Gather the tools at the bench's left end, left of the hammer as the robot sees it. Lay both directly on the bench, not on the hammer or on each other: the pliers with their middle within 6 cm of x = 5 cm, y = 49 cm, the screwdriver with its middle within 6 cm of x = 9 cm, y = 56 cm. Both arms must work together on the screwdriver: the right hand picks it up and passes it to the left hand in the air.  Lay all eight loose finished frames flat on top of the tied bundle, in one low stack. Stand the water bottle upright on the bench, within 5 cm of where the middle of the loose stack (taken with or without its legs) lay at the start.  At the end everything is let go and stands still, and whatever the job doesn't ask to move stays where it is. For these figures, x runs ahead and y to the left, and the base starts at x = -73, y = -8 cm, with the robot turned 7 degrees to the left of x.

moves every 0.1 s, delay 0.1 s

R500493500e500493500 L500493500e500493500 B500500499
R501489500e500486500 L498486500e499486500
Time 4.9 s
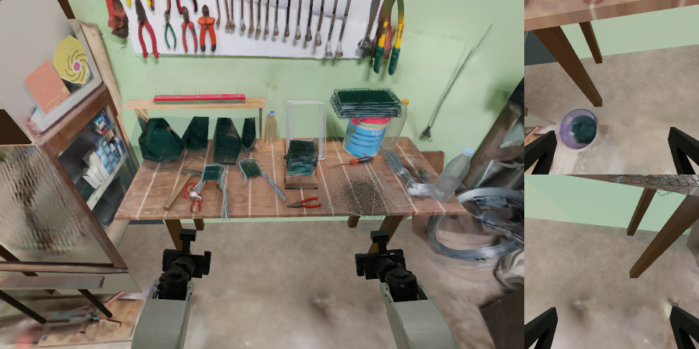C542 R588688361509562578599484501089e581655210 L442687361491562578599514500089e453655210 E500542

R501483500e500480501 L498479500e499480500
R500479500e499478500 L499477500e499477500
R500479500e499477500 L499477499e499477500
R500479500e500477500 L499477499e499477500
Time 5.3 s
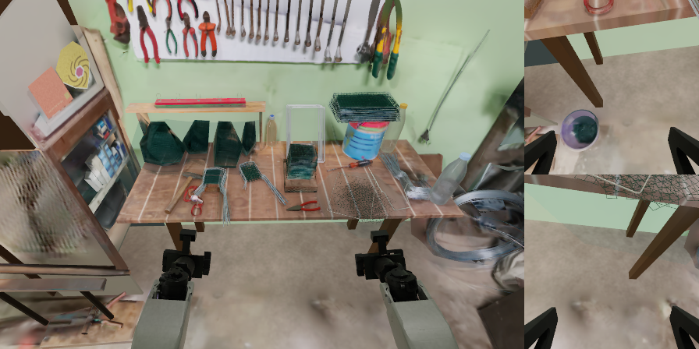C542 R589685362511562578599484499089e579652211 L443684364493562578599514498089e451652213 E500542

R501479500e500477500 L499477500e499477500
R501478500e500477500 L499476500e499477500
R500478500e499477500 L499476500e499477500
R500479500e499477500 L499477500e499476500
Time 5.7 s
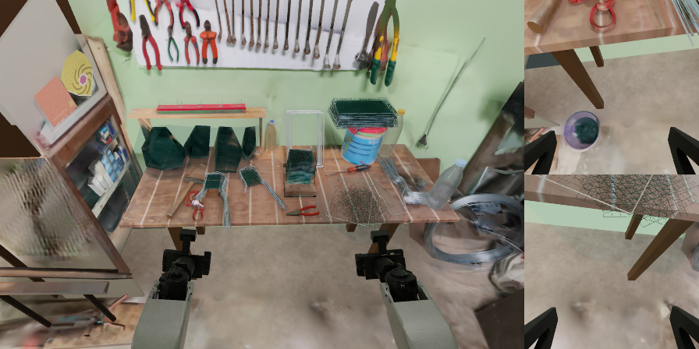C543 R591695364507562578599484504089e587662212 L445694359489562578599514502089e459662209 E500542

R501479500e500477500 L499476500e499476500
R501479500e500477500 L499476499e499476500
R500479500e500477500 L499477499e499477500
R500478500e500477500 L499477500e499477500
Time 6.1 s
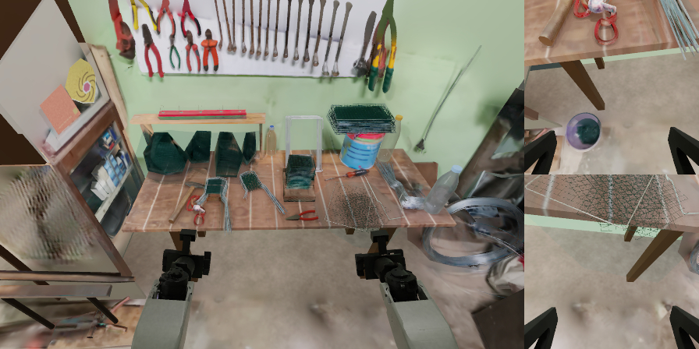C542 R585682364509562578599484501089e577649213 L439681364492562578599514499089e449649213 E500542

R500478499e499477500 L499476500e500477500
R500479500e499477500 L499476500e500477500
R500479500e500477500 L499477500e499476500
R501478500e500477500 L499476500e499476500
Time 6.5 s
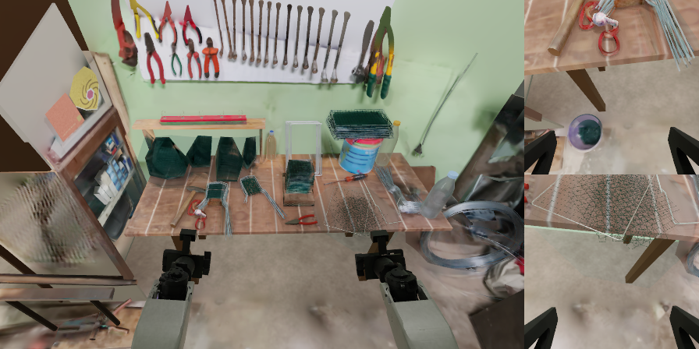C543 R590688362509562578599484502089e583655211 L444687361491562578599514500089e455655210 E500542

R501479500e500477500 L498476500e499476500
R500479500e499477500 L499477500e499477500
R500479500e499477500 L499477499e499477500
R501479500e500477500 L499477499e499477500
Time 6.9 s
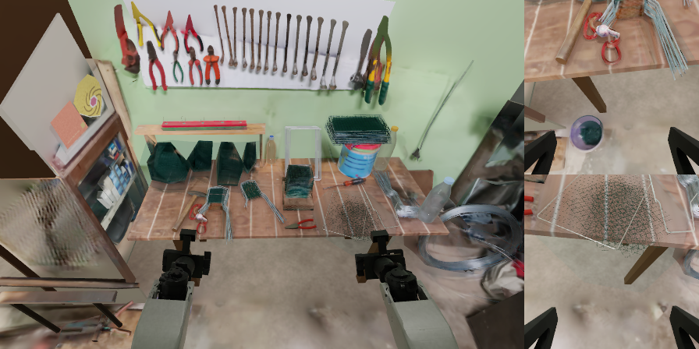C543 R583690363510562578599484501089e575658212 L437690364492562578599514499089e447658213 E500542

R501478500e500477500 L499477500e499477500
R501478500e500477500 L499476500e499476500
R500479500e500477500 L499477500e499476500
R500479500e500477500 L499477499e500476500
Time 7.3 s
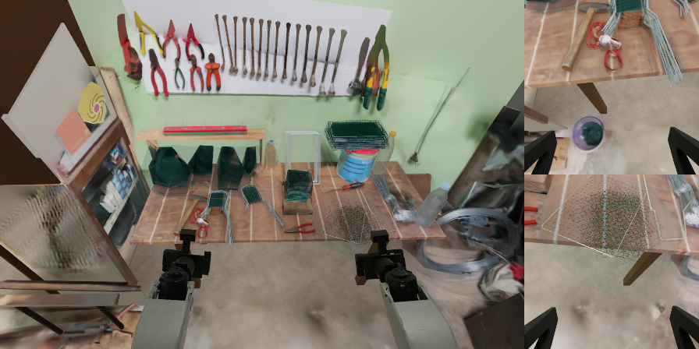C542 R588688360510562578599484501089e580656209 L443688361492562578599514499089e452656210 E500542

R500479500e499477500 L499476500e500477500
R501479500e499477500 L499477500e499477500
R501479500e500477500 L499477500e499477500
R501479499e500477500 L499477499e499477500
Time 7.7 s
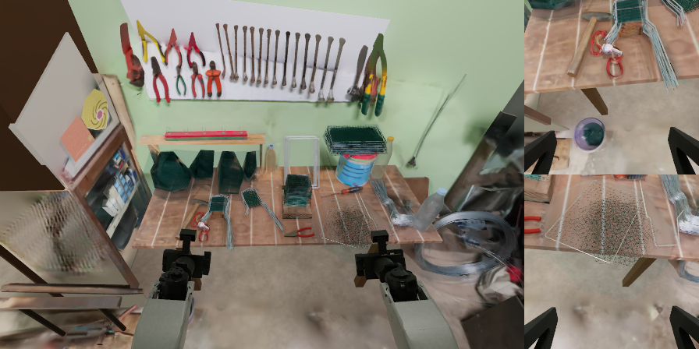C542 R584684359510562578599484500089e575652209 L439684361492562578599514498089e447652210 E500542

R500478499e500477500 L499476499e499477500
R500483500e499481500 L498481500e499480500
R500490500e499487501 L499487500e499487500
R500496500e499493500 L499494500e499492500
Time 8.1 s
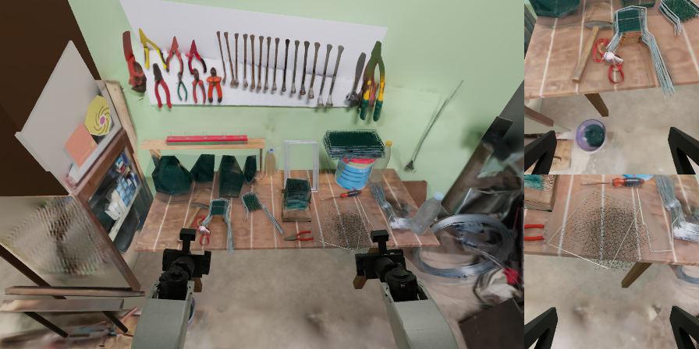C542 R589690362510562578599484501089e580658211 L443689362492561579599514499089e452658211 E500542

Re500494500 L499498499e500494500
Re500495500 Le500494500
Re500495500 L498498499e500495500
L498498500
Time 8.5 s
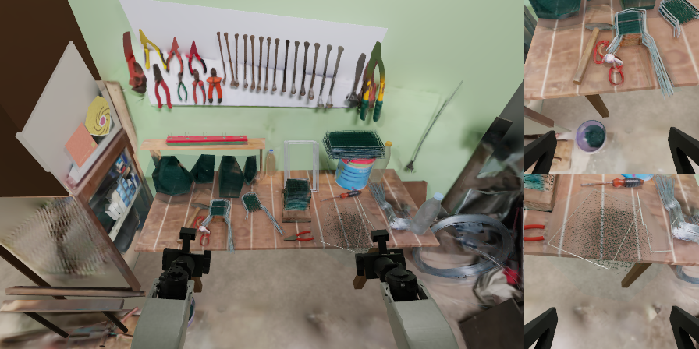C542 R589690361510562578599484501089e580658211 L443688362492561579599514499089e452658211 E500542

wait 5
L500498500
hold
hold
L501498500
L500498500
hold
L500498500
hold
L500498500
L500498500
L500498500
L500498500
L500498500
L500498500
L500498500
L500498500
hold
L500498500
L500498500
L500498500 B505498500
L500498500 B509497499
L500498500 B514496499
L500498500 B517494500
L500498500 B519494500
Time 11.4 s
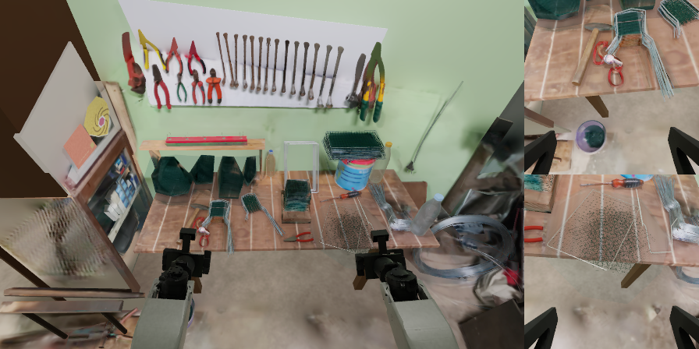C542 R589686365509562578599484501089e581654214 L443685365491561578599514499089e453654214 E500542

L500498500 B519493500
L500498500 B519493500
B519493500
B519493500
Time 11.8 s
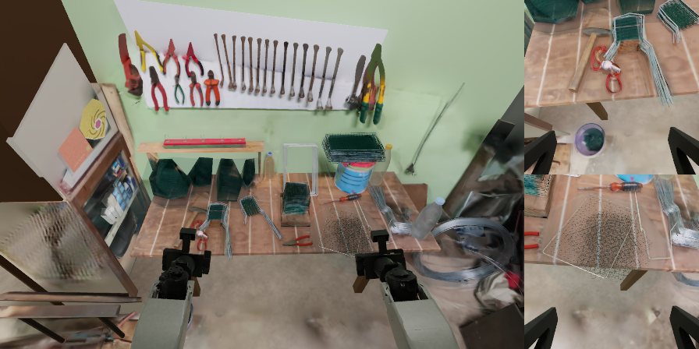C543 R588687360511562578599484499089e578655209 L443686363493561579599514498089e450655211 E500542

L500498500 B519494500
L500498500 B519494500
L500498500 B519494500
B519493500
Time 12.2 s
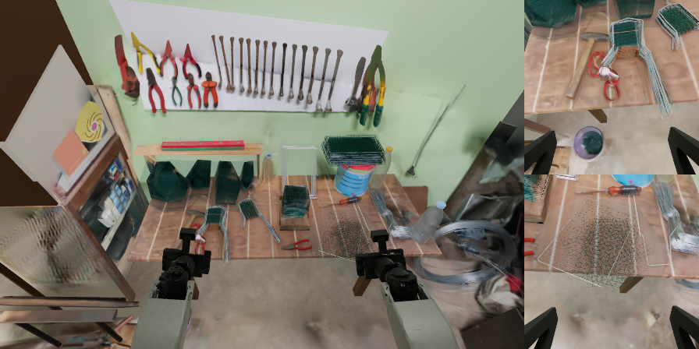C542 R589684365510562578599484500089e580652214 L443683366492561578599514498089e452652215 E500542

L500498500 B519493500
L500498500 B520493500
L500498500 B520493500
B520493500
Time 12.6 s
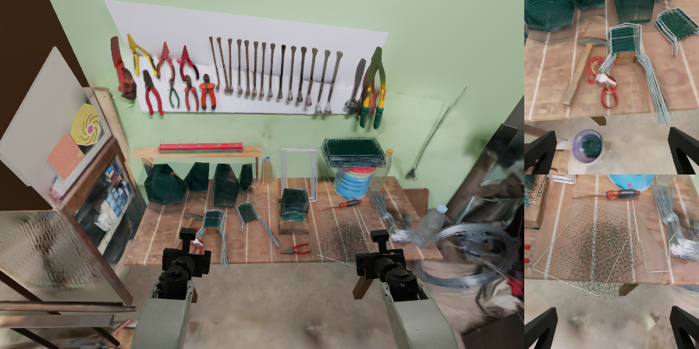C542 R591687364509562578599484501089e583655214 L445685365492561578599514499089e455655213 E500542

L500498500 B519493500
B519493500
L500498500 B519494500
L500498500 B519494500
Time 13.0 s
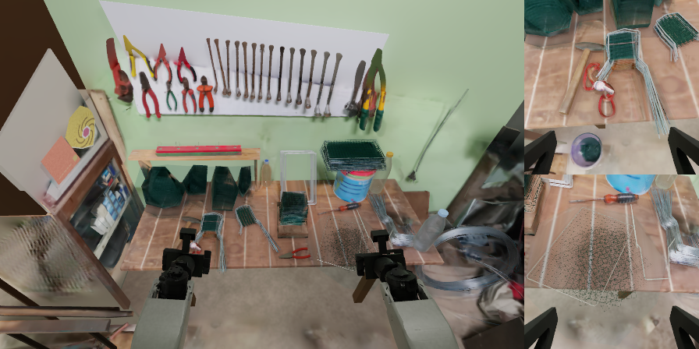C542 R585685363510562578599484500089e576653212 L440683364492561578599514499089e448653213 E500542

L501498501 B519494500
L500498500 B519493500
L500498500 B519493500
B519493500
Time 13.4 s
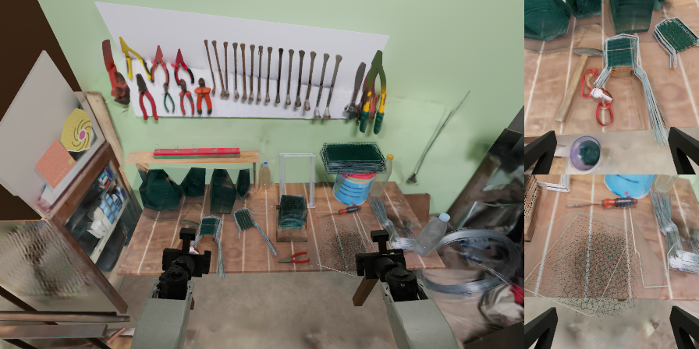C542 R588687362510562578599484501089e580655211 L442686362492561578599514499089e451655211 E500542

L500498500 B519493500
B519493500
L500498500 B519493500
L500498500 B519493500
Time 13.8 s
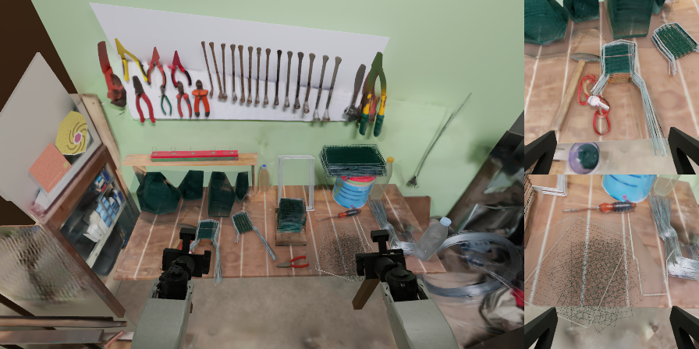C542 R587687361510562578599484500089e579654211 L442685363492561578599514499089e451654211 E500542

L500498500 B519494500
L500498500 B519494500
B519494500
L500498500 B519493500
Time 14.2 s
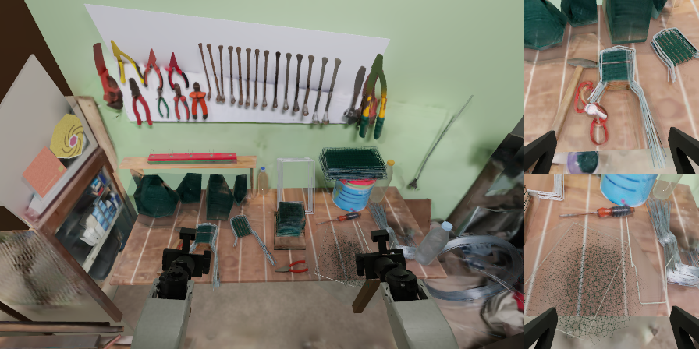C542 R587688361510562578599484501089e579656210 L442687362492561578599514499089e451656210 E500542

L500498500 B519493500
L500498500 B519493500
L500498500 B519493500
B519493500
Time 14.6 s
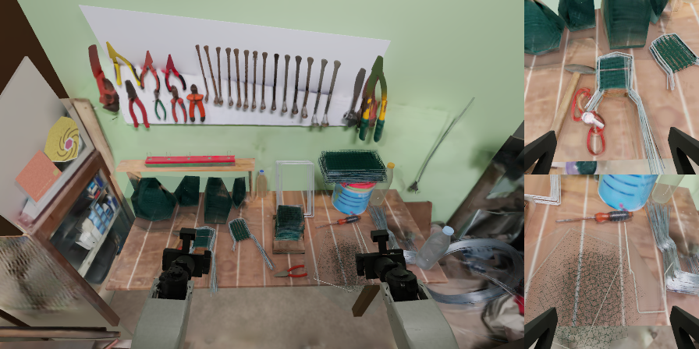C542 R590686365510562578599484501089e582654214 L444685366492561578599514499089e454654214 E500542

L500498500 B519493500
L500498500 B519493500
L500498500 B520494500
L500498500 B520494500
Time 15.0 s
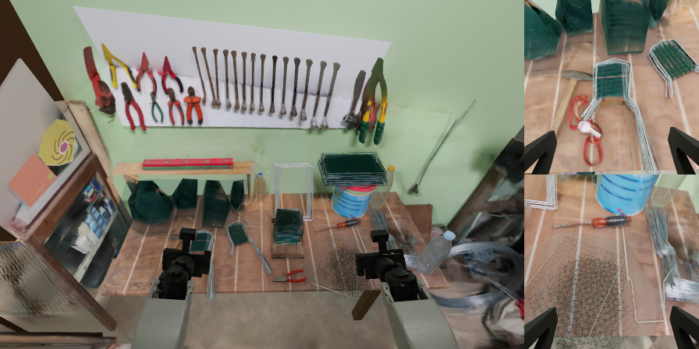C543 R584690361510562578599484501089e576658210 L439688362492561578599514499089e448658210 E500542

L500498500 B520494500
L500498500 B519493500
L500498500 B519493500
L500498500 B519493500
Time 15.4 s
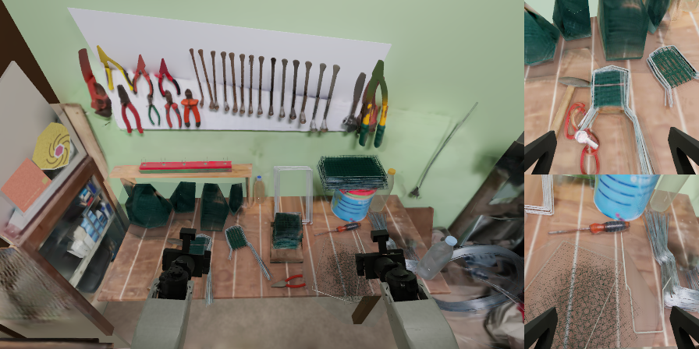C542 R590687362510562578599484501089e582654212 L445685363492561578599514499089e454654212 E500542

B519493500
B519493500
L500498500 B519493500
L500498500 B519493500
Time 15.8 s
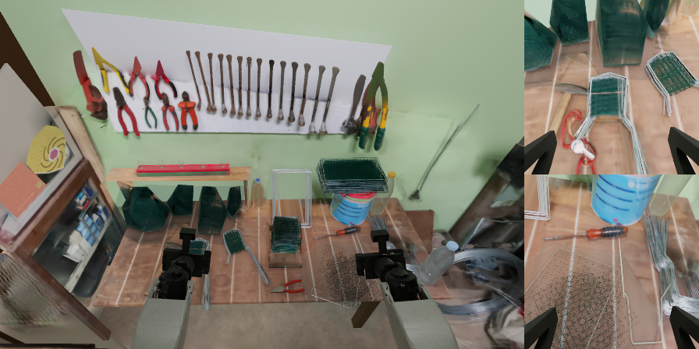C542 R587688363510562578599484501089e579656212 L442687364492561578599514499089e451656212 E500542

B519494500
L500498500 B519494500
L500498500 B519494500
B519493500
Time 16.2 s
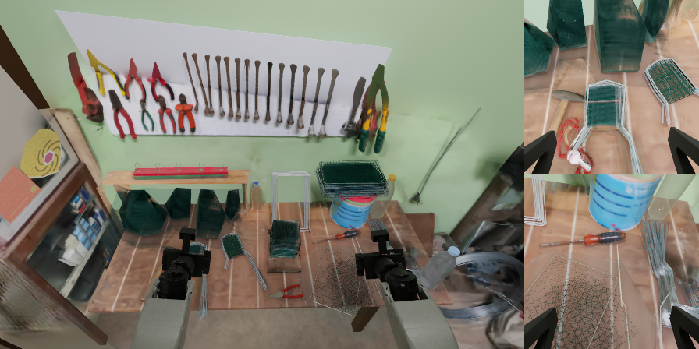C542 R590689363510562578599484500089e581657212 L444688364492561578599514499089e453657213 E500542

L500498500 B519493500
L500498500 B519493500
L500498500 B519493500
B519493500
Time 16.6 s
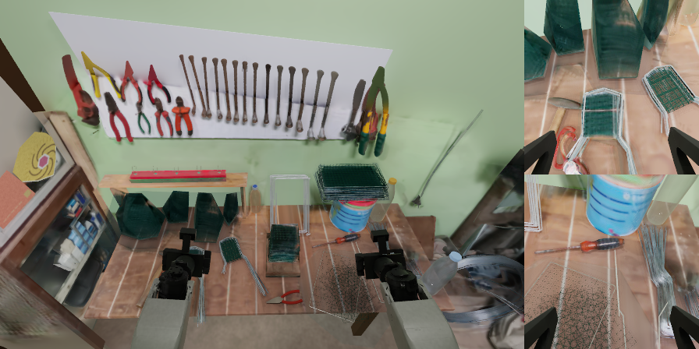C542 R587688363510562578599484501089e580656212 L442686363492561578599514499089e452656212 E500542

B519493500
L500498500 B519494500
L500498500 B519494500
B519494500
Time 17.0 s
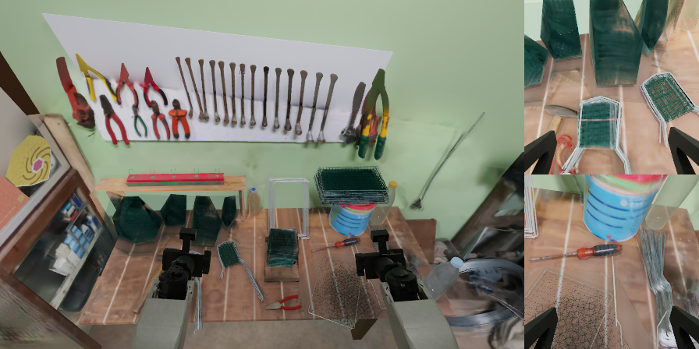C542 R592687365510562578599484500089e583655215 L446685367492561578599514498089e455655216 E500542

L500498500 B519493500
B519493500
L500498501 B520493500
B520493500
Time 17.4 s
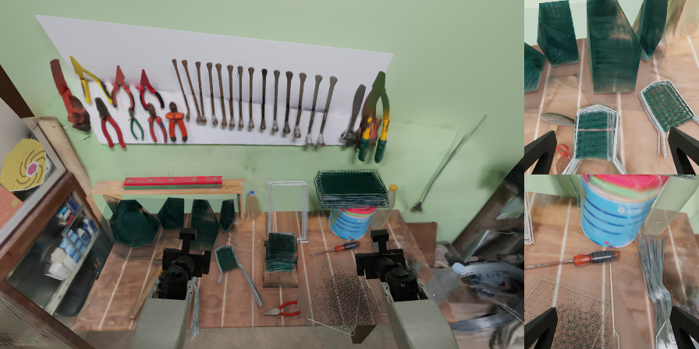C542 R587685362511562578599484500089e577653211 L442684364493561579599514498089e449653213 E500542

L500498500 B520493500
B519493500
L500498500 B519493500
L500498500 B519494500
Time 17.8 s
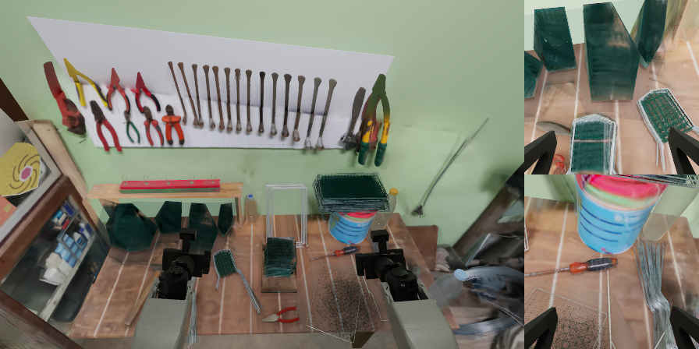C542 R587687359510562578599484501089e579654208 L442685360492561578599514499089e451655208 E500542

B519494500
L500498500 B519494500
L500498500 B519493500
L500498500 B519493500
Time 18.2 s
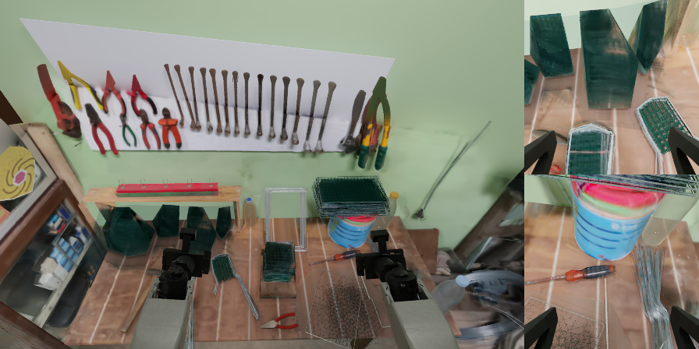C542 R587693363510562578599484500089e578660212 L442691365492561578599514498089e450661213 E500542

B519493500
L500498500 B519493500
L500498500 B519493500
L500498500 B519493500
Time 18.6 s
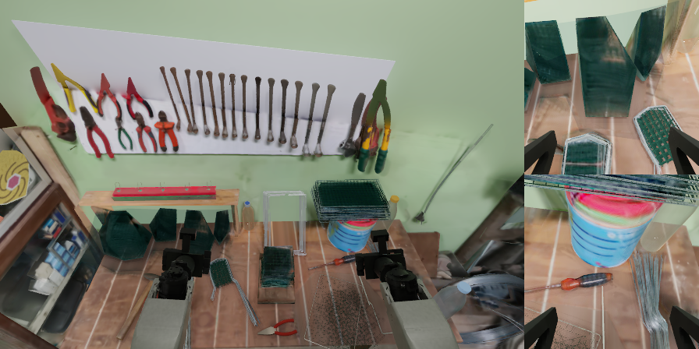C542 R586687364509562578599484501089e578655213 L440686364492561578599514499089e450655213 E500542

B519493500
L500498500 B519494500
L500498500 B519494500
L500498500 B519494500
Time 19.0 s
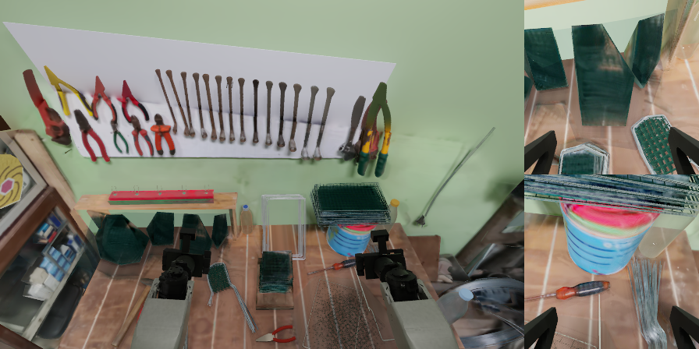C542 R587688364510562578599484501089e579655213 L442686365492561578599514499089e451655213 E500542

L500498500 B515495500
L500498500 B510496500
L500498500 B506497500
L500498500
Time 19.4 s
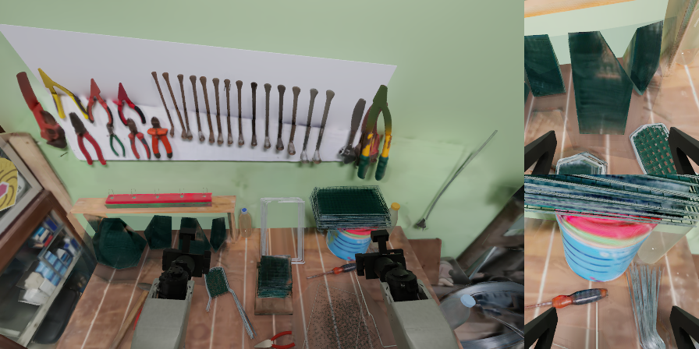C542 R589683359510562578599484500089e580651208 L444682361492561578599514498089e452651209 E500542

L500498500
hold
L500498500 E501589
L500498500 E501589
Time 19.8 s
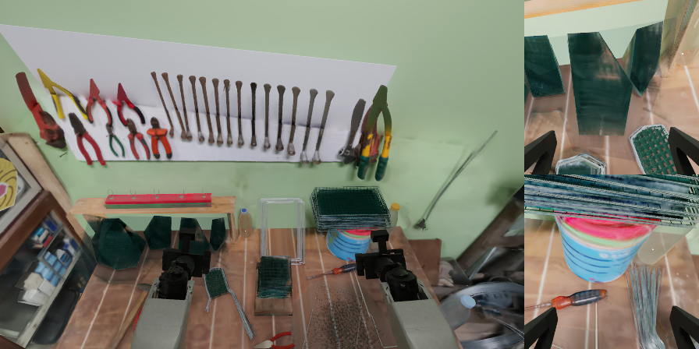C542 R589683359510562578599484500089e580651208 L444682360492561578599514498089e452651209 E500544

L500498500 E501545
L500498500 E501506
hold
L500498500
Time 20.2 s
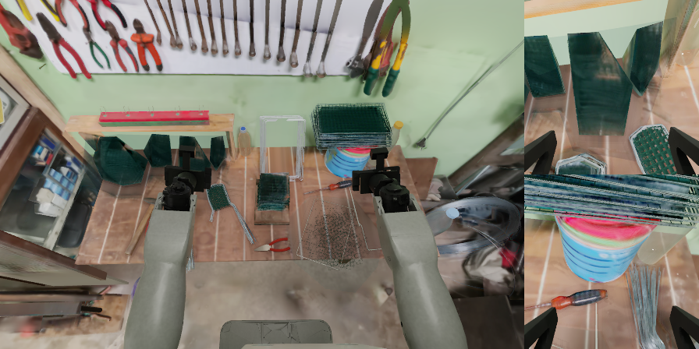C560 R585683359511562578599484499089e575651208 L440682361493561579599514498089e447651210 E500560

L503499498500502500482
L507500496499503500482
L516504489497508500492
L525506484497512500500
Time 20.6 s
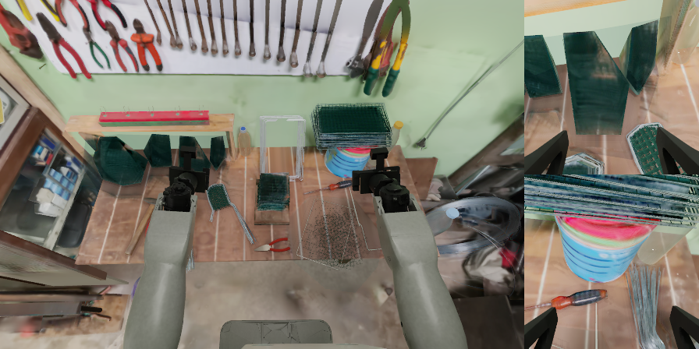C560 R585683359511562578599484499089e575651208 L442683360496562578599514494070e446651209 E500560

L531510477496516500500
L534513473495518500500
L540514468494522501500
L545514466494524501500
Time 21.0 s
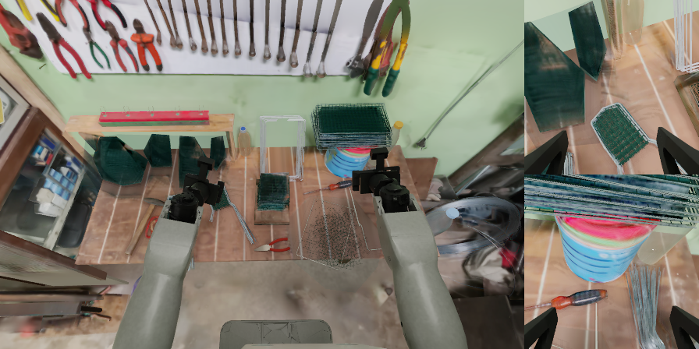C560 R585683359511562578599484499089e575651208 L457687351515567573595511470071e437650204 E500560

L544513467494524501500
L541513469494523500500
L542512469495524500500
L544513469495525501500
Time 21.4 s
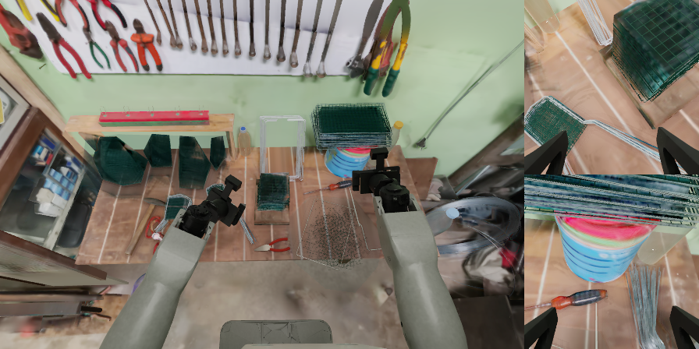C560 R585683359511562578599484499089e575651208 L478694336539573556579505438071e425647202 E500560

L542514473495523502500
L538515476495521503500
L537521477495521505500
L539526477496522507500
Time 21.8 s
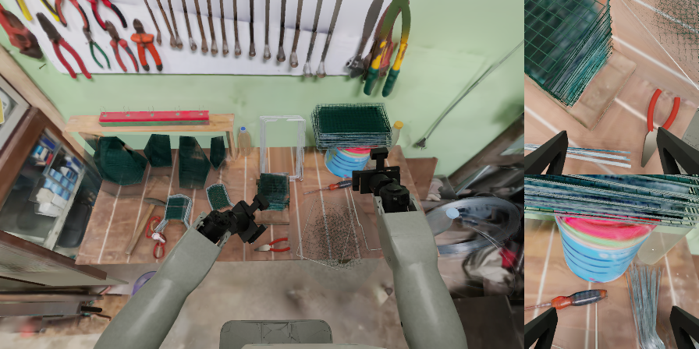C560 R585683359511562578599484499089e575651208 L497702322553578534553501415071e418644209 E500560

L534527481497520508500
L530526485497517508500
L523522491498513507500
L521518494499511506500
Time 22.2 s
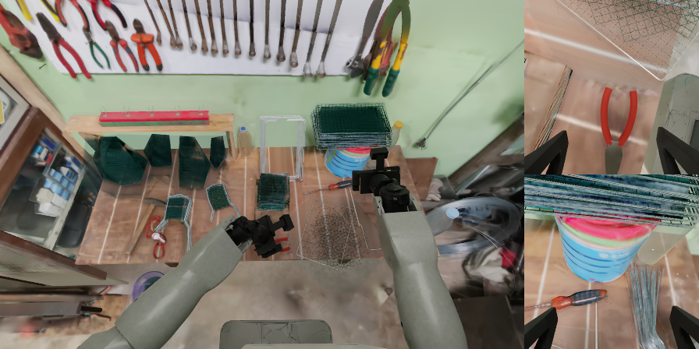C560 R585683359511562578599484499089e575651208 L509715312550585514528500404071e419644219 E500560

L516510495499508504500
L511504498499505502500
L505500501
L501499502
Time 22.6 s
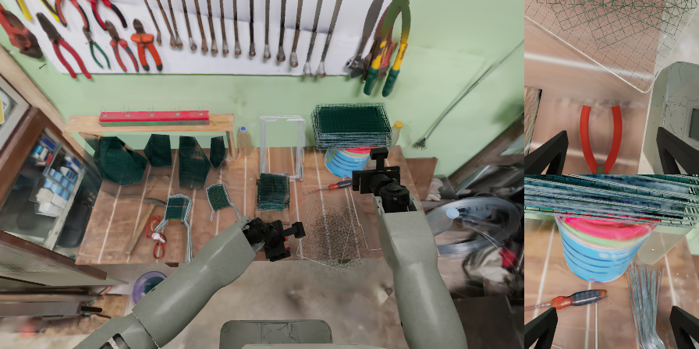C560 R585683359511562578599484499089e575651208 L516720309547588508518499402071e422645225 E500560

L500498501
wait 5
L500498500
hold
L500498500
hold
hold
L500498500
L500498500
L500498500
hold
L500498500
hold
hold
hold
L500498500
hold
L500498500
L500498500
L500499501
L499500501
L499503502
L499504502
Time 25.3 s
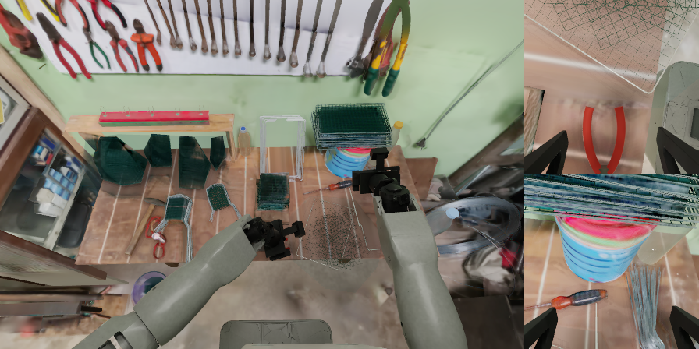C560 R585683359511562578599484499089e575651208 L516721310547588508518499402071e422645225 E500560

L499503502
L499502502500501501500
L500503503
L500503504
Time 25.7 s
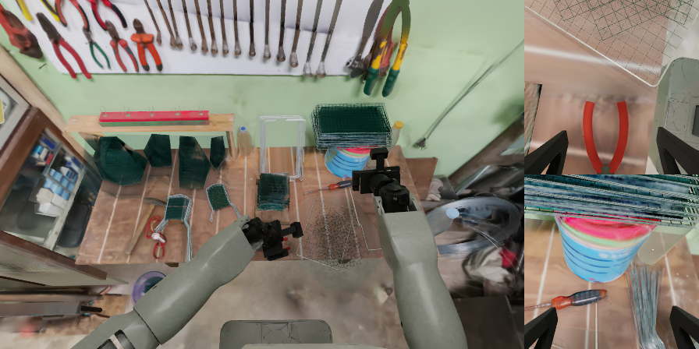C560 R585683359511562578599484499089e575651208 L514723310546588507517499402071e422645226 E500560

L500503503
L500504502501501499500
L500504502
L500504502
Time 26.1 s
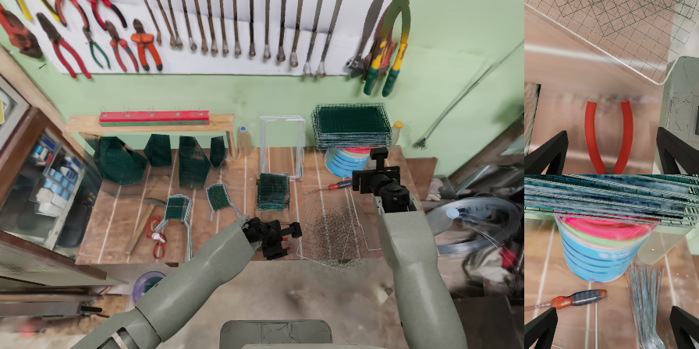C560 R585683359511562578599484499089e575651208 L514725311547588507516500401071e423645227 E500560

L500504503
L502503502
L502504502
L502505501
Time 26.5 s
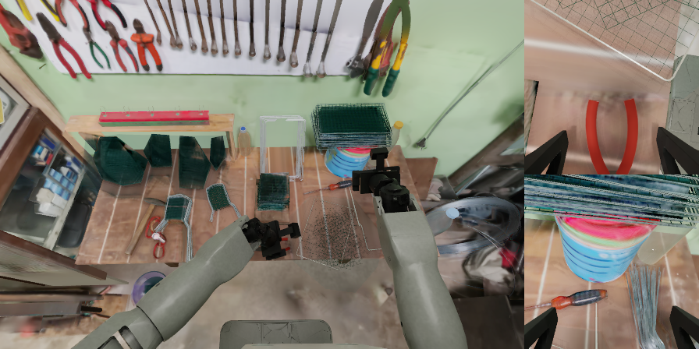C560 R585683359511562578599484499089e575651208 L513728312547588507516500401071e424645227 E500560

L501504501
L501504501
L501504501
L502503500
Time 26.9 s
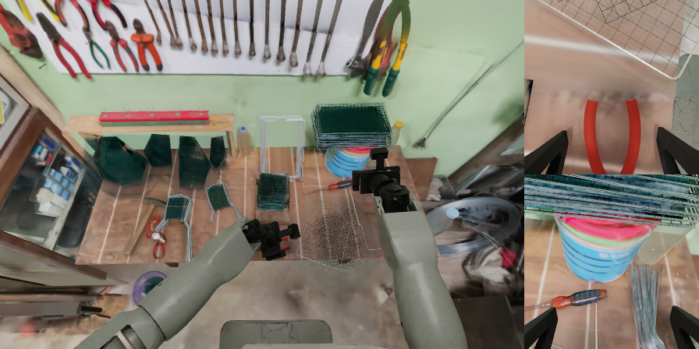C560 R585683359511562578599484499089e575651208 L513731312547588507516500401071e425645227 E500560

L502502500
L502503501
L502504501
L502505501
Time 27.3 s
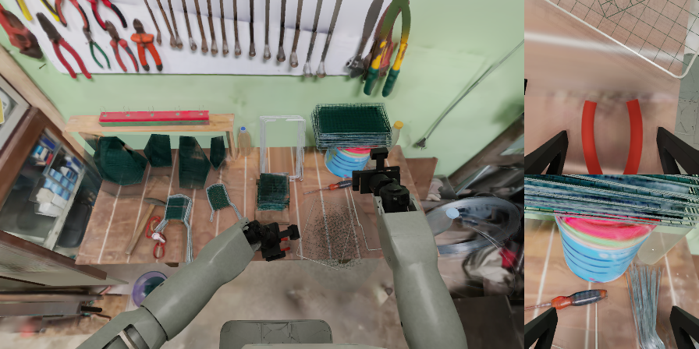C560 R585683359511562578599484499089e575651208 L513732312547588507516500401071e426645227 E500560

L500500500
hold
hold
hold
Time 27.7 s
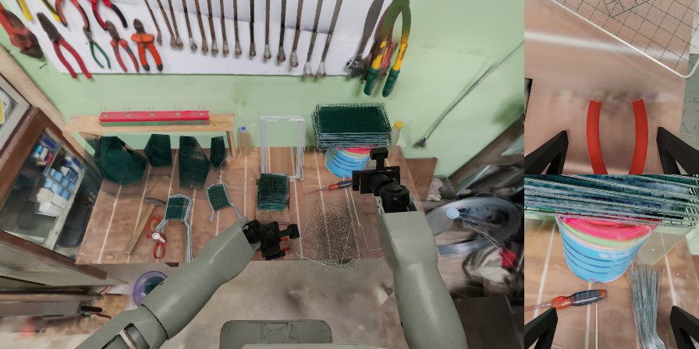C560 R585683359511562578599484499089e575651208 L513733312547588508516501401071e426645228 E500560

hold
L500498499499500500460
L500498500499501500460
L501498499499501500475
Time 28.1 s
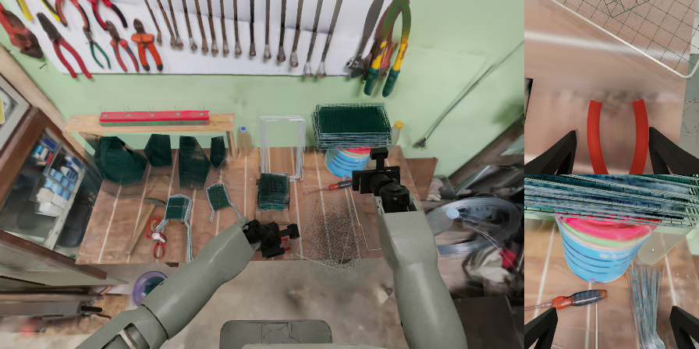C560 R585683359511562578599484499089e575651208 L513733312547588508516500401053e426645228 E500560

L500499499500500500485
L500500498500500500485
L500499499500500500485
L500495501
L500493500
L498486500
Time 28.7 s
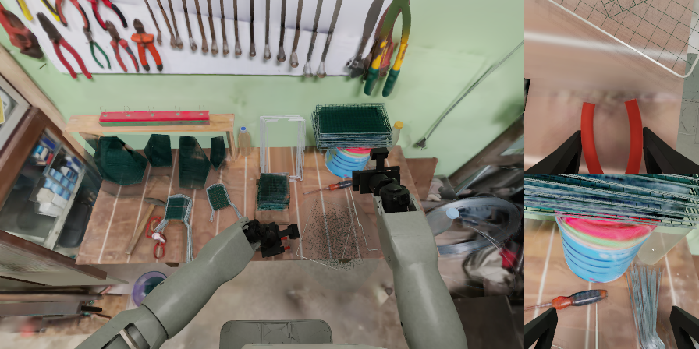C560 R585683359511562578599484499089e575651208 L513732312547588507516500401048e426645228 E500560

L497479502500499499490
L487472504501496498490
L477469506502493497490
L463467507502489495490
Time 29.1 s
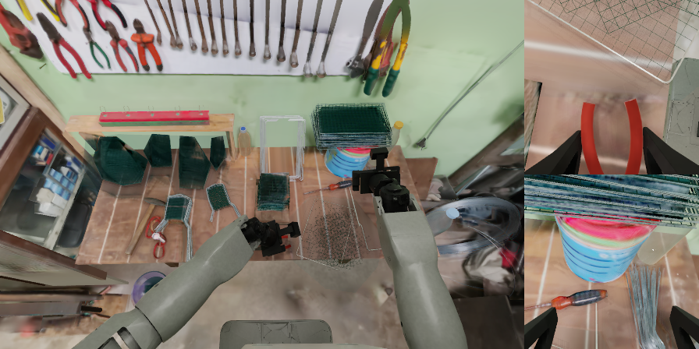C560 R585683359511562578599484499089e575651208 L512725312548587509518500402048e422645225 E500560

L455469505502486494490
L448473503502485494490
L447475500502485494490
L445477501502483494490
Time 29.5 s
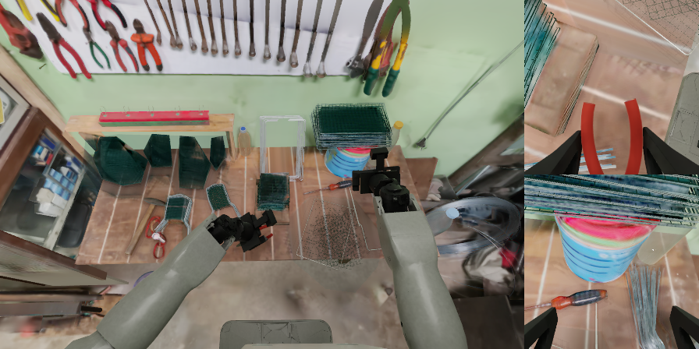C560 R585683359511562578599484499089e575651208 L495713317553582522538501407048e412642214 E500560

L442479502502482494490
L440485502501483495490
L440488501501484496490
L439493502501484498490
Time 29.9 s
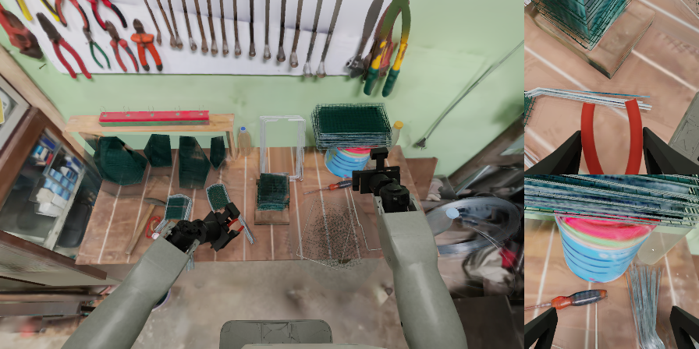C560 R585683359511562578599484499089e575651208 L470706319551578537560499420048e405638201 E500560

L439495504501483499490
L438498505500483500490
L437498506500483500490
L437498507500484500490
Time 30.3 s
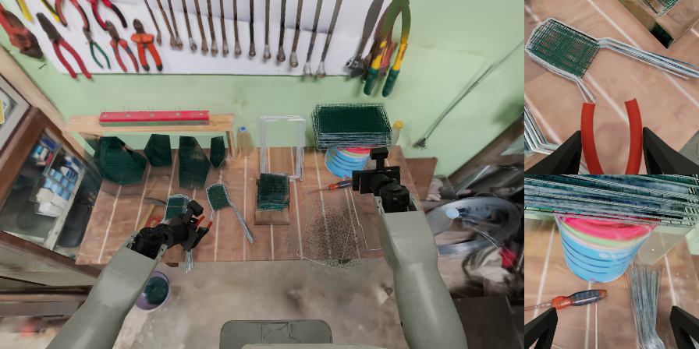C560 R585683359511562578599484499089e575651208 L444706321541577549577499437048e402635192 E500560

L438497507500483500490
L438498507500483500490
L438497507500483500490
L438498507500483500490
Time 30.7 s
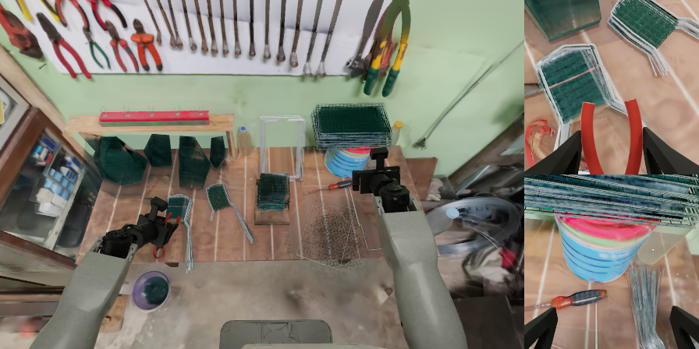C560 R585683359511562578599484499089e575651208 L418706324528578557590499457048e403635189 E500560

L437498508500483500490
L440504509499484500490
L441508510497485500490
L444513512495487500490
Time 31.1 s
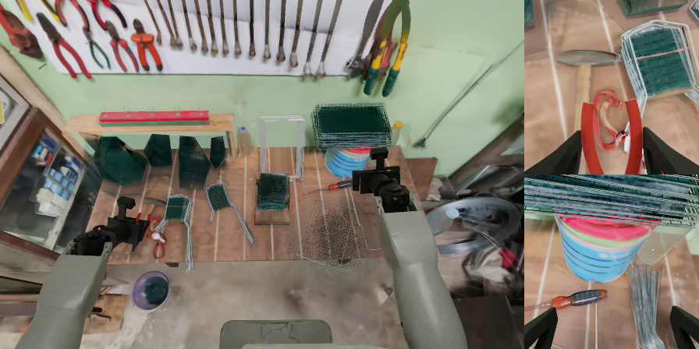C560 R585683359511562578599484499089e575651208 L394709326514579559598499479048e404636191 E500560

L445517512494488501490
L452520512493489501490
L458521511493491501490
L467519511494494501490
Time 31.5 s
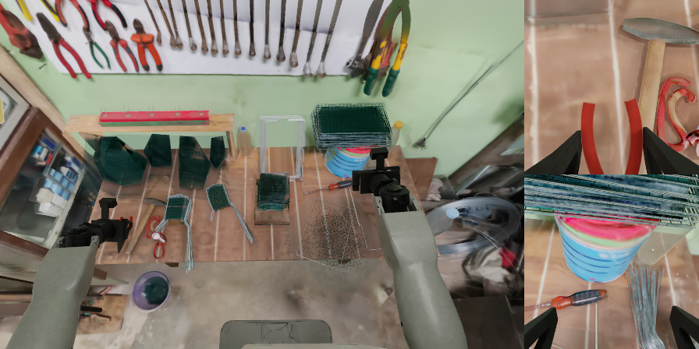C560 R585683359511562578599484499089e575651208 L375720328504586551600498495048e404638202 E500560

L472518510495495501490
L481514508498497501490
L488511507
L495507506
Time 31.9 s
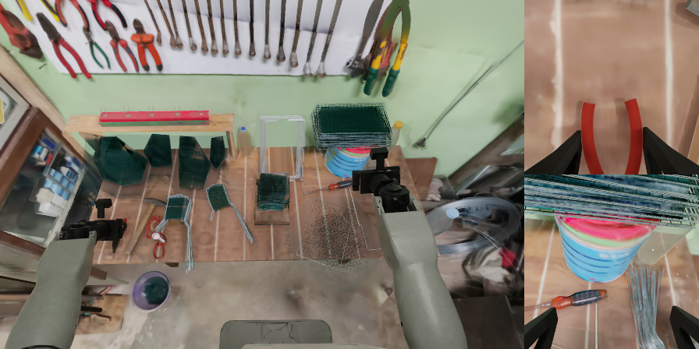C560 R585683359511562578599484499089e575651208 L366730329500589546600499501048e404638213 E500560

L498506504
L498501505
L499499505
L500498502
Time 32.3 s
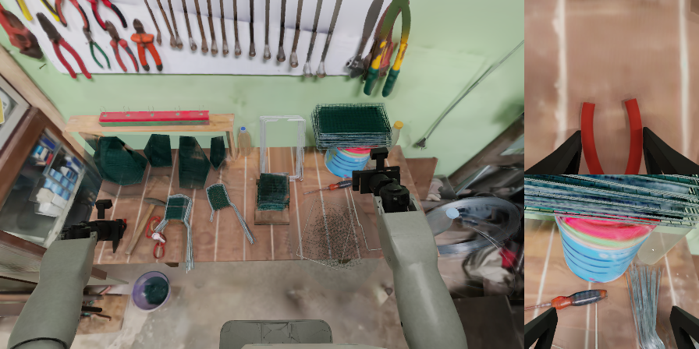C560 R585683359511562578599484499089e575651208 L364732330500589546600500501048e404638215 E500560

L500498501
L500498501
L501498500
L500498500
L500498500
L501497502
L500498501
L500498500
L500498500
L500498500
L500498500
L500498500
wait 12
L500498500499499500517
L500498500499499500517
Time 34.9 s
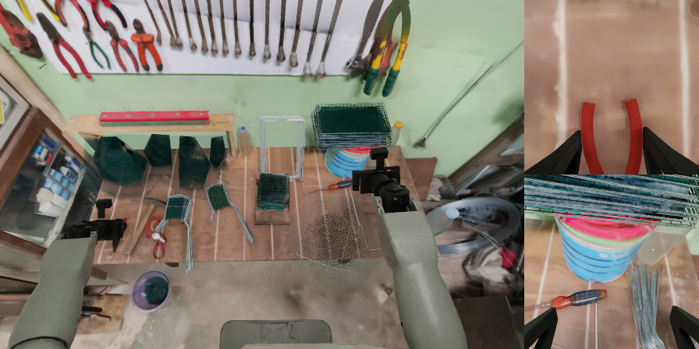C560 R585683359511562578599484499089e575651208 L364733331500589547600500501049e404638216 E500560

L500499500500500500513
hold
L498499500
L497498499
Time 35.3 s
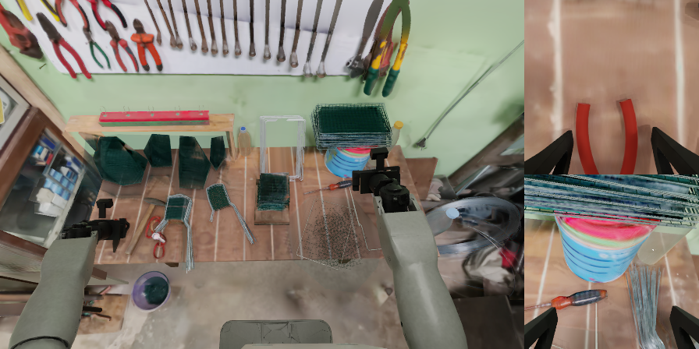C560 R585683359511562578599484499089e575651207 L365732331501589546600499501062e405638216 E500560

L497498500
L497498500
L498497499
R501499495 L498493499
R501499490501501501500 L499489499
R502500477503501502500 L501481500
R501501466504502503500 L503478498500499501500
R503503450504503503500 L511474500502498501527
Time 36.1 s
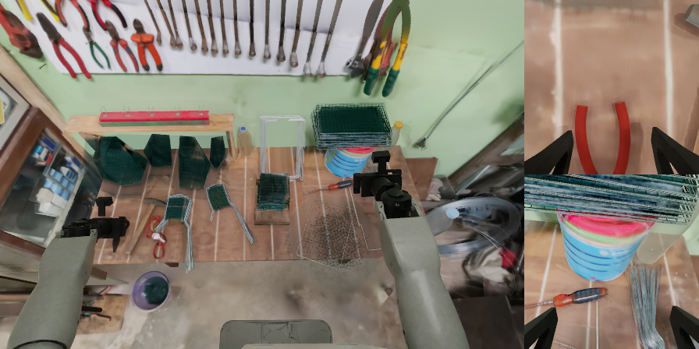C560 R585682354511559580599484498089e575651202 L366728332500588547600499501062e405638213 E500560

R500505441505503504500 L520471502503497500527
R501504433507503505500 L535471505505497500515
R502504427508504506500e485478424 L549475507507497499500
R507503421509505506500e485472419 L560478509508496498500
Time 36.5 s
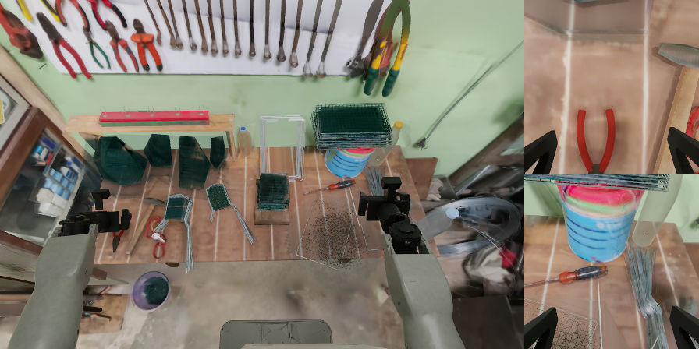C560 R586683336511553584599489494089e571648182 L372716334495585553600502505088e409640207 E500560

R509503415509505506500e486465416 L562477510508494499500
R519505419510506505500e489464424 L563479513507494499500
R529508423510507504500e493464432 L563482515506495499500e543512496
R545513435510509503500e499470449 L562489516503494499500e542510504
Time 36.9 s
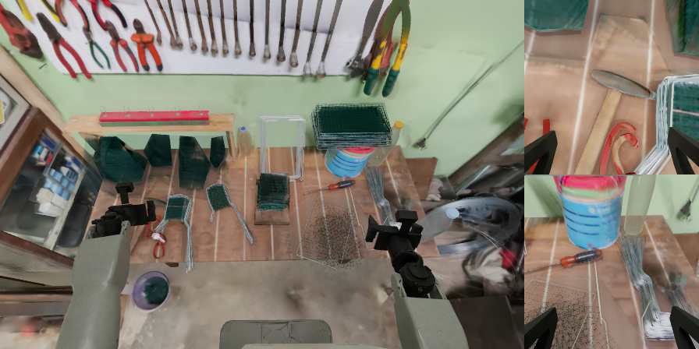C560 R590684316512544589599496488089e568641162 L395708339490579561599502514089e426647202 E500560

R555516448510509501500e503478466 L564493517501495498500
R557520468507509499500 L562495520500494498500
R551519486506507499500 L565498523498494497500
R541510497506505499500 L567503522497495497500
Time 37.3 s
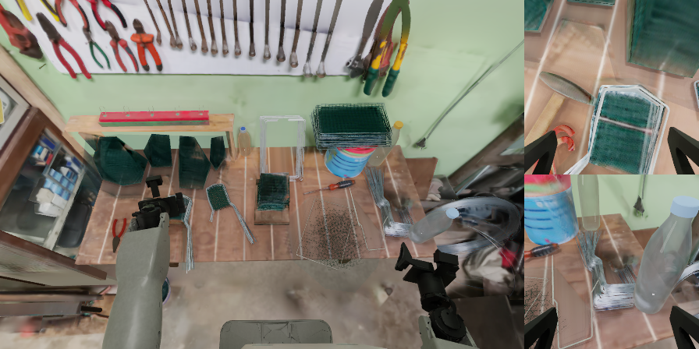C560 R612690297524533591597498475089e569634150 L417707344485579560597501523089e443651205 E500560

R535507498505505499500 L563505522496495497500
R524505498504503499500 L554509519495495497500
R517503499502502500500 L549512518495496497500e528496527
R507501500 L539514516494497498500e514495526
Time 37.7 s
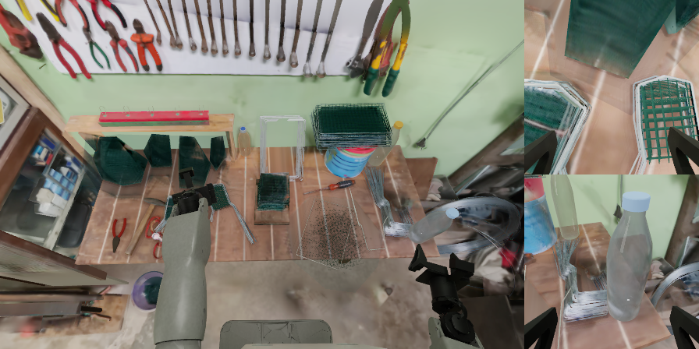C560 R624693296529526592595500470089e570636153 L441711351483583553595500530089e462651215 E500560

R502498501 L529516515494498498500
R500497501 L512514512495497499500
R500498501 L511513510496498498500
R500498501 L508508506497499498500e492497513
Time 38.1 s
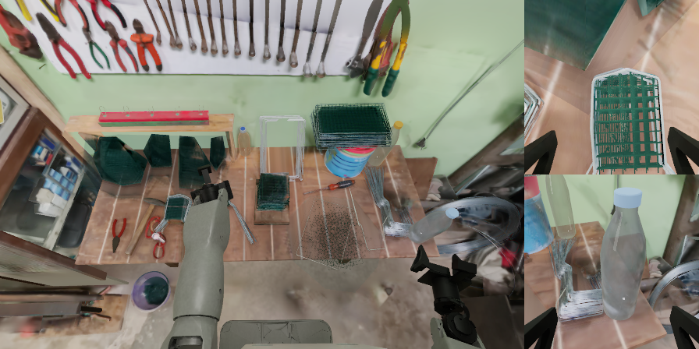C560 R625694296530526592595500469089e571636154 L451719356483587546594501533089e467650224 E500560

R501498501 L506505504497499499500e486498509
R500498501 L499499503
R500497501 L490497502
R501498501 L494496502
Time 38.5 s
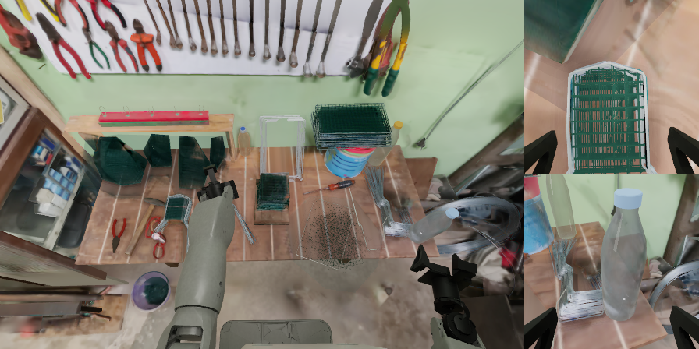C560 R625694296530526592595500469089e571636154 L455722357485589543594500534089e465650228 E500560

R500498500 L498497501
R500498500 L498496502
L499497501
L499497500
L499498500
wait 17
R501498501 L500499500501501500500
R502499502 L499500501
R503499505 L499502501500502499500
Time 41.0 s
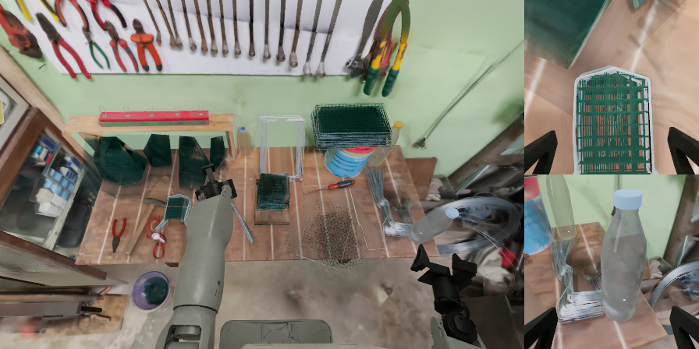C560 R625694296530526592595500469089e571637154 L453721357484589543594500534089e464650228 E500560

R504499507 L501503502e481499501
R504498507 L501502501500502500500e479499501
R504499506 L496502502
R504500506 L493503501501501501500
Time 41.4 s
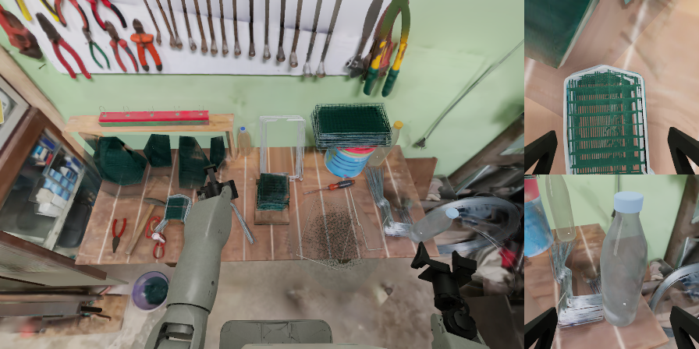C560 R626694299529526592595500470089e572637155 L454723358487589544595499531089e459650228 E500560

R504500506 L499504501
R505499506 L502504500
R506499507 L503505501e490498502
R505499506 L504505501e489498502
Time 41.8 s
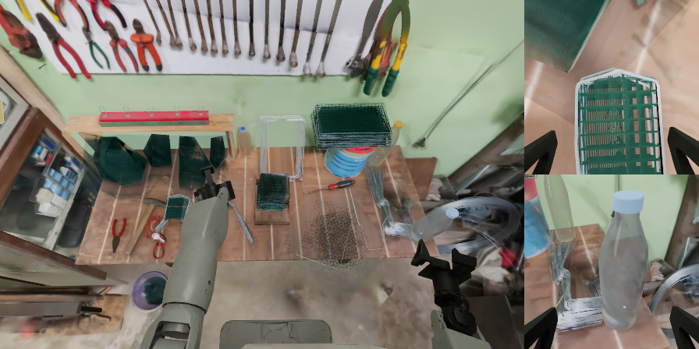C560 R627694301529526592595500470089e573638157 L453725358486589544595499531089e457650229 E500560

R505499506 L499504501
R505499506 L496504500
R505499506 L499504500
R505499506 L502505500
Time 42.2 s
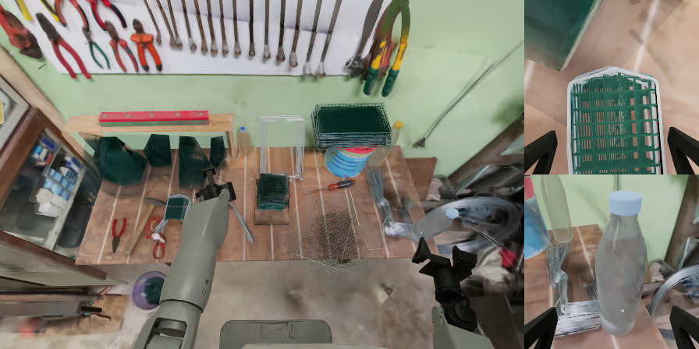C560 R629695303529526592595500470089e574639159 L453727358486589544595499531089e454650230 E500560

R505499507 L502505500
R505499506 L502504501e492498502
R506499506 L502504501e491497502
R506499506 L499504501
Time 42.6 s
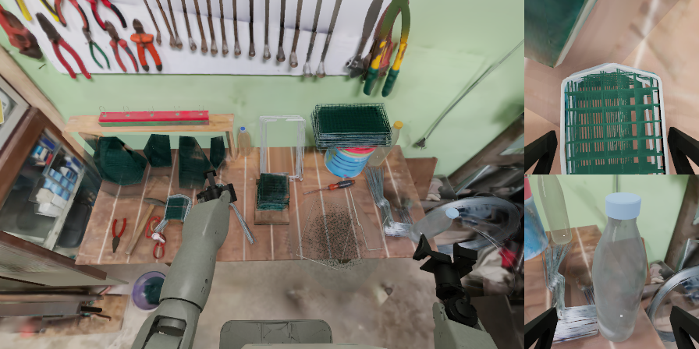C560 R630695305529526592595500470089e575640161 L454730358487589544595499531089e453649230 E500560

R505499506 L498503500
R505499506 L500503500
R505499507 L502503500
R505499505 L502502501
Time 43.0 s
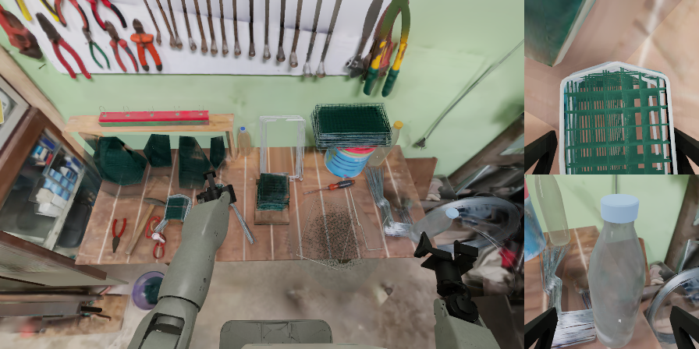C560 R631695307529526592595500470089e576641163 L453732358486589544595499531089e452649231 E500560

R504498505 L502502500
R503499504 L502503500
R502499502 L502504500e494497502
R500500500 L500500500
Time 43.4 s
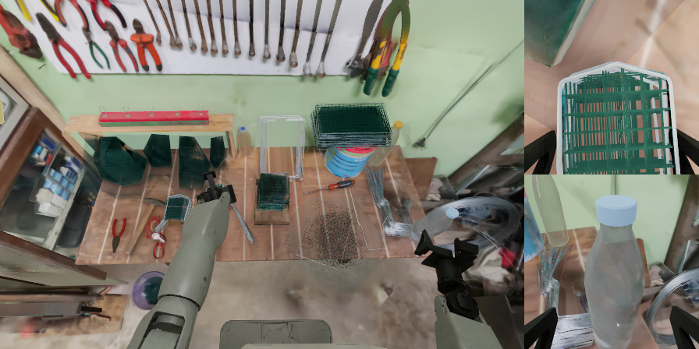C560 R633696308529526592595500470089e577642165 L453733358485588544595500531089e452649232 E500560

R500500500 L500500500500500500500
hold
L502500498
L502499498
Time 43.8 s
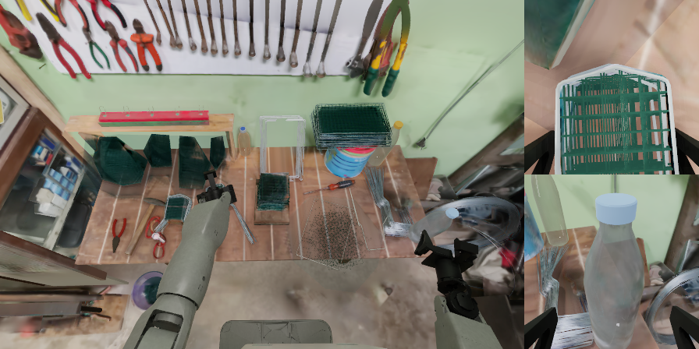C560 R633696308529526592595500470089e577642165 L453733359485588545595500531089e451649232 E500560

L503499498
L502499499500500500478
L502499499500500500478
L501499499500500500489
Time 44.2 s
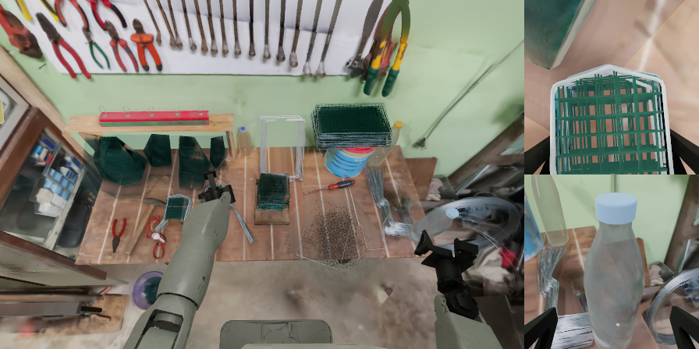C560 R633696308529526592595500470089e577642165 L452733359485588545595501531075e451649232 E500560

hold
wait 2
R501499501 L501499499500502500506
R501500502 L501499499
R502502506 L502499498500506500500
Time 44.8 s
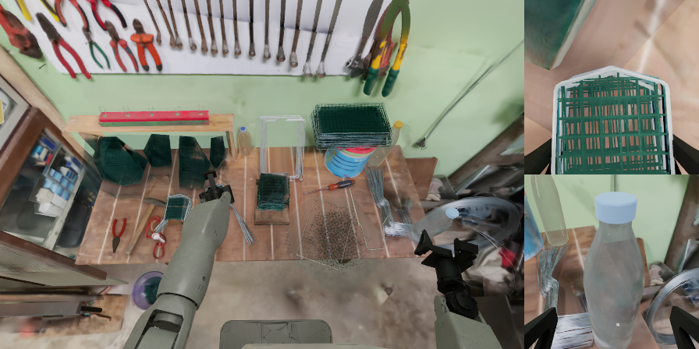C560 R633696308529526592595500469089e577642166 L453732359485588545595501531072e450649232 E500560

R503503509 L502499496500509500500
R505504512 L500500495500511500500
R506504514 L497500494499510501500
R507506517 L496500495499509501500
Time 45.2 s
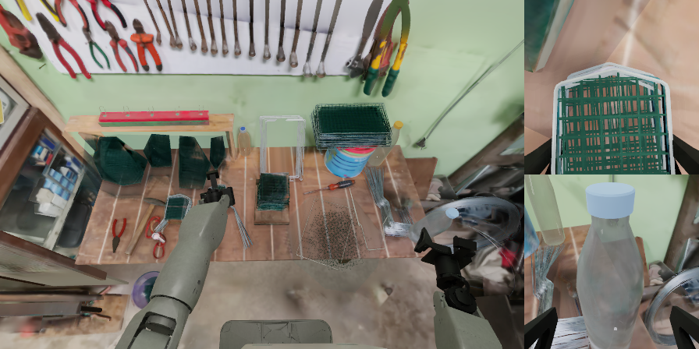C560 R635699311530527592595500469089e578643169 L455732358491588547598499519072e445649231 E500560

R507506518 L497501495499507501500e479495499
R506504517 L497497496500504501490e482496499
R505503516 L497493498
R504502513 L496488498
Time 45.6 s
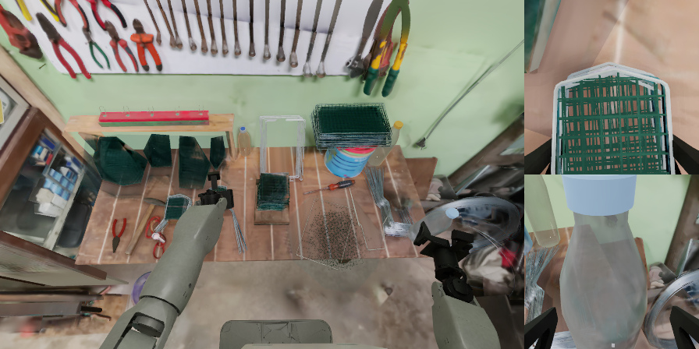C560 R638702318530526592595500469089e580645176 L454732357494588548599501511071e439648230 E500560

R503501510 L500482500
R501498507 L500474502
R501499504 L501469501
R500499502501500499462 L497466502e484496496
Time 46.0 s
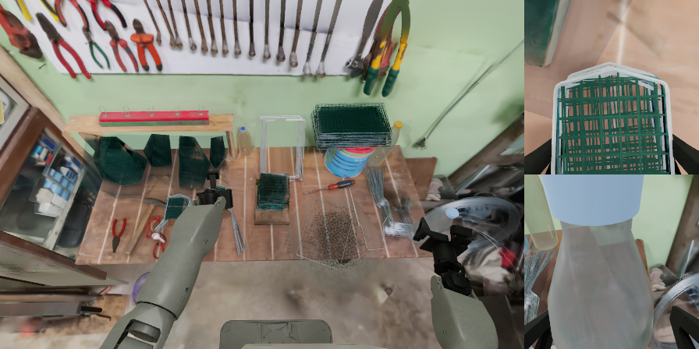C560 R639703321530526592595500469089e581646179 L454726355494588546599501511071e437648228 E500560

R500499501501500499462 L495468501500501499490e479494497
R499499500500500500477 L483474498500503500490
R500499499499500500487 L476478497501503501490
R500500499499500500487 L468484494500505500490
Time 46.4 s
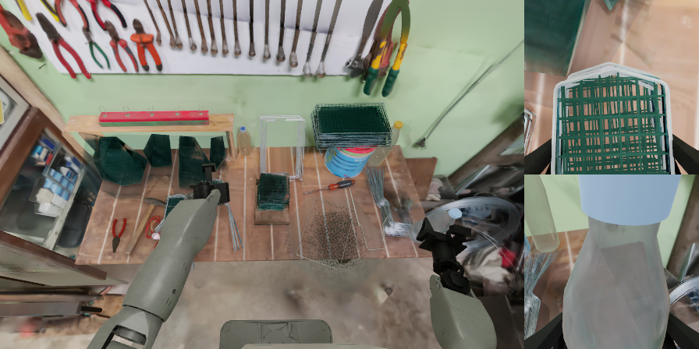C560 R639702322530525592595500469065e581647180 L452715356496588547600500509071e430647226 E500560

R500500499500500500487 L462491490499506500490e451482494
L453496488499506501490e442477494
L446496489500507502490e441473494
L447496490501507501490e446472494
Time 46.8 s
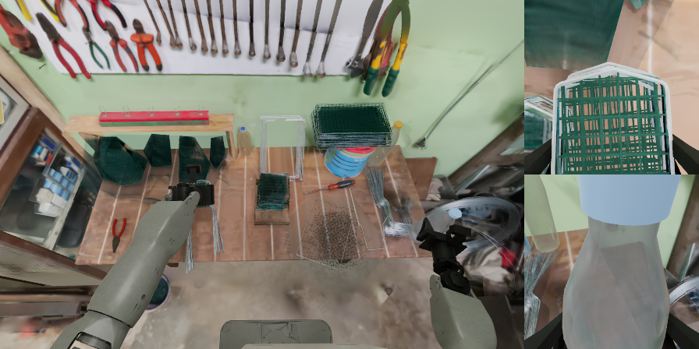C560 R639702322530525592595500469065e582647180 L439713352500589546600499501071e415642224 E500560

L448498491501506501490e451472495
L456502492500504501490
L467506493499503501490
L482509495
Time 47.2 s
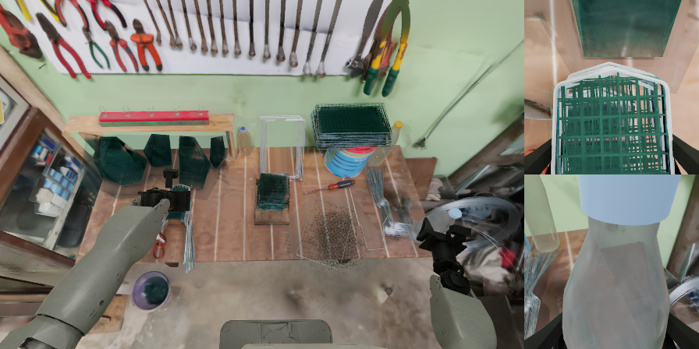C560 R639702322530524592595500469065e582647180 L420714348503589546600500495071e399633222 E500560

L493510497
L497508500e492492506
L498505502e492492507
L498499505
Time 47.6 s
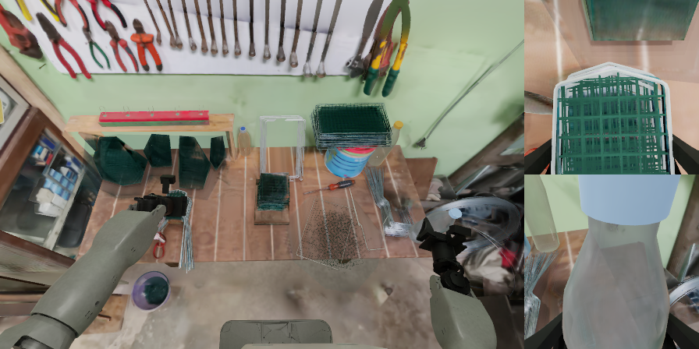C560 R639702322530524592595500469065e582647180 L419720346504589546600500493071e396632222 E500560

L496497504
L498497502
L499498501
R500498500 L500498501
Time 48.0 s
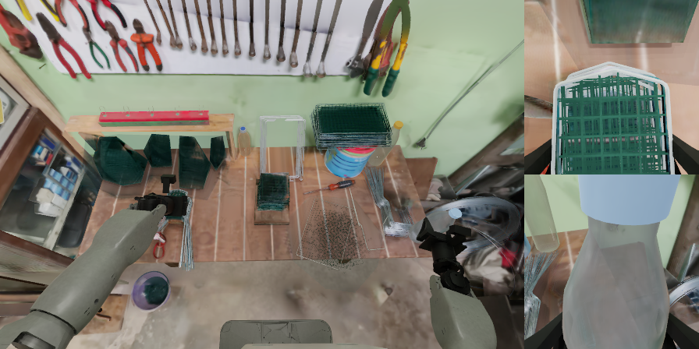C560 R639702322530524592595500469065e582647180 L418720347504589546600499493071e396631223 E500560

L500497501
L500497501
L499498501
L499498501
L500497501
L501498500
L501498500
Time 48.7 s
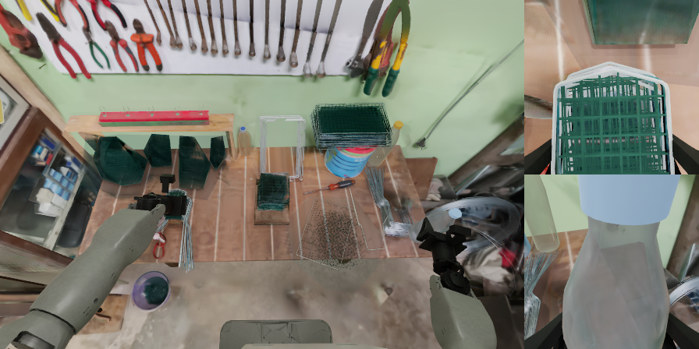C560 R639702322530524592595500469065e582647180 L418720347503589546600500493071e395631224 E500560

R500498501 L501498500
hold
L501498500
hold
L500499500500500500519
L500499500500500500519
L500498500500500500514
hold
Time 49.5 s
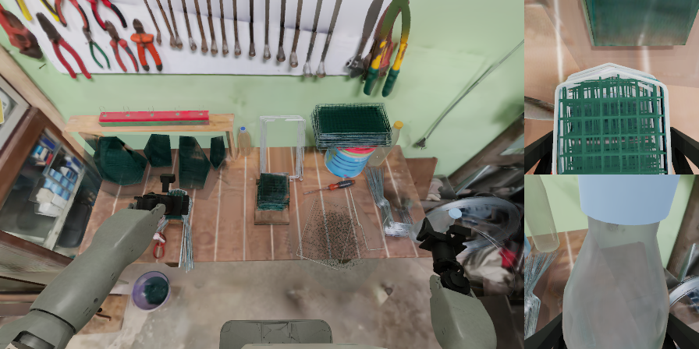C560 R639702322530524592595500469065e582647180 L418720348504588546600499493088e395631224 E500560

hold
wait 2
R500496499 L499498499
R500494500 L500495499
R498488501500499500490 L500490500
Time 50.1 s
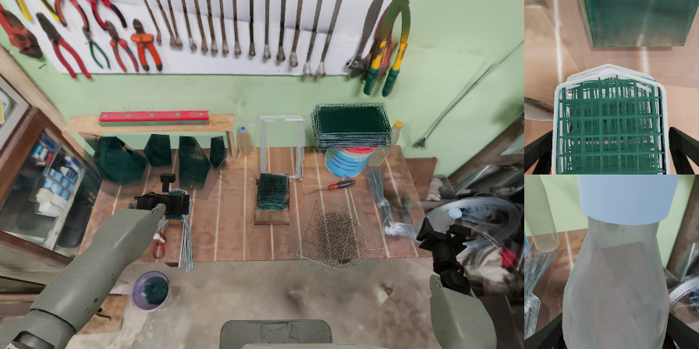C560 R639702322530525592595500469065e582647180 L418719348504588547600499493089e395631224 E500560

R496483501 L500486500
R486479501501495500490 L499480500e487489498
R477474503502493499490 L499478497e484486497
R465471506503489499490 L496472495502500499500
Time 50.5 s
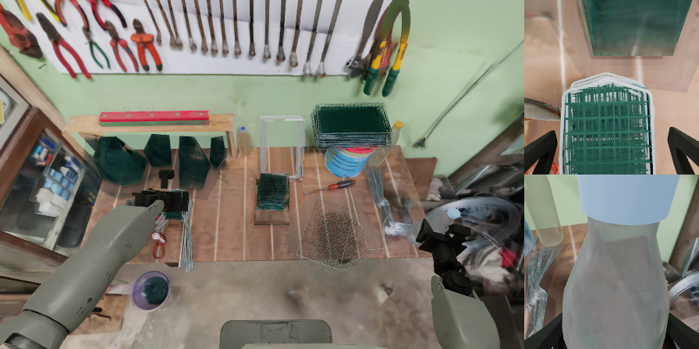C560 R636701320527529592596500472065e582646177 L419714348504588547600499493089e393629223 E500560

R456471507504486499490 L496469492504499498500
R446474508504483499490 L493466483506498497500
R442477506503482499490 L493466475508497495500
R437478506503482499490 L492466468510497494500
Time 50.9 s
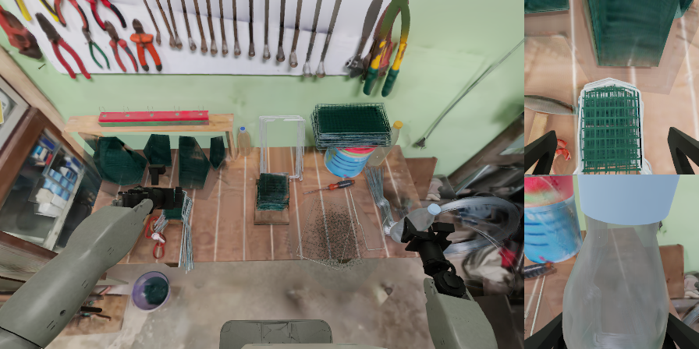C560 R616696322508529595600501491065e583644171 L417700346507584554600495495089e386624216 E500560

R434478506503482499490 L492470469509497494500e474472460
R461481505503489499490 L494477474507497495500e479475469
R463483505504490500490 L494478476506498496500e483477471
R480486504504495499490 L495483482505498497500
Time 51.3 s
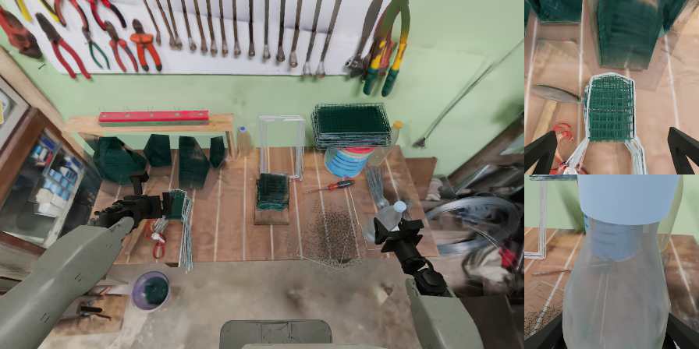C560 R592693322488529595599501513065e584642169 L414689337510576564599488499089e378616203 E500560

R464485505504492500490 L496482482505498496500
R471485505503494500490 L499487483504499496500
R457485505503492500490 L497485482504499497500
R445486506504490500490 L495482482505498496500
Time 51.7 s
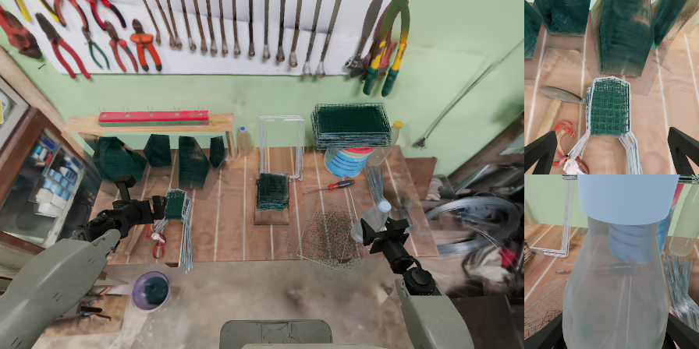C560 R580693322479530593598501521065e584642168 L412681332512570570598482501089e374610195 E500560

R437485507504489501490 L497484486505498497500
R433484507504488501490 L499493487
R433483507504488501490 L502500491
R435484508504489501490 L500498497
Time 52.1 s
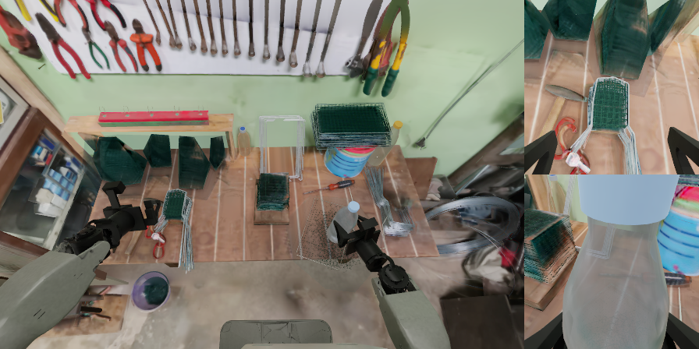C560 R557693322466530589593500536065e581643170 L411677327513566574598480502089e371606189 E500560

R436484508504490502490 L500497500
R435485508504490502490 L500497501
R435486508503489501490 L500497501
R434486508503489502490 L500498500
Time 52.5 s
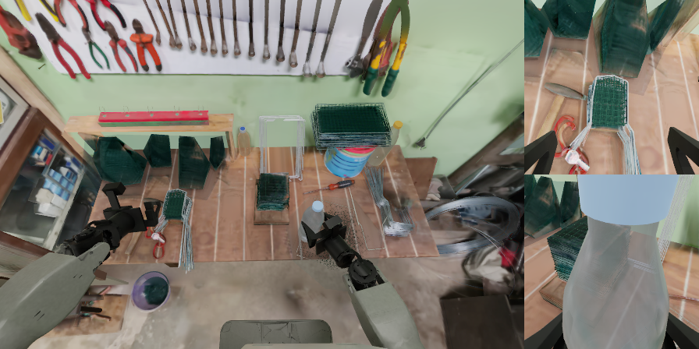C560 R531693322453530583587500549065e577646175 L411677327513566574598479502089e371606189 E500560

R435485512504490502490 L500498500
R436485514504491502490 L500498500
R434485517504491502490 L499498501
R434485519504491502490 L500498500
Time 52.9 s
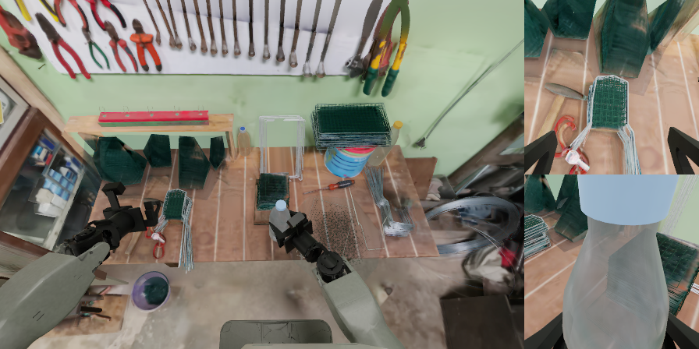C560 R506694324442530576579500561065e570648183 L411677327513566574598479502089e371606189 E500560

R436486522503492502490 L500498500
R462485518503496503490e491503527 Le502501497
R463486518503496503490
R478488513504497502490e502501522 Le502500498
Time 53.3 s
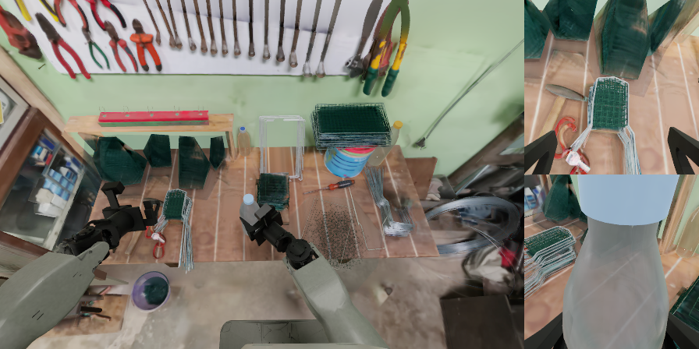C560 R484693329434529570573501568065e562651194 L410676327512566574598479502089e371606189 E500560

R469493519503497501490
R478490516503498502490e498500524 Le501499499
R467490522504497502490
R461491523504498503490
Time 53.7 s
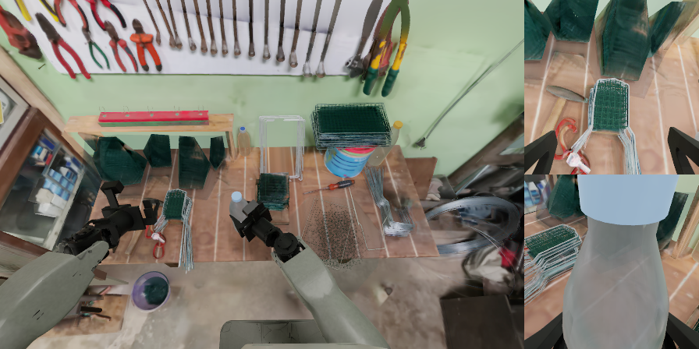C560 R476697333433530567571500571065e561651203 L410676327512566574598479502089e372606189 E500560

R460496526503499503490
R467497521503499503490e482496531
R473496518504499503490e489496529
R486497515503499502490
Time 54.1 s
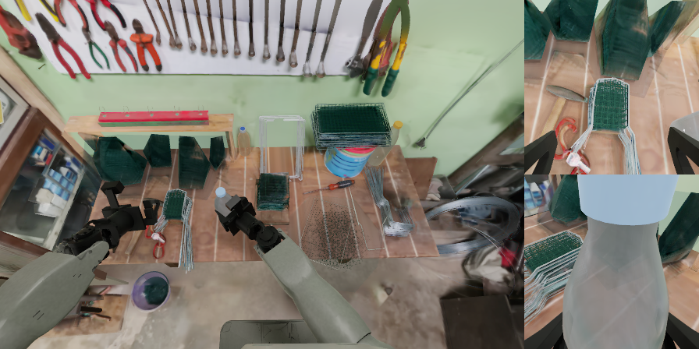C560 R462702338431530566569500572065e554651214 L410676327512566574598480502089e372606189 E500560

R494498512502500502490
R497500507
R497499503
R498499501e507498508
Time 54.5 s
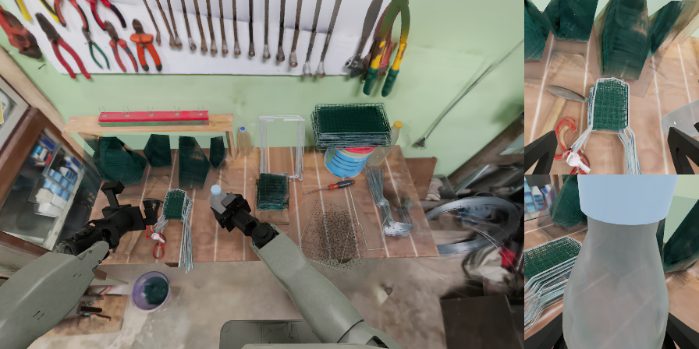C560 R459702342430527566569499573065e553650219 L410676327512566574598479502089e372606189 E500560

R498499501e509498508
R500498502
R502497501
R501496500
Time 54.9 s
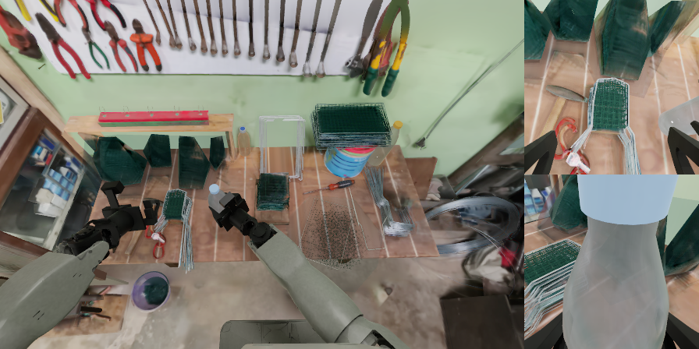C560 R458702342430526566569499573065e554650222 L410676327512566574598479502089e372606189 E500560

R501496500
R501497500
R501498500
hold
R500498500
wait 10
R500498500
R500498500
hold
hold
hold
hold
hold
R500498501500500500526
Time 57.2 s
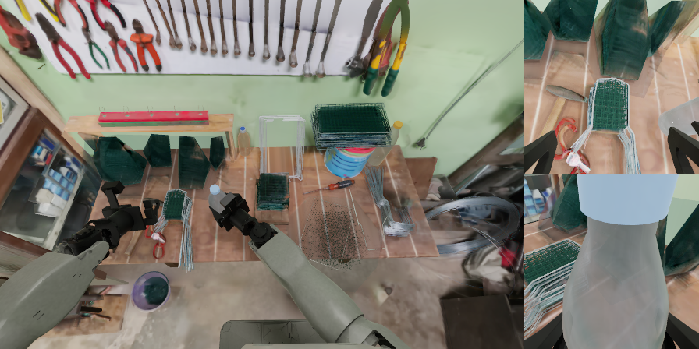C560 R458702342430526566568500573065e554650221 L410676327512566574598479502089e372606189 E500560

R500498500500500500526
R500498500500500500519
hold
hold
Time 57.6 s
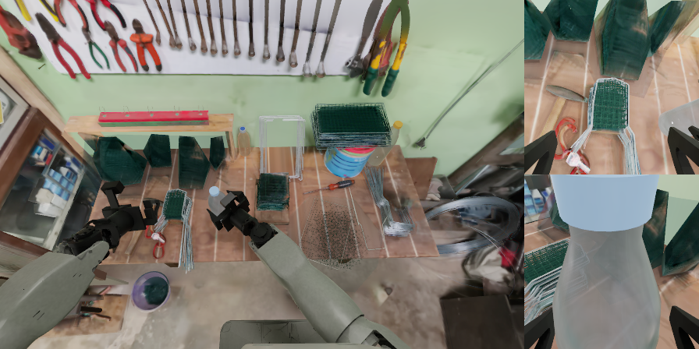C560 R459703342430526566569499573088e554650221 L410676327512566574598479502089e372606189 E500560

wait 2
R501497498
R504495496
R510493491
R515490487
R523488481
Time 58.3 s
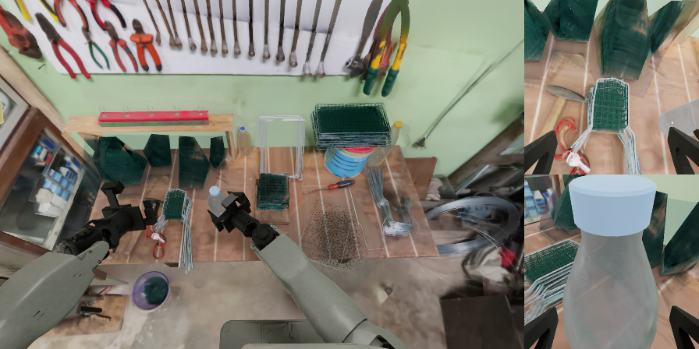C560 R460701340430525567569500573088e557651218 L410676327512566574598479502089e372606189 E500560

R527486477e533501475
R535485475499499498500e540499475
R542485477499497497500
R547485478498495496500
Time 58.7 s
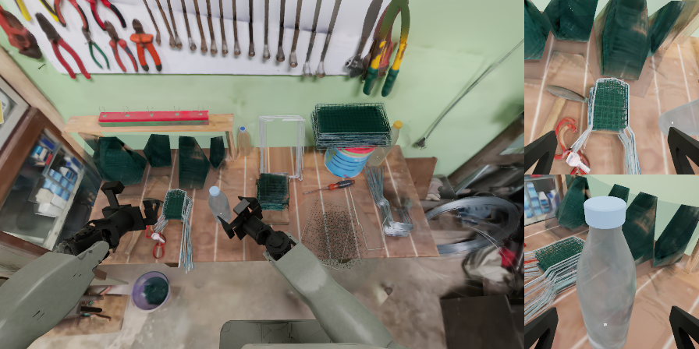C560 R471695332429527566568500573088e569651209 L410676327512566574598479502089e372606189 E500560

R553486481497494495500
R560487484496493494500
R563488486496492493500
R541492492498495495500
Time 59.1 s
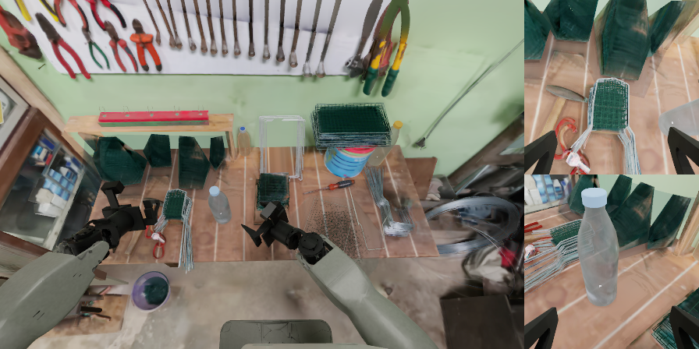C560 R491690324425534557561500579088e588649203 L410676327512566574598479502089e372606189 E500560

R541492493498495494500
R547488490497492494500
R557490492498489492461
R570497503499489489461
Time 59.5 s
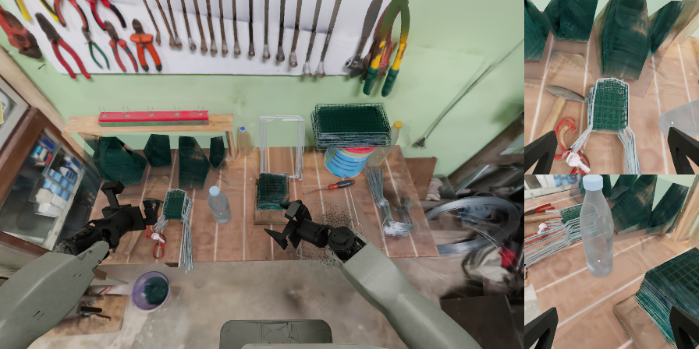C560 R507686319422541547552500586081e605644203 L410676327512566574598479502089e372606189 E500560

R569503514500488487475
R563503521502486487500
R561507529504485486500
R561509534505484485500
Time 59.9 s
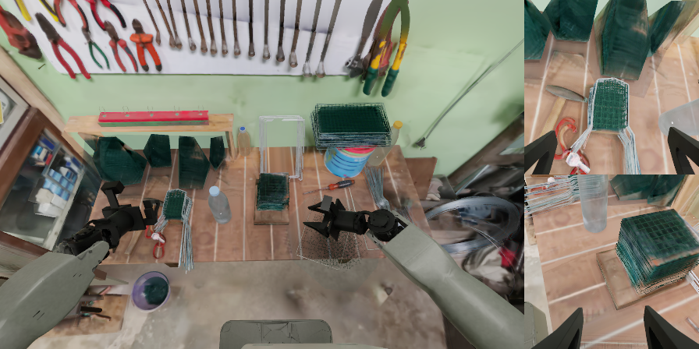C560 R533688323423554532535493594048e623634211 L410676327512566574598479502089e372606189 E500560

R557513536504484486500 L500498500
R555513540504486486500e506486542
R549516544505487488500
R541517543504488491500
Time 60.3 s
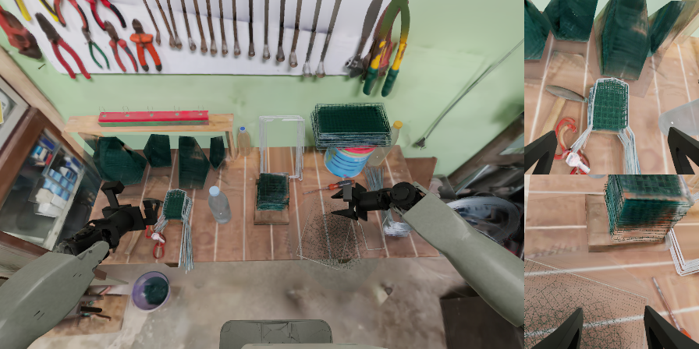C560 R556696335429568518510485598048e629628227 L411676327512566574598479502089e372606189 E500560

R522510529502493495500
R516511532502494496500
R508509521502495497500
R515516528502494495500
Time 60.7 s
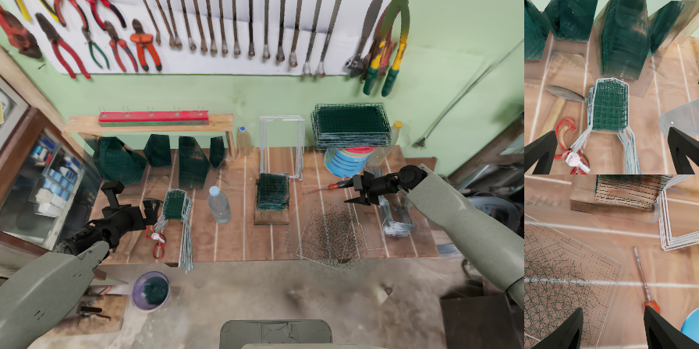C560 R568703346433574512498482598048e626626240 L411676327512566574598479502089e372606189 E500560

R509508522502495498500
R517511532502495496500
R508506522502496498500
R512510529501496496500
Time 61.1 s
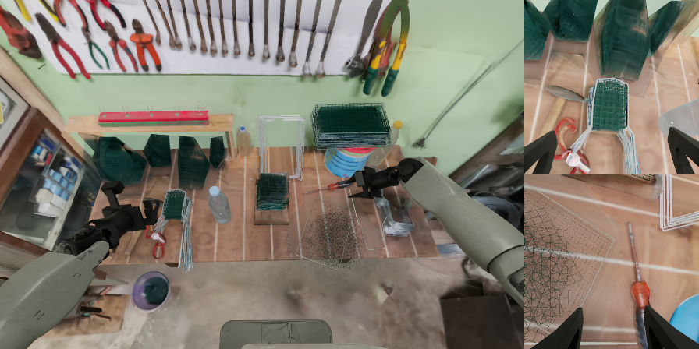C560 R574709355436577509490480597048e620626250 L411676327512566574598479502089e372606189 E500560

R505507520501495498500
R509510524501495497500
R509509527502494498500
R508507524501496497500
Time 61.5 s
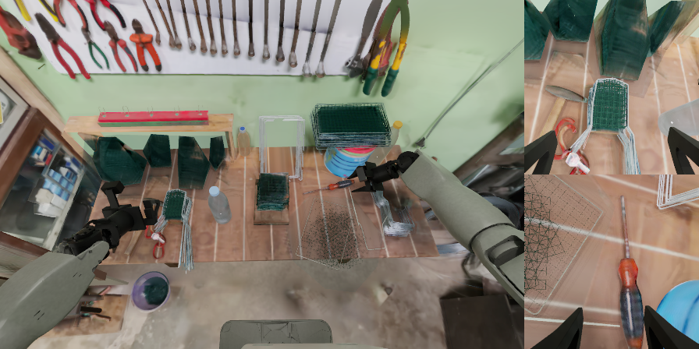C560 R580715362439579506482479596048e613625260 L411676327512566574598479502089e372606189 E500560

R501500519
R497497511
R497499504
R498501499
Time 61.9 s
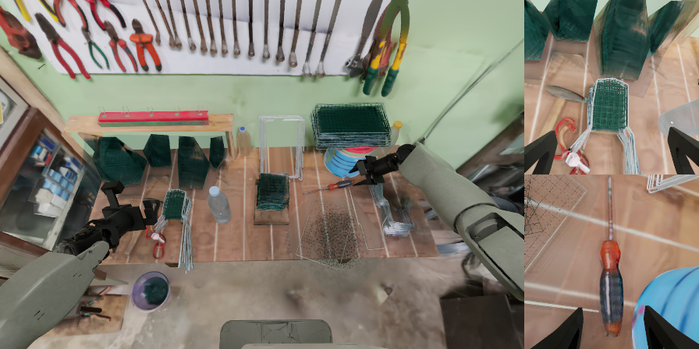C560 R582715369440580505480479596048e606622270 L411676327512566574598479502089e372606189 E500560

R498500499
R497499499
R497499500
hold
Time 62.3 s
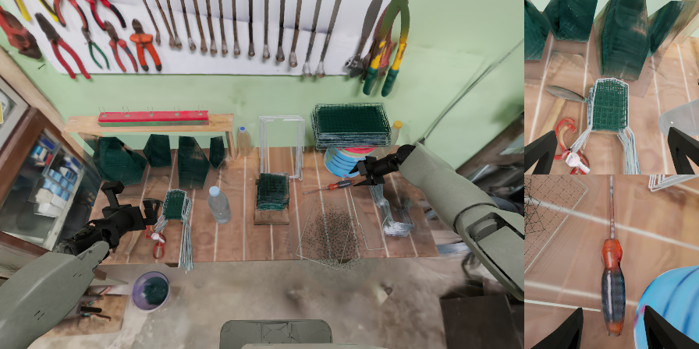C560 R582716368440580505480479596048e606622270 L411676327512566574598479502089e372606189 E500560

R498499500
R498498500
R500498501
R501498500
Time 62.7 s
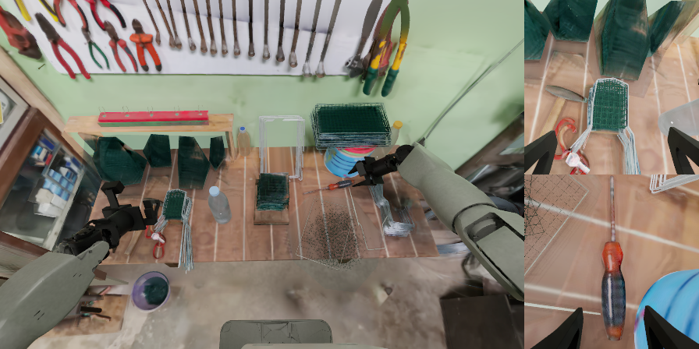C560 R581716368440580505480479596048e606622270 L411676327512566574598479502089e372606189 E500560

R500498500
R501498500
R502498500
R501498500
R501498500
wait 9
R499500501501501500500
R498502501501502499500
R497508501501507499500
R495512501501510500500
R495516499501510500500
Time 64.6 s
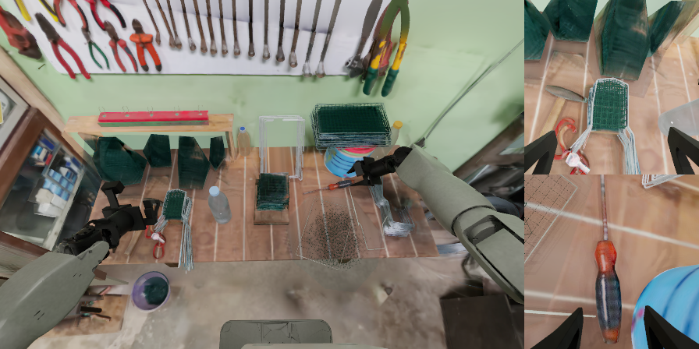C560 R580718370441580510486477596048e606623268 L411676327512566574598479502089e372606189 E500560

R495517499501510500500
R494515500501507500500
R493514500500504500500
R494512501
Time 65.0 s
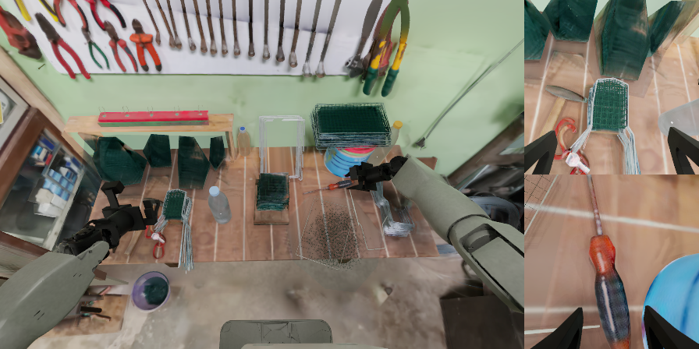C560 R580725370443580519498476597048e604626266 L411676327512566574598479502089e372606189 E500560

R495510502
R496505505
R496504505
R496502504
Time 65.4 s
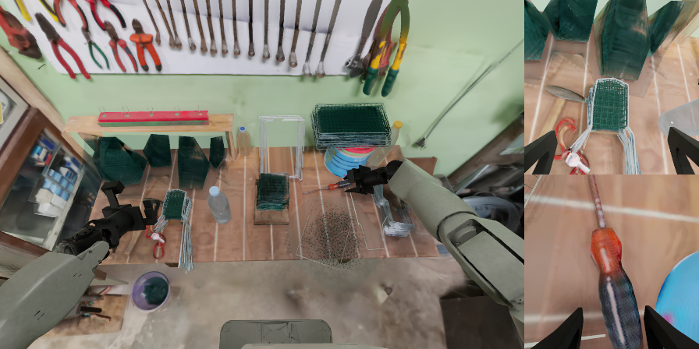C560 R579730370443580519499476597048e599626269 L411676327512566574598479502089e372606189 E500560

R497501502
R497499502
R498498501
R497498501
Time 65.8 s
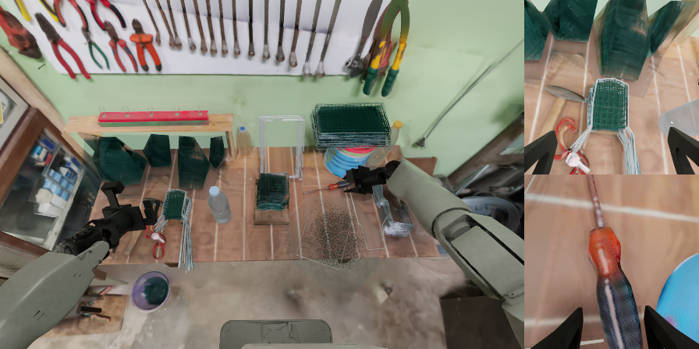C560 R579731370443580519499476597048e596625271 L411676327512566574598479502089e372606189 E500560

hold
R500498501
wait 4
R500499500500500500466
R500499500500500500466
R498498500500500501479
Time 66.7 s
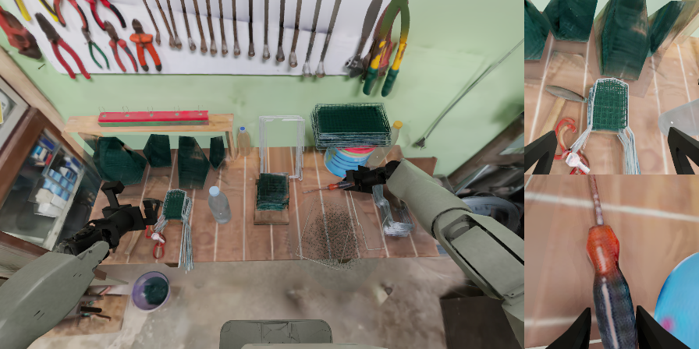C560 R579731370443580520499476597033e596625271 L411676327512566574598479502089e372606189 E500560

R499497500500500501485
R500498500500500500485
R500498500500500500485
R501496499
R501494499
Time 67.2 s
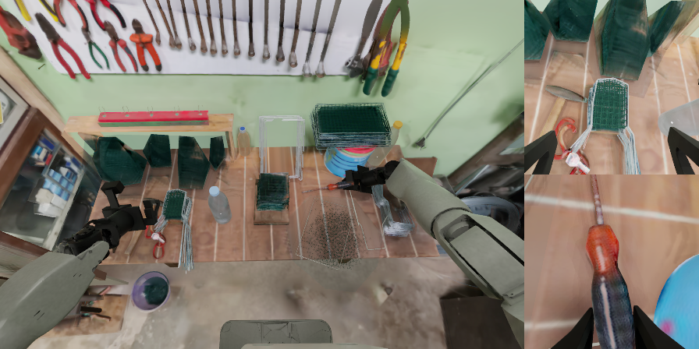C560 R578731370443580519499476597031e597626271 L411676327512566574598479502089e372606189 E500560

R500489497
R503484495
R505476489
R504471483
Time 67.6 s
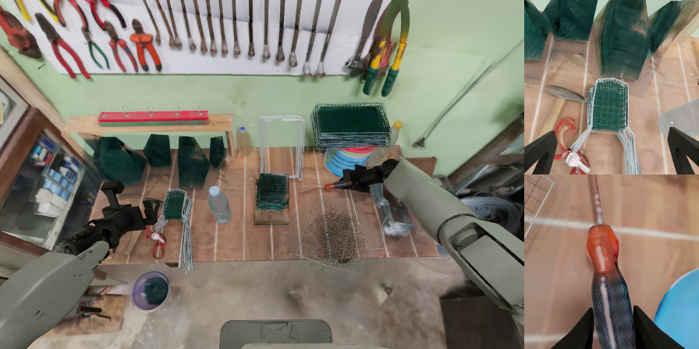C560 R575726369443580519498476597031e602627265 L411676327512566574598479502089e372606188 E500560

R499468475 L503497499501500498500
R501479479 L503497499
R497477475 L504497498
R492469470499502501490 L512493496500502496473
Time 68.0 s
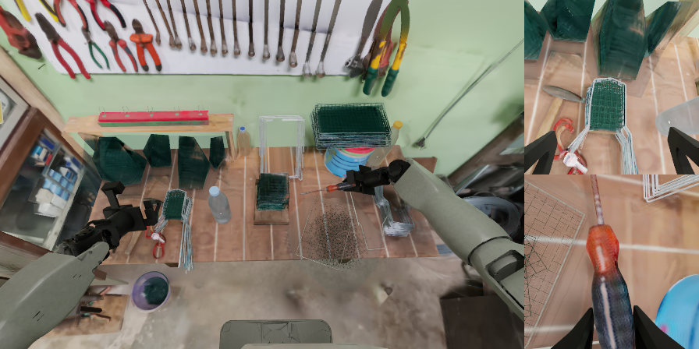C560 R574717361444580519499476597031e616628252 L411676327514565574598478501089e372606188 E500560

R481459465499502503490 L520489494501503494473
R484465463494506503490 L528486490501504492485
R482467462491508505490 L532485488501505491500
R477468466489511507490 L539482487501506488500
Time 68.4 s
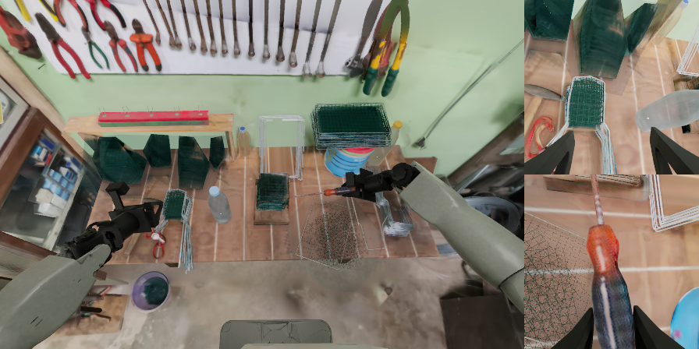C560 R567703349441579518507482598031e626627239 L420672324523563574595470496060e372606186 E500560

R473469469486513509490 L542481486502506487500e508504487
R472472471484515510490 L544481487502507487500e511509488
R471473472484516511490 L546484487501507487500
R470472473484516511490 L547487490501507486500
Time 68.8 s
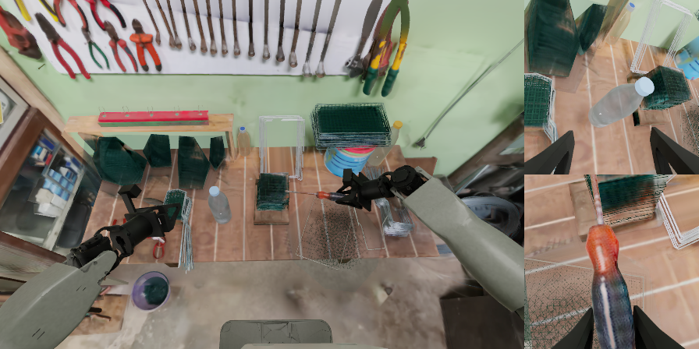C560 R557691338435575515528505596031e628628229 L437664320540555573588454486061e375608183 E500560

R468474470483516511490 L549489493502507486500
R465473470483516512490 L547490497502506486500
R464473470484516513490 L545489500502506486500
R465477472486516514490 L545490502502507486500
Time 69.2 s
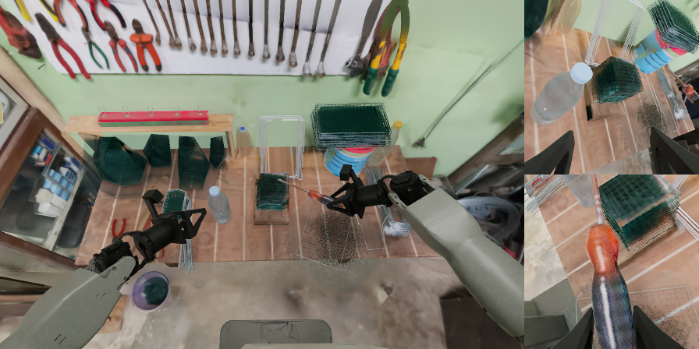C560 R546680328428568516548531582031e624633219 L456662315558545568575439477061e380614182 E500560

R464479473488515516490 L547490502503507486500e526527506
R462484475492515518490 L548491502502507486500e530529506
R462486476494515520490 L550492501502507485500
R463488479497515521490 L548493500502507485500
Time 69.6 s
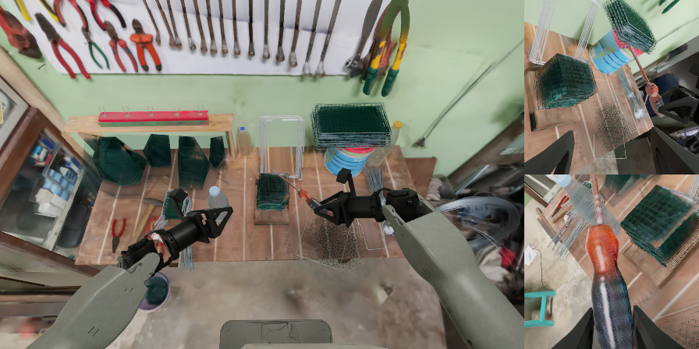C560 R534672320420555525556552565031e609642204 L476659315573529562558426467061e389623185 E500560

R464489481498515522490 L542492502502506487500
R463489483499517524490e455504453 L533493503502504490500
R463489483500518525490e454500453 L527493503502504492500
R467492482500516521490 L518496502501502495500
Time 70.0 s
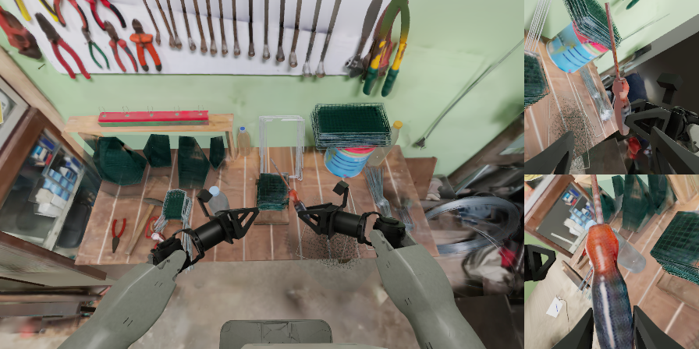C560 R522668316415530543551568552030e590646187 L492657314582515556541418461061e397631188 E500560

R468492483499514520490 L512497502501501497500
R473490488500512518490 L506497501
R480490491500510514490 L502499501
R487494494500507509490
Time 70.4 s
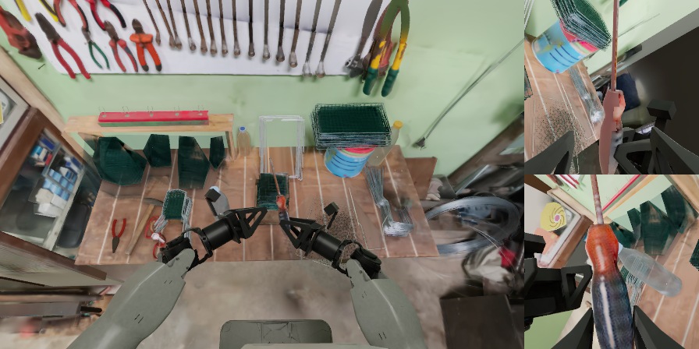C560 R509666310419509558541580544030e573645173 L496656314583511554537416460061e400633190 E500560

R493495496500505506490
R497496499500502503490 L500498501
R499496500 L500498501
R500496501
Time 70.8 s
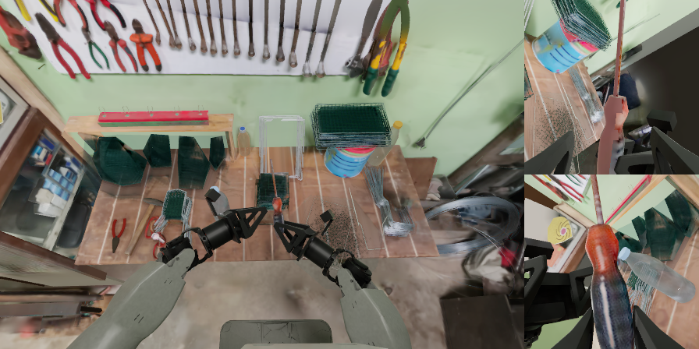C560 R506666308422504562538583542030e566644169 L496656314583511554538416460061e400633190 E500560

R500496501
R500496501
R500496501
R500497501
R500497500
R500497500
R500498500
R500498500
R500498500
hold
hold
R500498500
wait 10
L504499501
L507499502502500500500
L514499505505499499500
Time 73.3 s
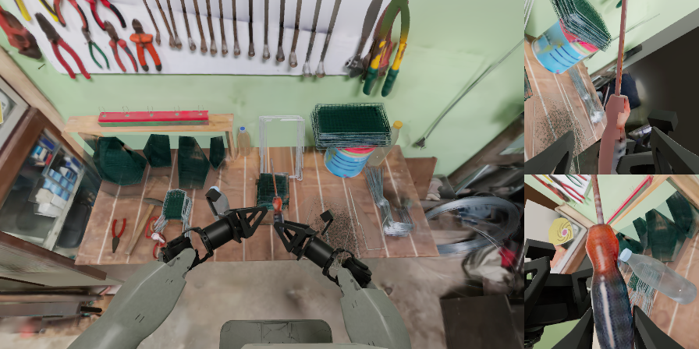C560 R506665308422504562537583542030e566644169 L497656314583511555538417459061e401634190 E500560

L519499508507498499500
L523499510507497499500
L525498511506498498500
L519498511504499499500
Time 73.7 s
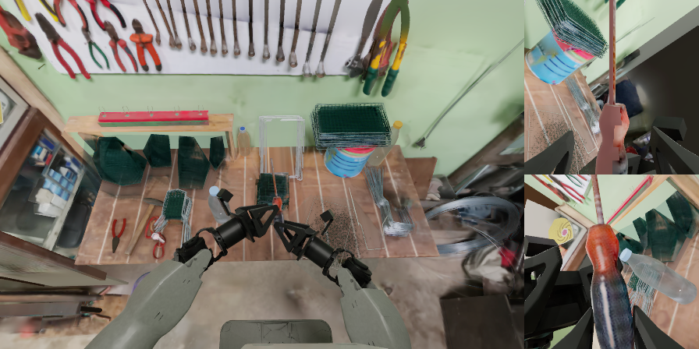C560 R506665308422504562537583542030e566644169 L505657317582505557538420453061e407638192 E500560

L513498510
L506497507
L502497505
L501499502500499500460
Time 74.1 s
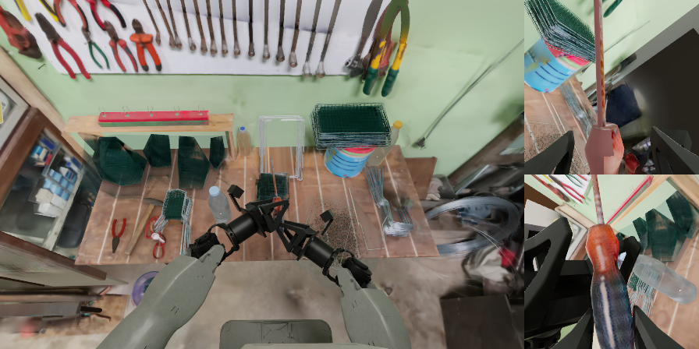C560 R506665308422504562537583542030e566644169 L510656320582502558537421451061e412641195 E500560

L500500501500499500460
L500500500500500500466
L501499499500501500486
L501498499500501500487
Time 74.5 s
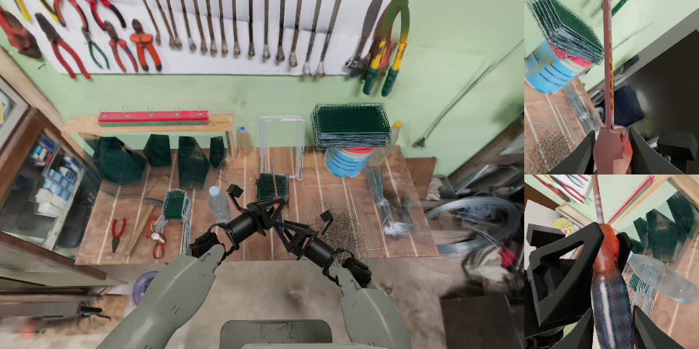C560 R506665308422503562537583542030e566644169 L510657321581503559538422451026e412641195 E500560

L500498499500500500487
L500498499
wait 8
R500499500500500500528
R500498500500500500528
R500499500500500500521
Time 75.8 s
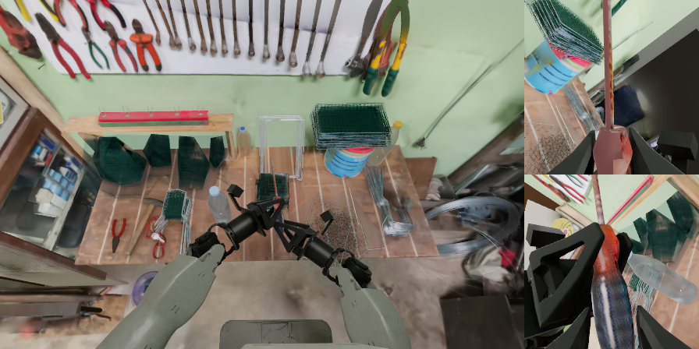C560 R506665308422503562537583542045e566644169 L510657321581503559539422451026e412641195 E500560

hold
hold
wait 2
R503498498 L495499500499500501490
R506498496 L490499500498499503490
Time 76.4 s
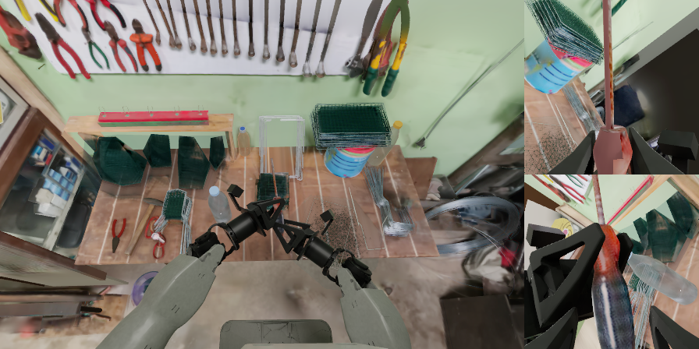C560 R506665308422503562537583542056e566644168 L510657321581503559539422451026e411641195 E500560

R514498489 L478499500497497505490
R519499483 L467500500495495508490
R527502478498499497500 L453504498493494512490
R532503478497499495500 L446504496491493514490
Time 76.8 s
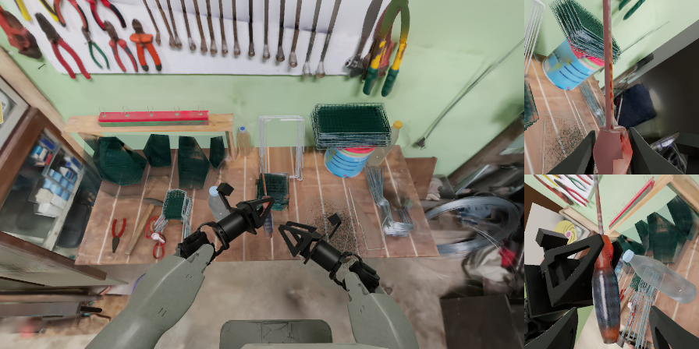C560 R512663305422502563537583542056e569642165 L500658322577514563548423458026e407638192 E500560

R535501481495497491500 L440504496490492515490e473477481
R534501484493496488500 L438505496490492516490e476478482
R533500490492495484500 L439505495490492516490
R533499494491494482500 L441505494490492515490
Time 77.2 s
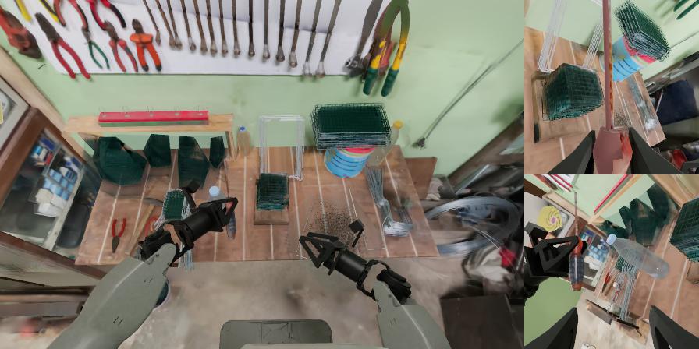C560 R525665298422518559546581536056e579639160 L475661322562539568569432476026e396630187 E500560

R528498497492494483500 L442505495490493515490
R525497500493495485500e542494513 L442505497491493515490
R516498501496496489500e541493513 L443508497491494514490e487485495
R511498499497496493500 L441510499492495513490e488486497
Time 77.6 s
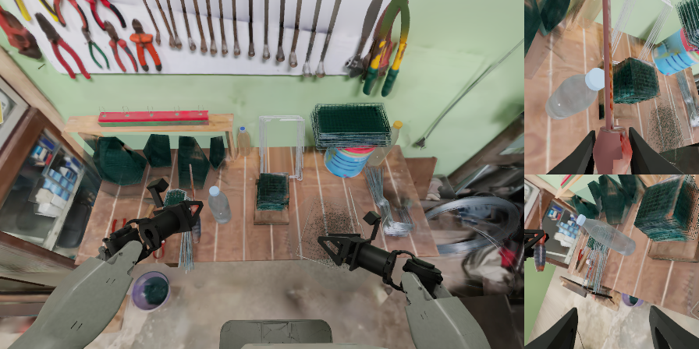C560 R536665298425541552561573530056e590638162 L451664321544560567584447493026e388622184 E500560

R506498499499498496500 L441517501492496512490
R501498500e524492505 L442523501492497511490
R499498499e529490506 L440526504494499511490
R503500498 L438525507496500510490
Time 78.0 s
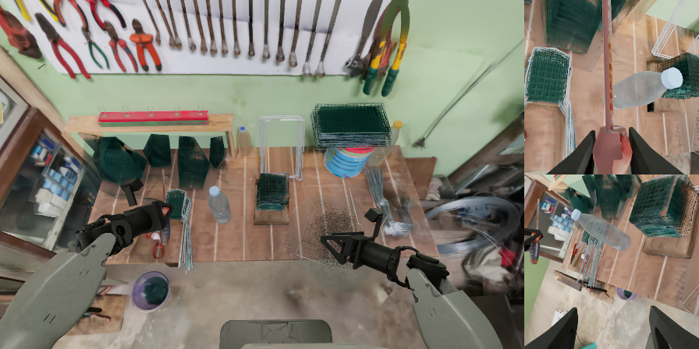C560 R537665297425544549562572530056e598636164 L428671321530573562592460502026e382617184 E500560

R506499501 L439528507495501510490
R501498501e522491507 L439527507495500510490e478478519
R499498500e528489509 L439525509496501510490e480479521
R502499498 L439524510496501510490
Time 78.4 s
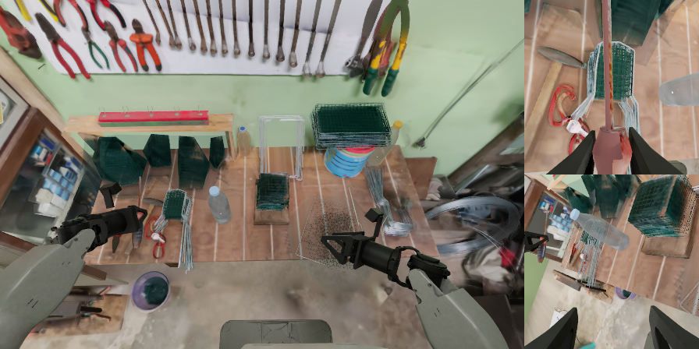C560 R537665297425544549563572531056e605634166 L405684323521580556596473503026e375610190 E500560

R506499502 L438524512496500510490
R498499500e521491507 L438523512497500510490
R495499498e525489509 L440524511497501509490
R502500498 L439523512497501509490
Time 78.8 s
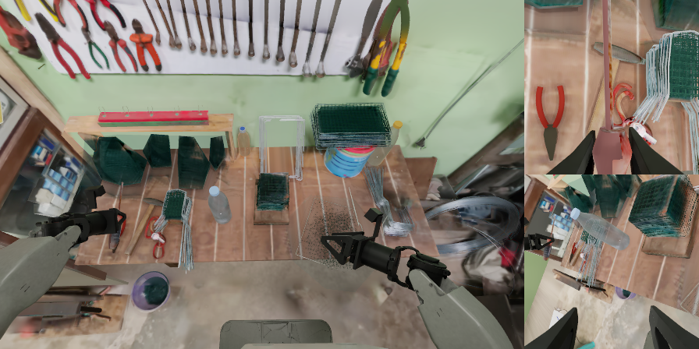C560 R537665297425545549563571531056e611632168 L382697325512586550599485502026e371607198 E500560

R507498503 L440524513497500509490
R499498500 L443525514497499508490
R496499498e519491508 L452527514498499505490
R499499500e521489509 L458529514499500504490
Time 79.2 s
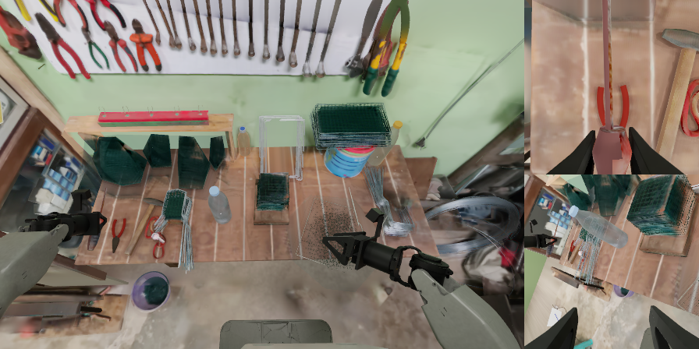C560 R538665298426545549563571531056e615630169 L360709327502589545600497501026e371608208 E500560

R504499501 L469532512499500502490
R503498502 L476533510499499501490
R497498499 L484526510
R496499498e512493506 L490521509500499500490
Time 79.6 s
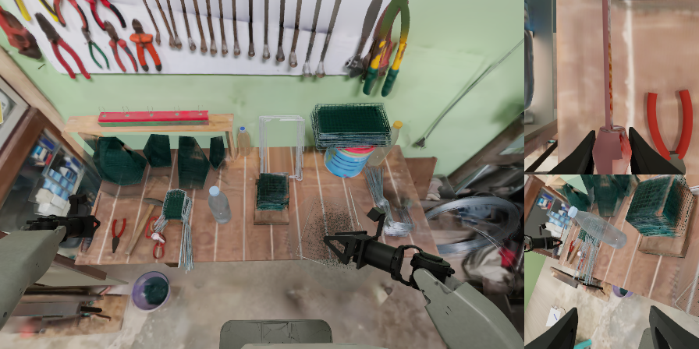C560 R539665298426546549564570532056e620628171 L347724329499591542600500501026e377615219 E500560

Re514492507 L497515507
R502499500 L498510506
R503498502 L500507503
L500505503
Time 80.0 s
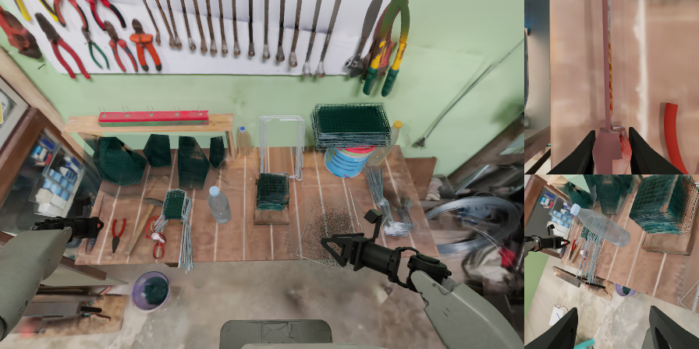C560 R538665297425545549563571531056e622627172 L347731331500591542600499501026e382619226 E500560

L499503502
Re509494505 L499501502
Re509494504 L500499502
L500498501
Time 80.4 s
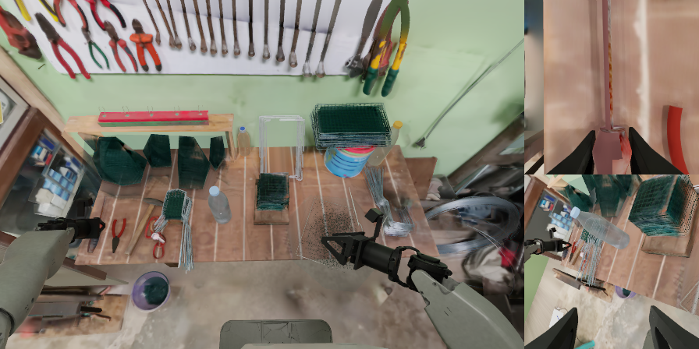C560 R538665297425545549563571531056e623627173 L347733331500591542600499502026e383620227 E500560

L499498501
L498498501
L499498501
L500498501
L500498501
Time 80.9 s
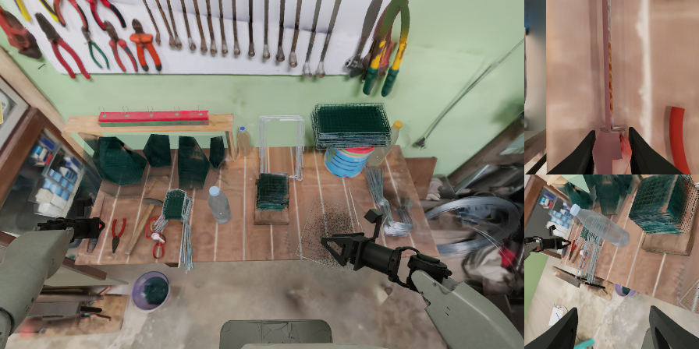C560 R538665297425545549563571531056e624626173 L346732331500591542600500501026e383620227 E500560

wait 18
L500498500500500500530
L500498500500500500530
L500498499500500500522
L500499499500500500505
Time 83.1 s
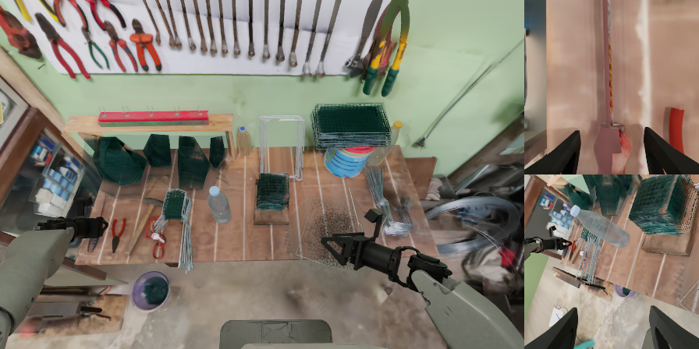C560 R538665297425545549563571531056e624626173 L346732331500591542600500501052e383620227 E500560

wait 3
L500497500
L500495500
L500490500
L499486499
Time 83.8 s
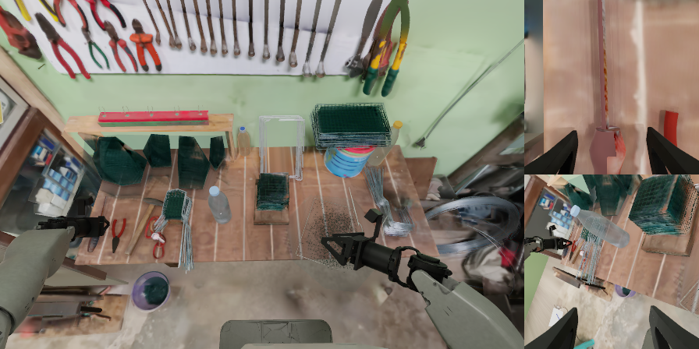C560 R538665297425545549563571531056e624626173 L348731332500590543600499501055e383620227 E500560

L497480496
L498475494502499500500
L500471491504500500500
L499481490
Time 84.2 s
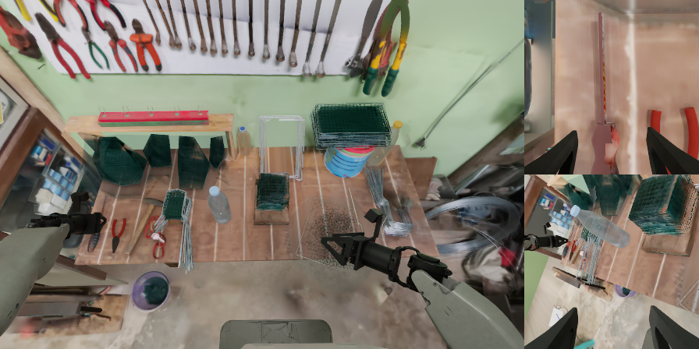C560 R538665297425545549563571531056e624626173 L348723333500589546600499502055e378616221 E500560

L500482487503500501500
L500485492503499501500
L507480491505501499500
L503484488503500500500
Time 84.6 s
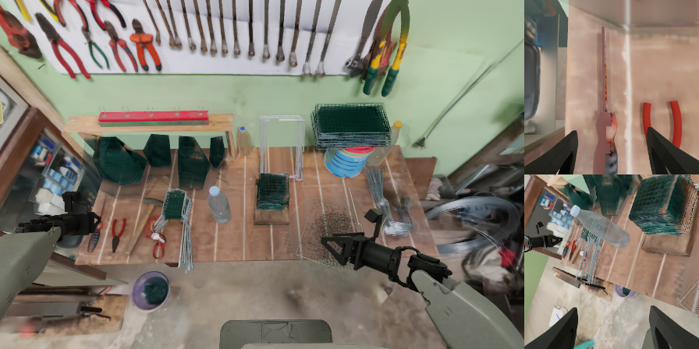C560 R538665297425545549563571531056e624626173 L349715330500586550600499502055e374611213 E500560

L500479486504500500500
L501481489504500500500
L503477489506501500500
L504478487506500501500
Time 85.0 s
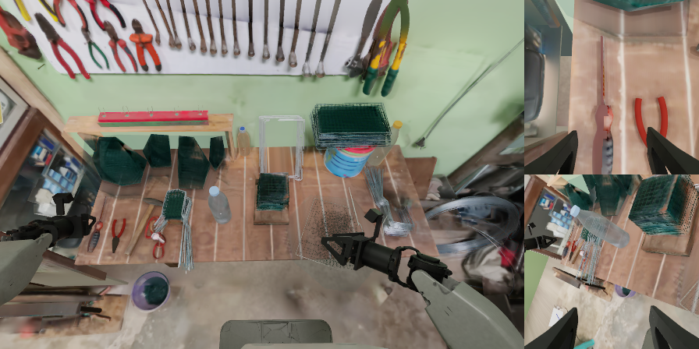C560 R538665297425545549563571531056e624626173 L349707327500582557600499502055e369606206 E500560

L504486487503500500500e495489480
L503493488501501500500e498494486
L502493492
L504496495
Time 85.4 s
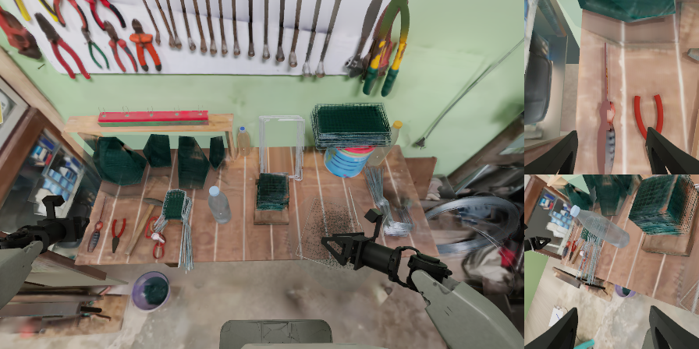C560 R538665297425545549563571531056e624626173 L349701324499579561600500502055e367602199 E500560

L502499497
hold
hold
L499498500
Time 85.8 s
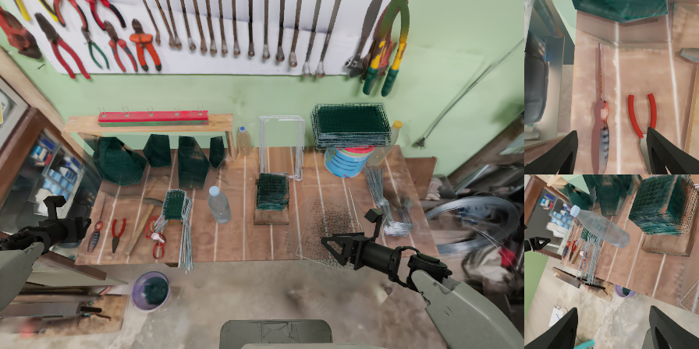C560 R538665297425545549563571531056e624626173 L351701324500579561600499501055e367601198 E500560

L499498500
hold
hold
hold
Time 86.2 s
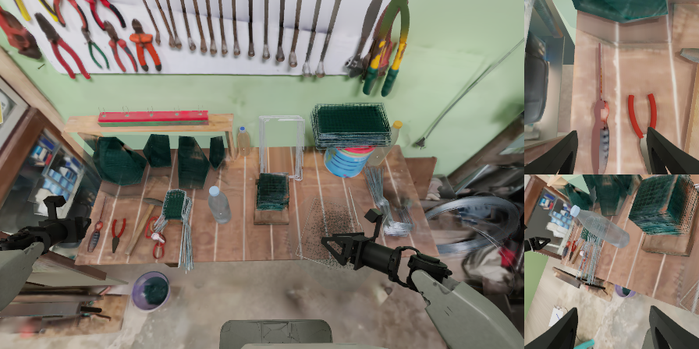C560 R538665297425545549563571531056e624626173 L351701324500579561600499501055e367601198 E500560

hold
hold
hold
hold
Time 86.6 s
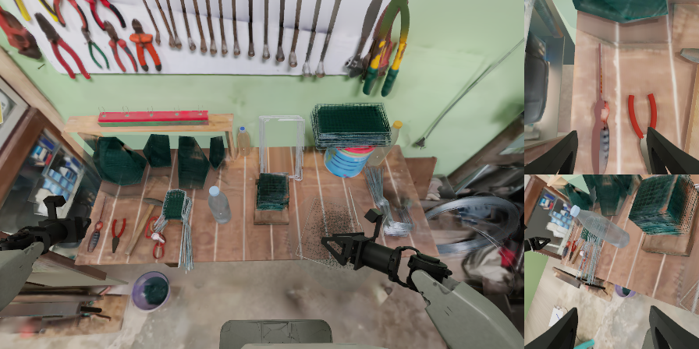C560 R538665297425545549563571531056e624626173 L351701324500579561600499501055e367601198 E500560

hold
hold
hold
hold
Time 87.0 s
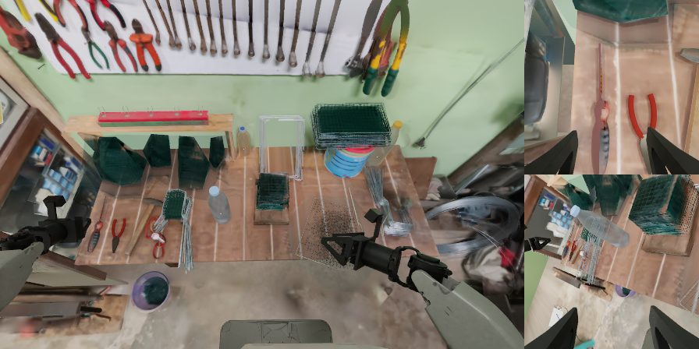C560 R538665297425545549563571531056e624626173 L351701324500579561600499501055e367601198 E500560

done
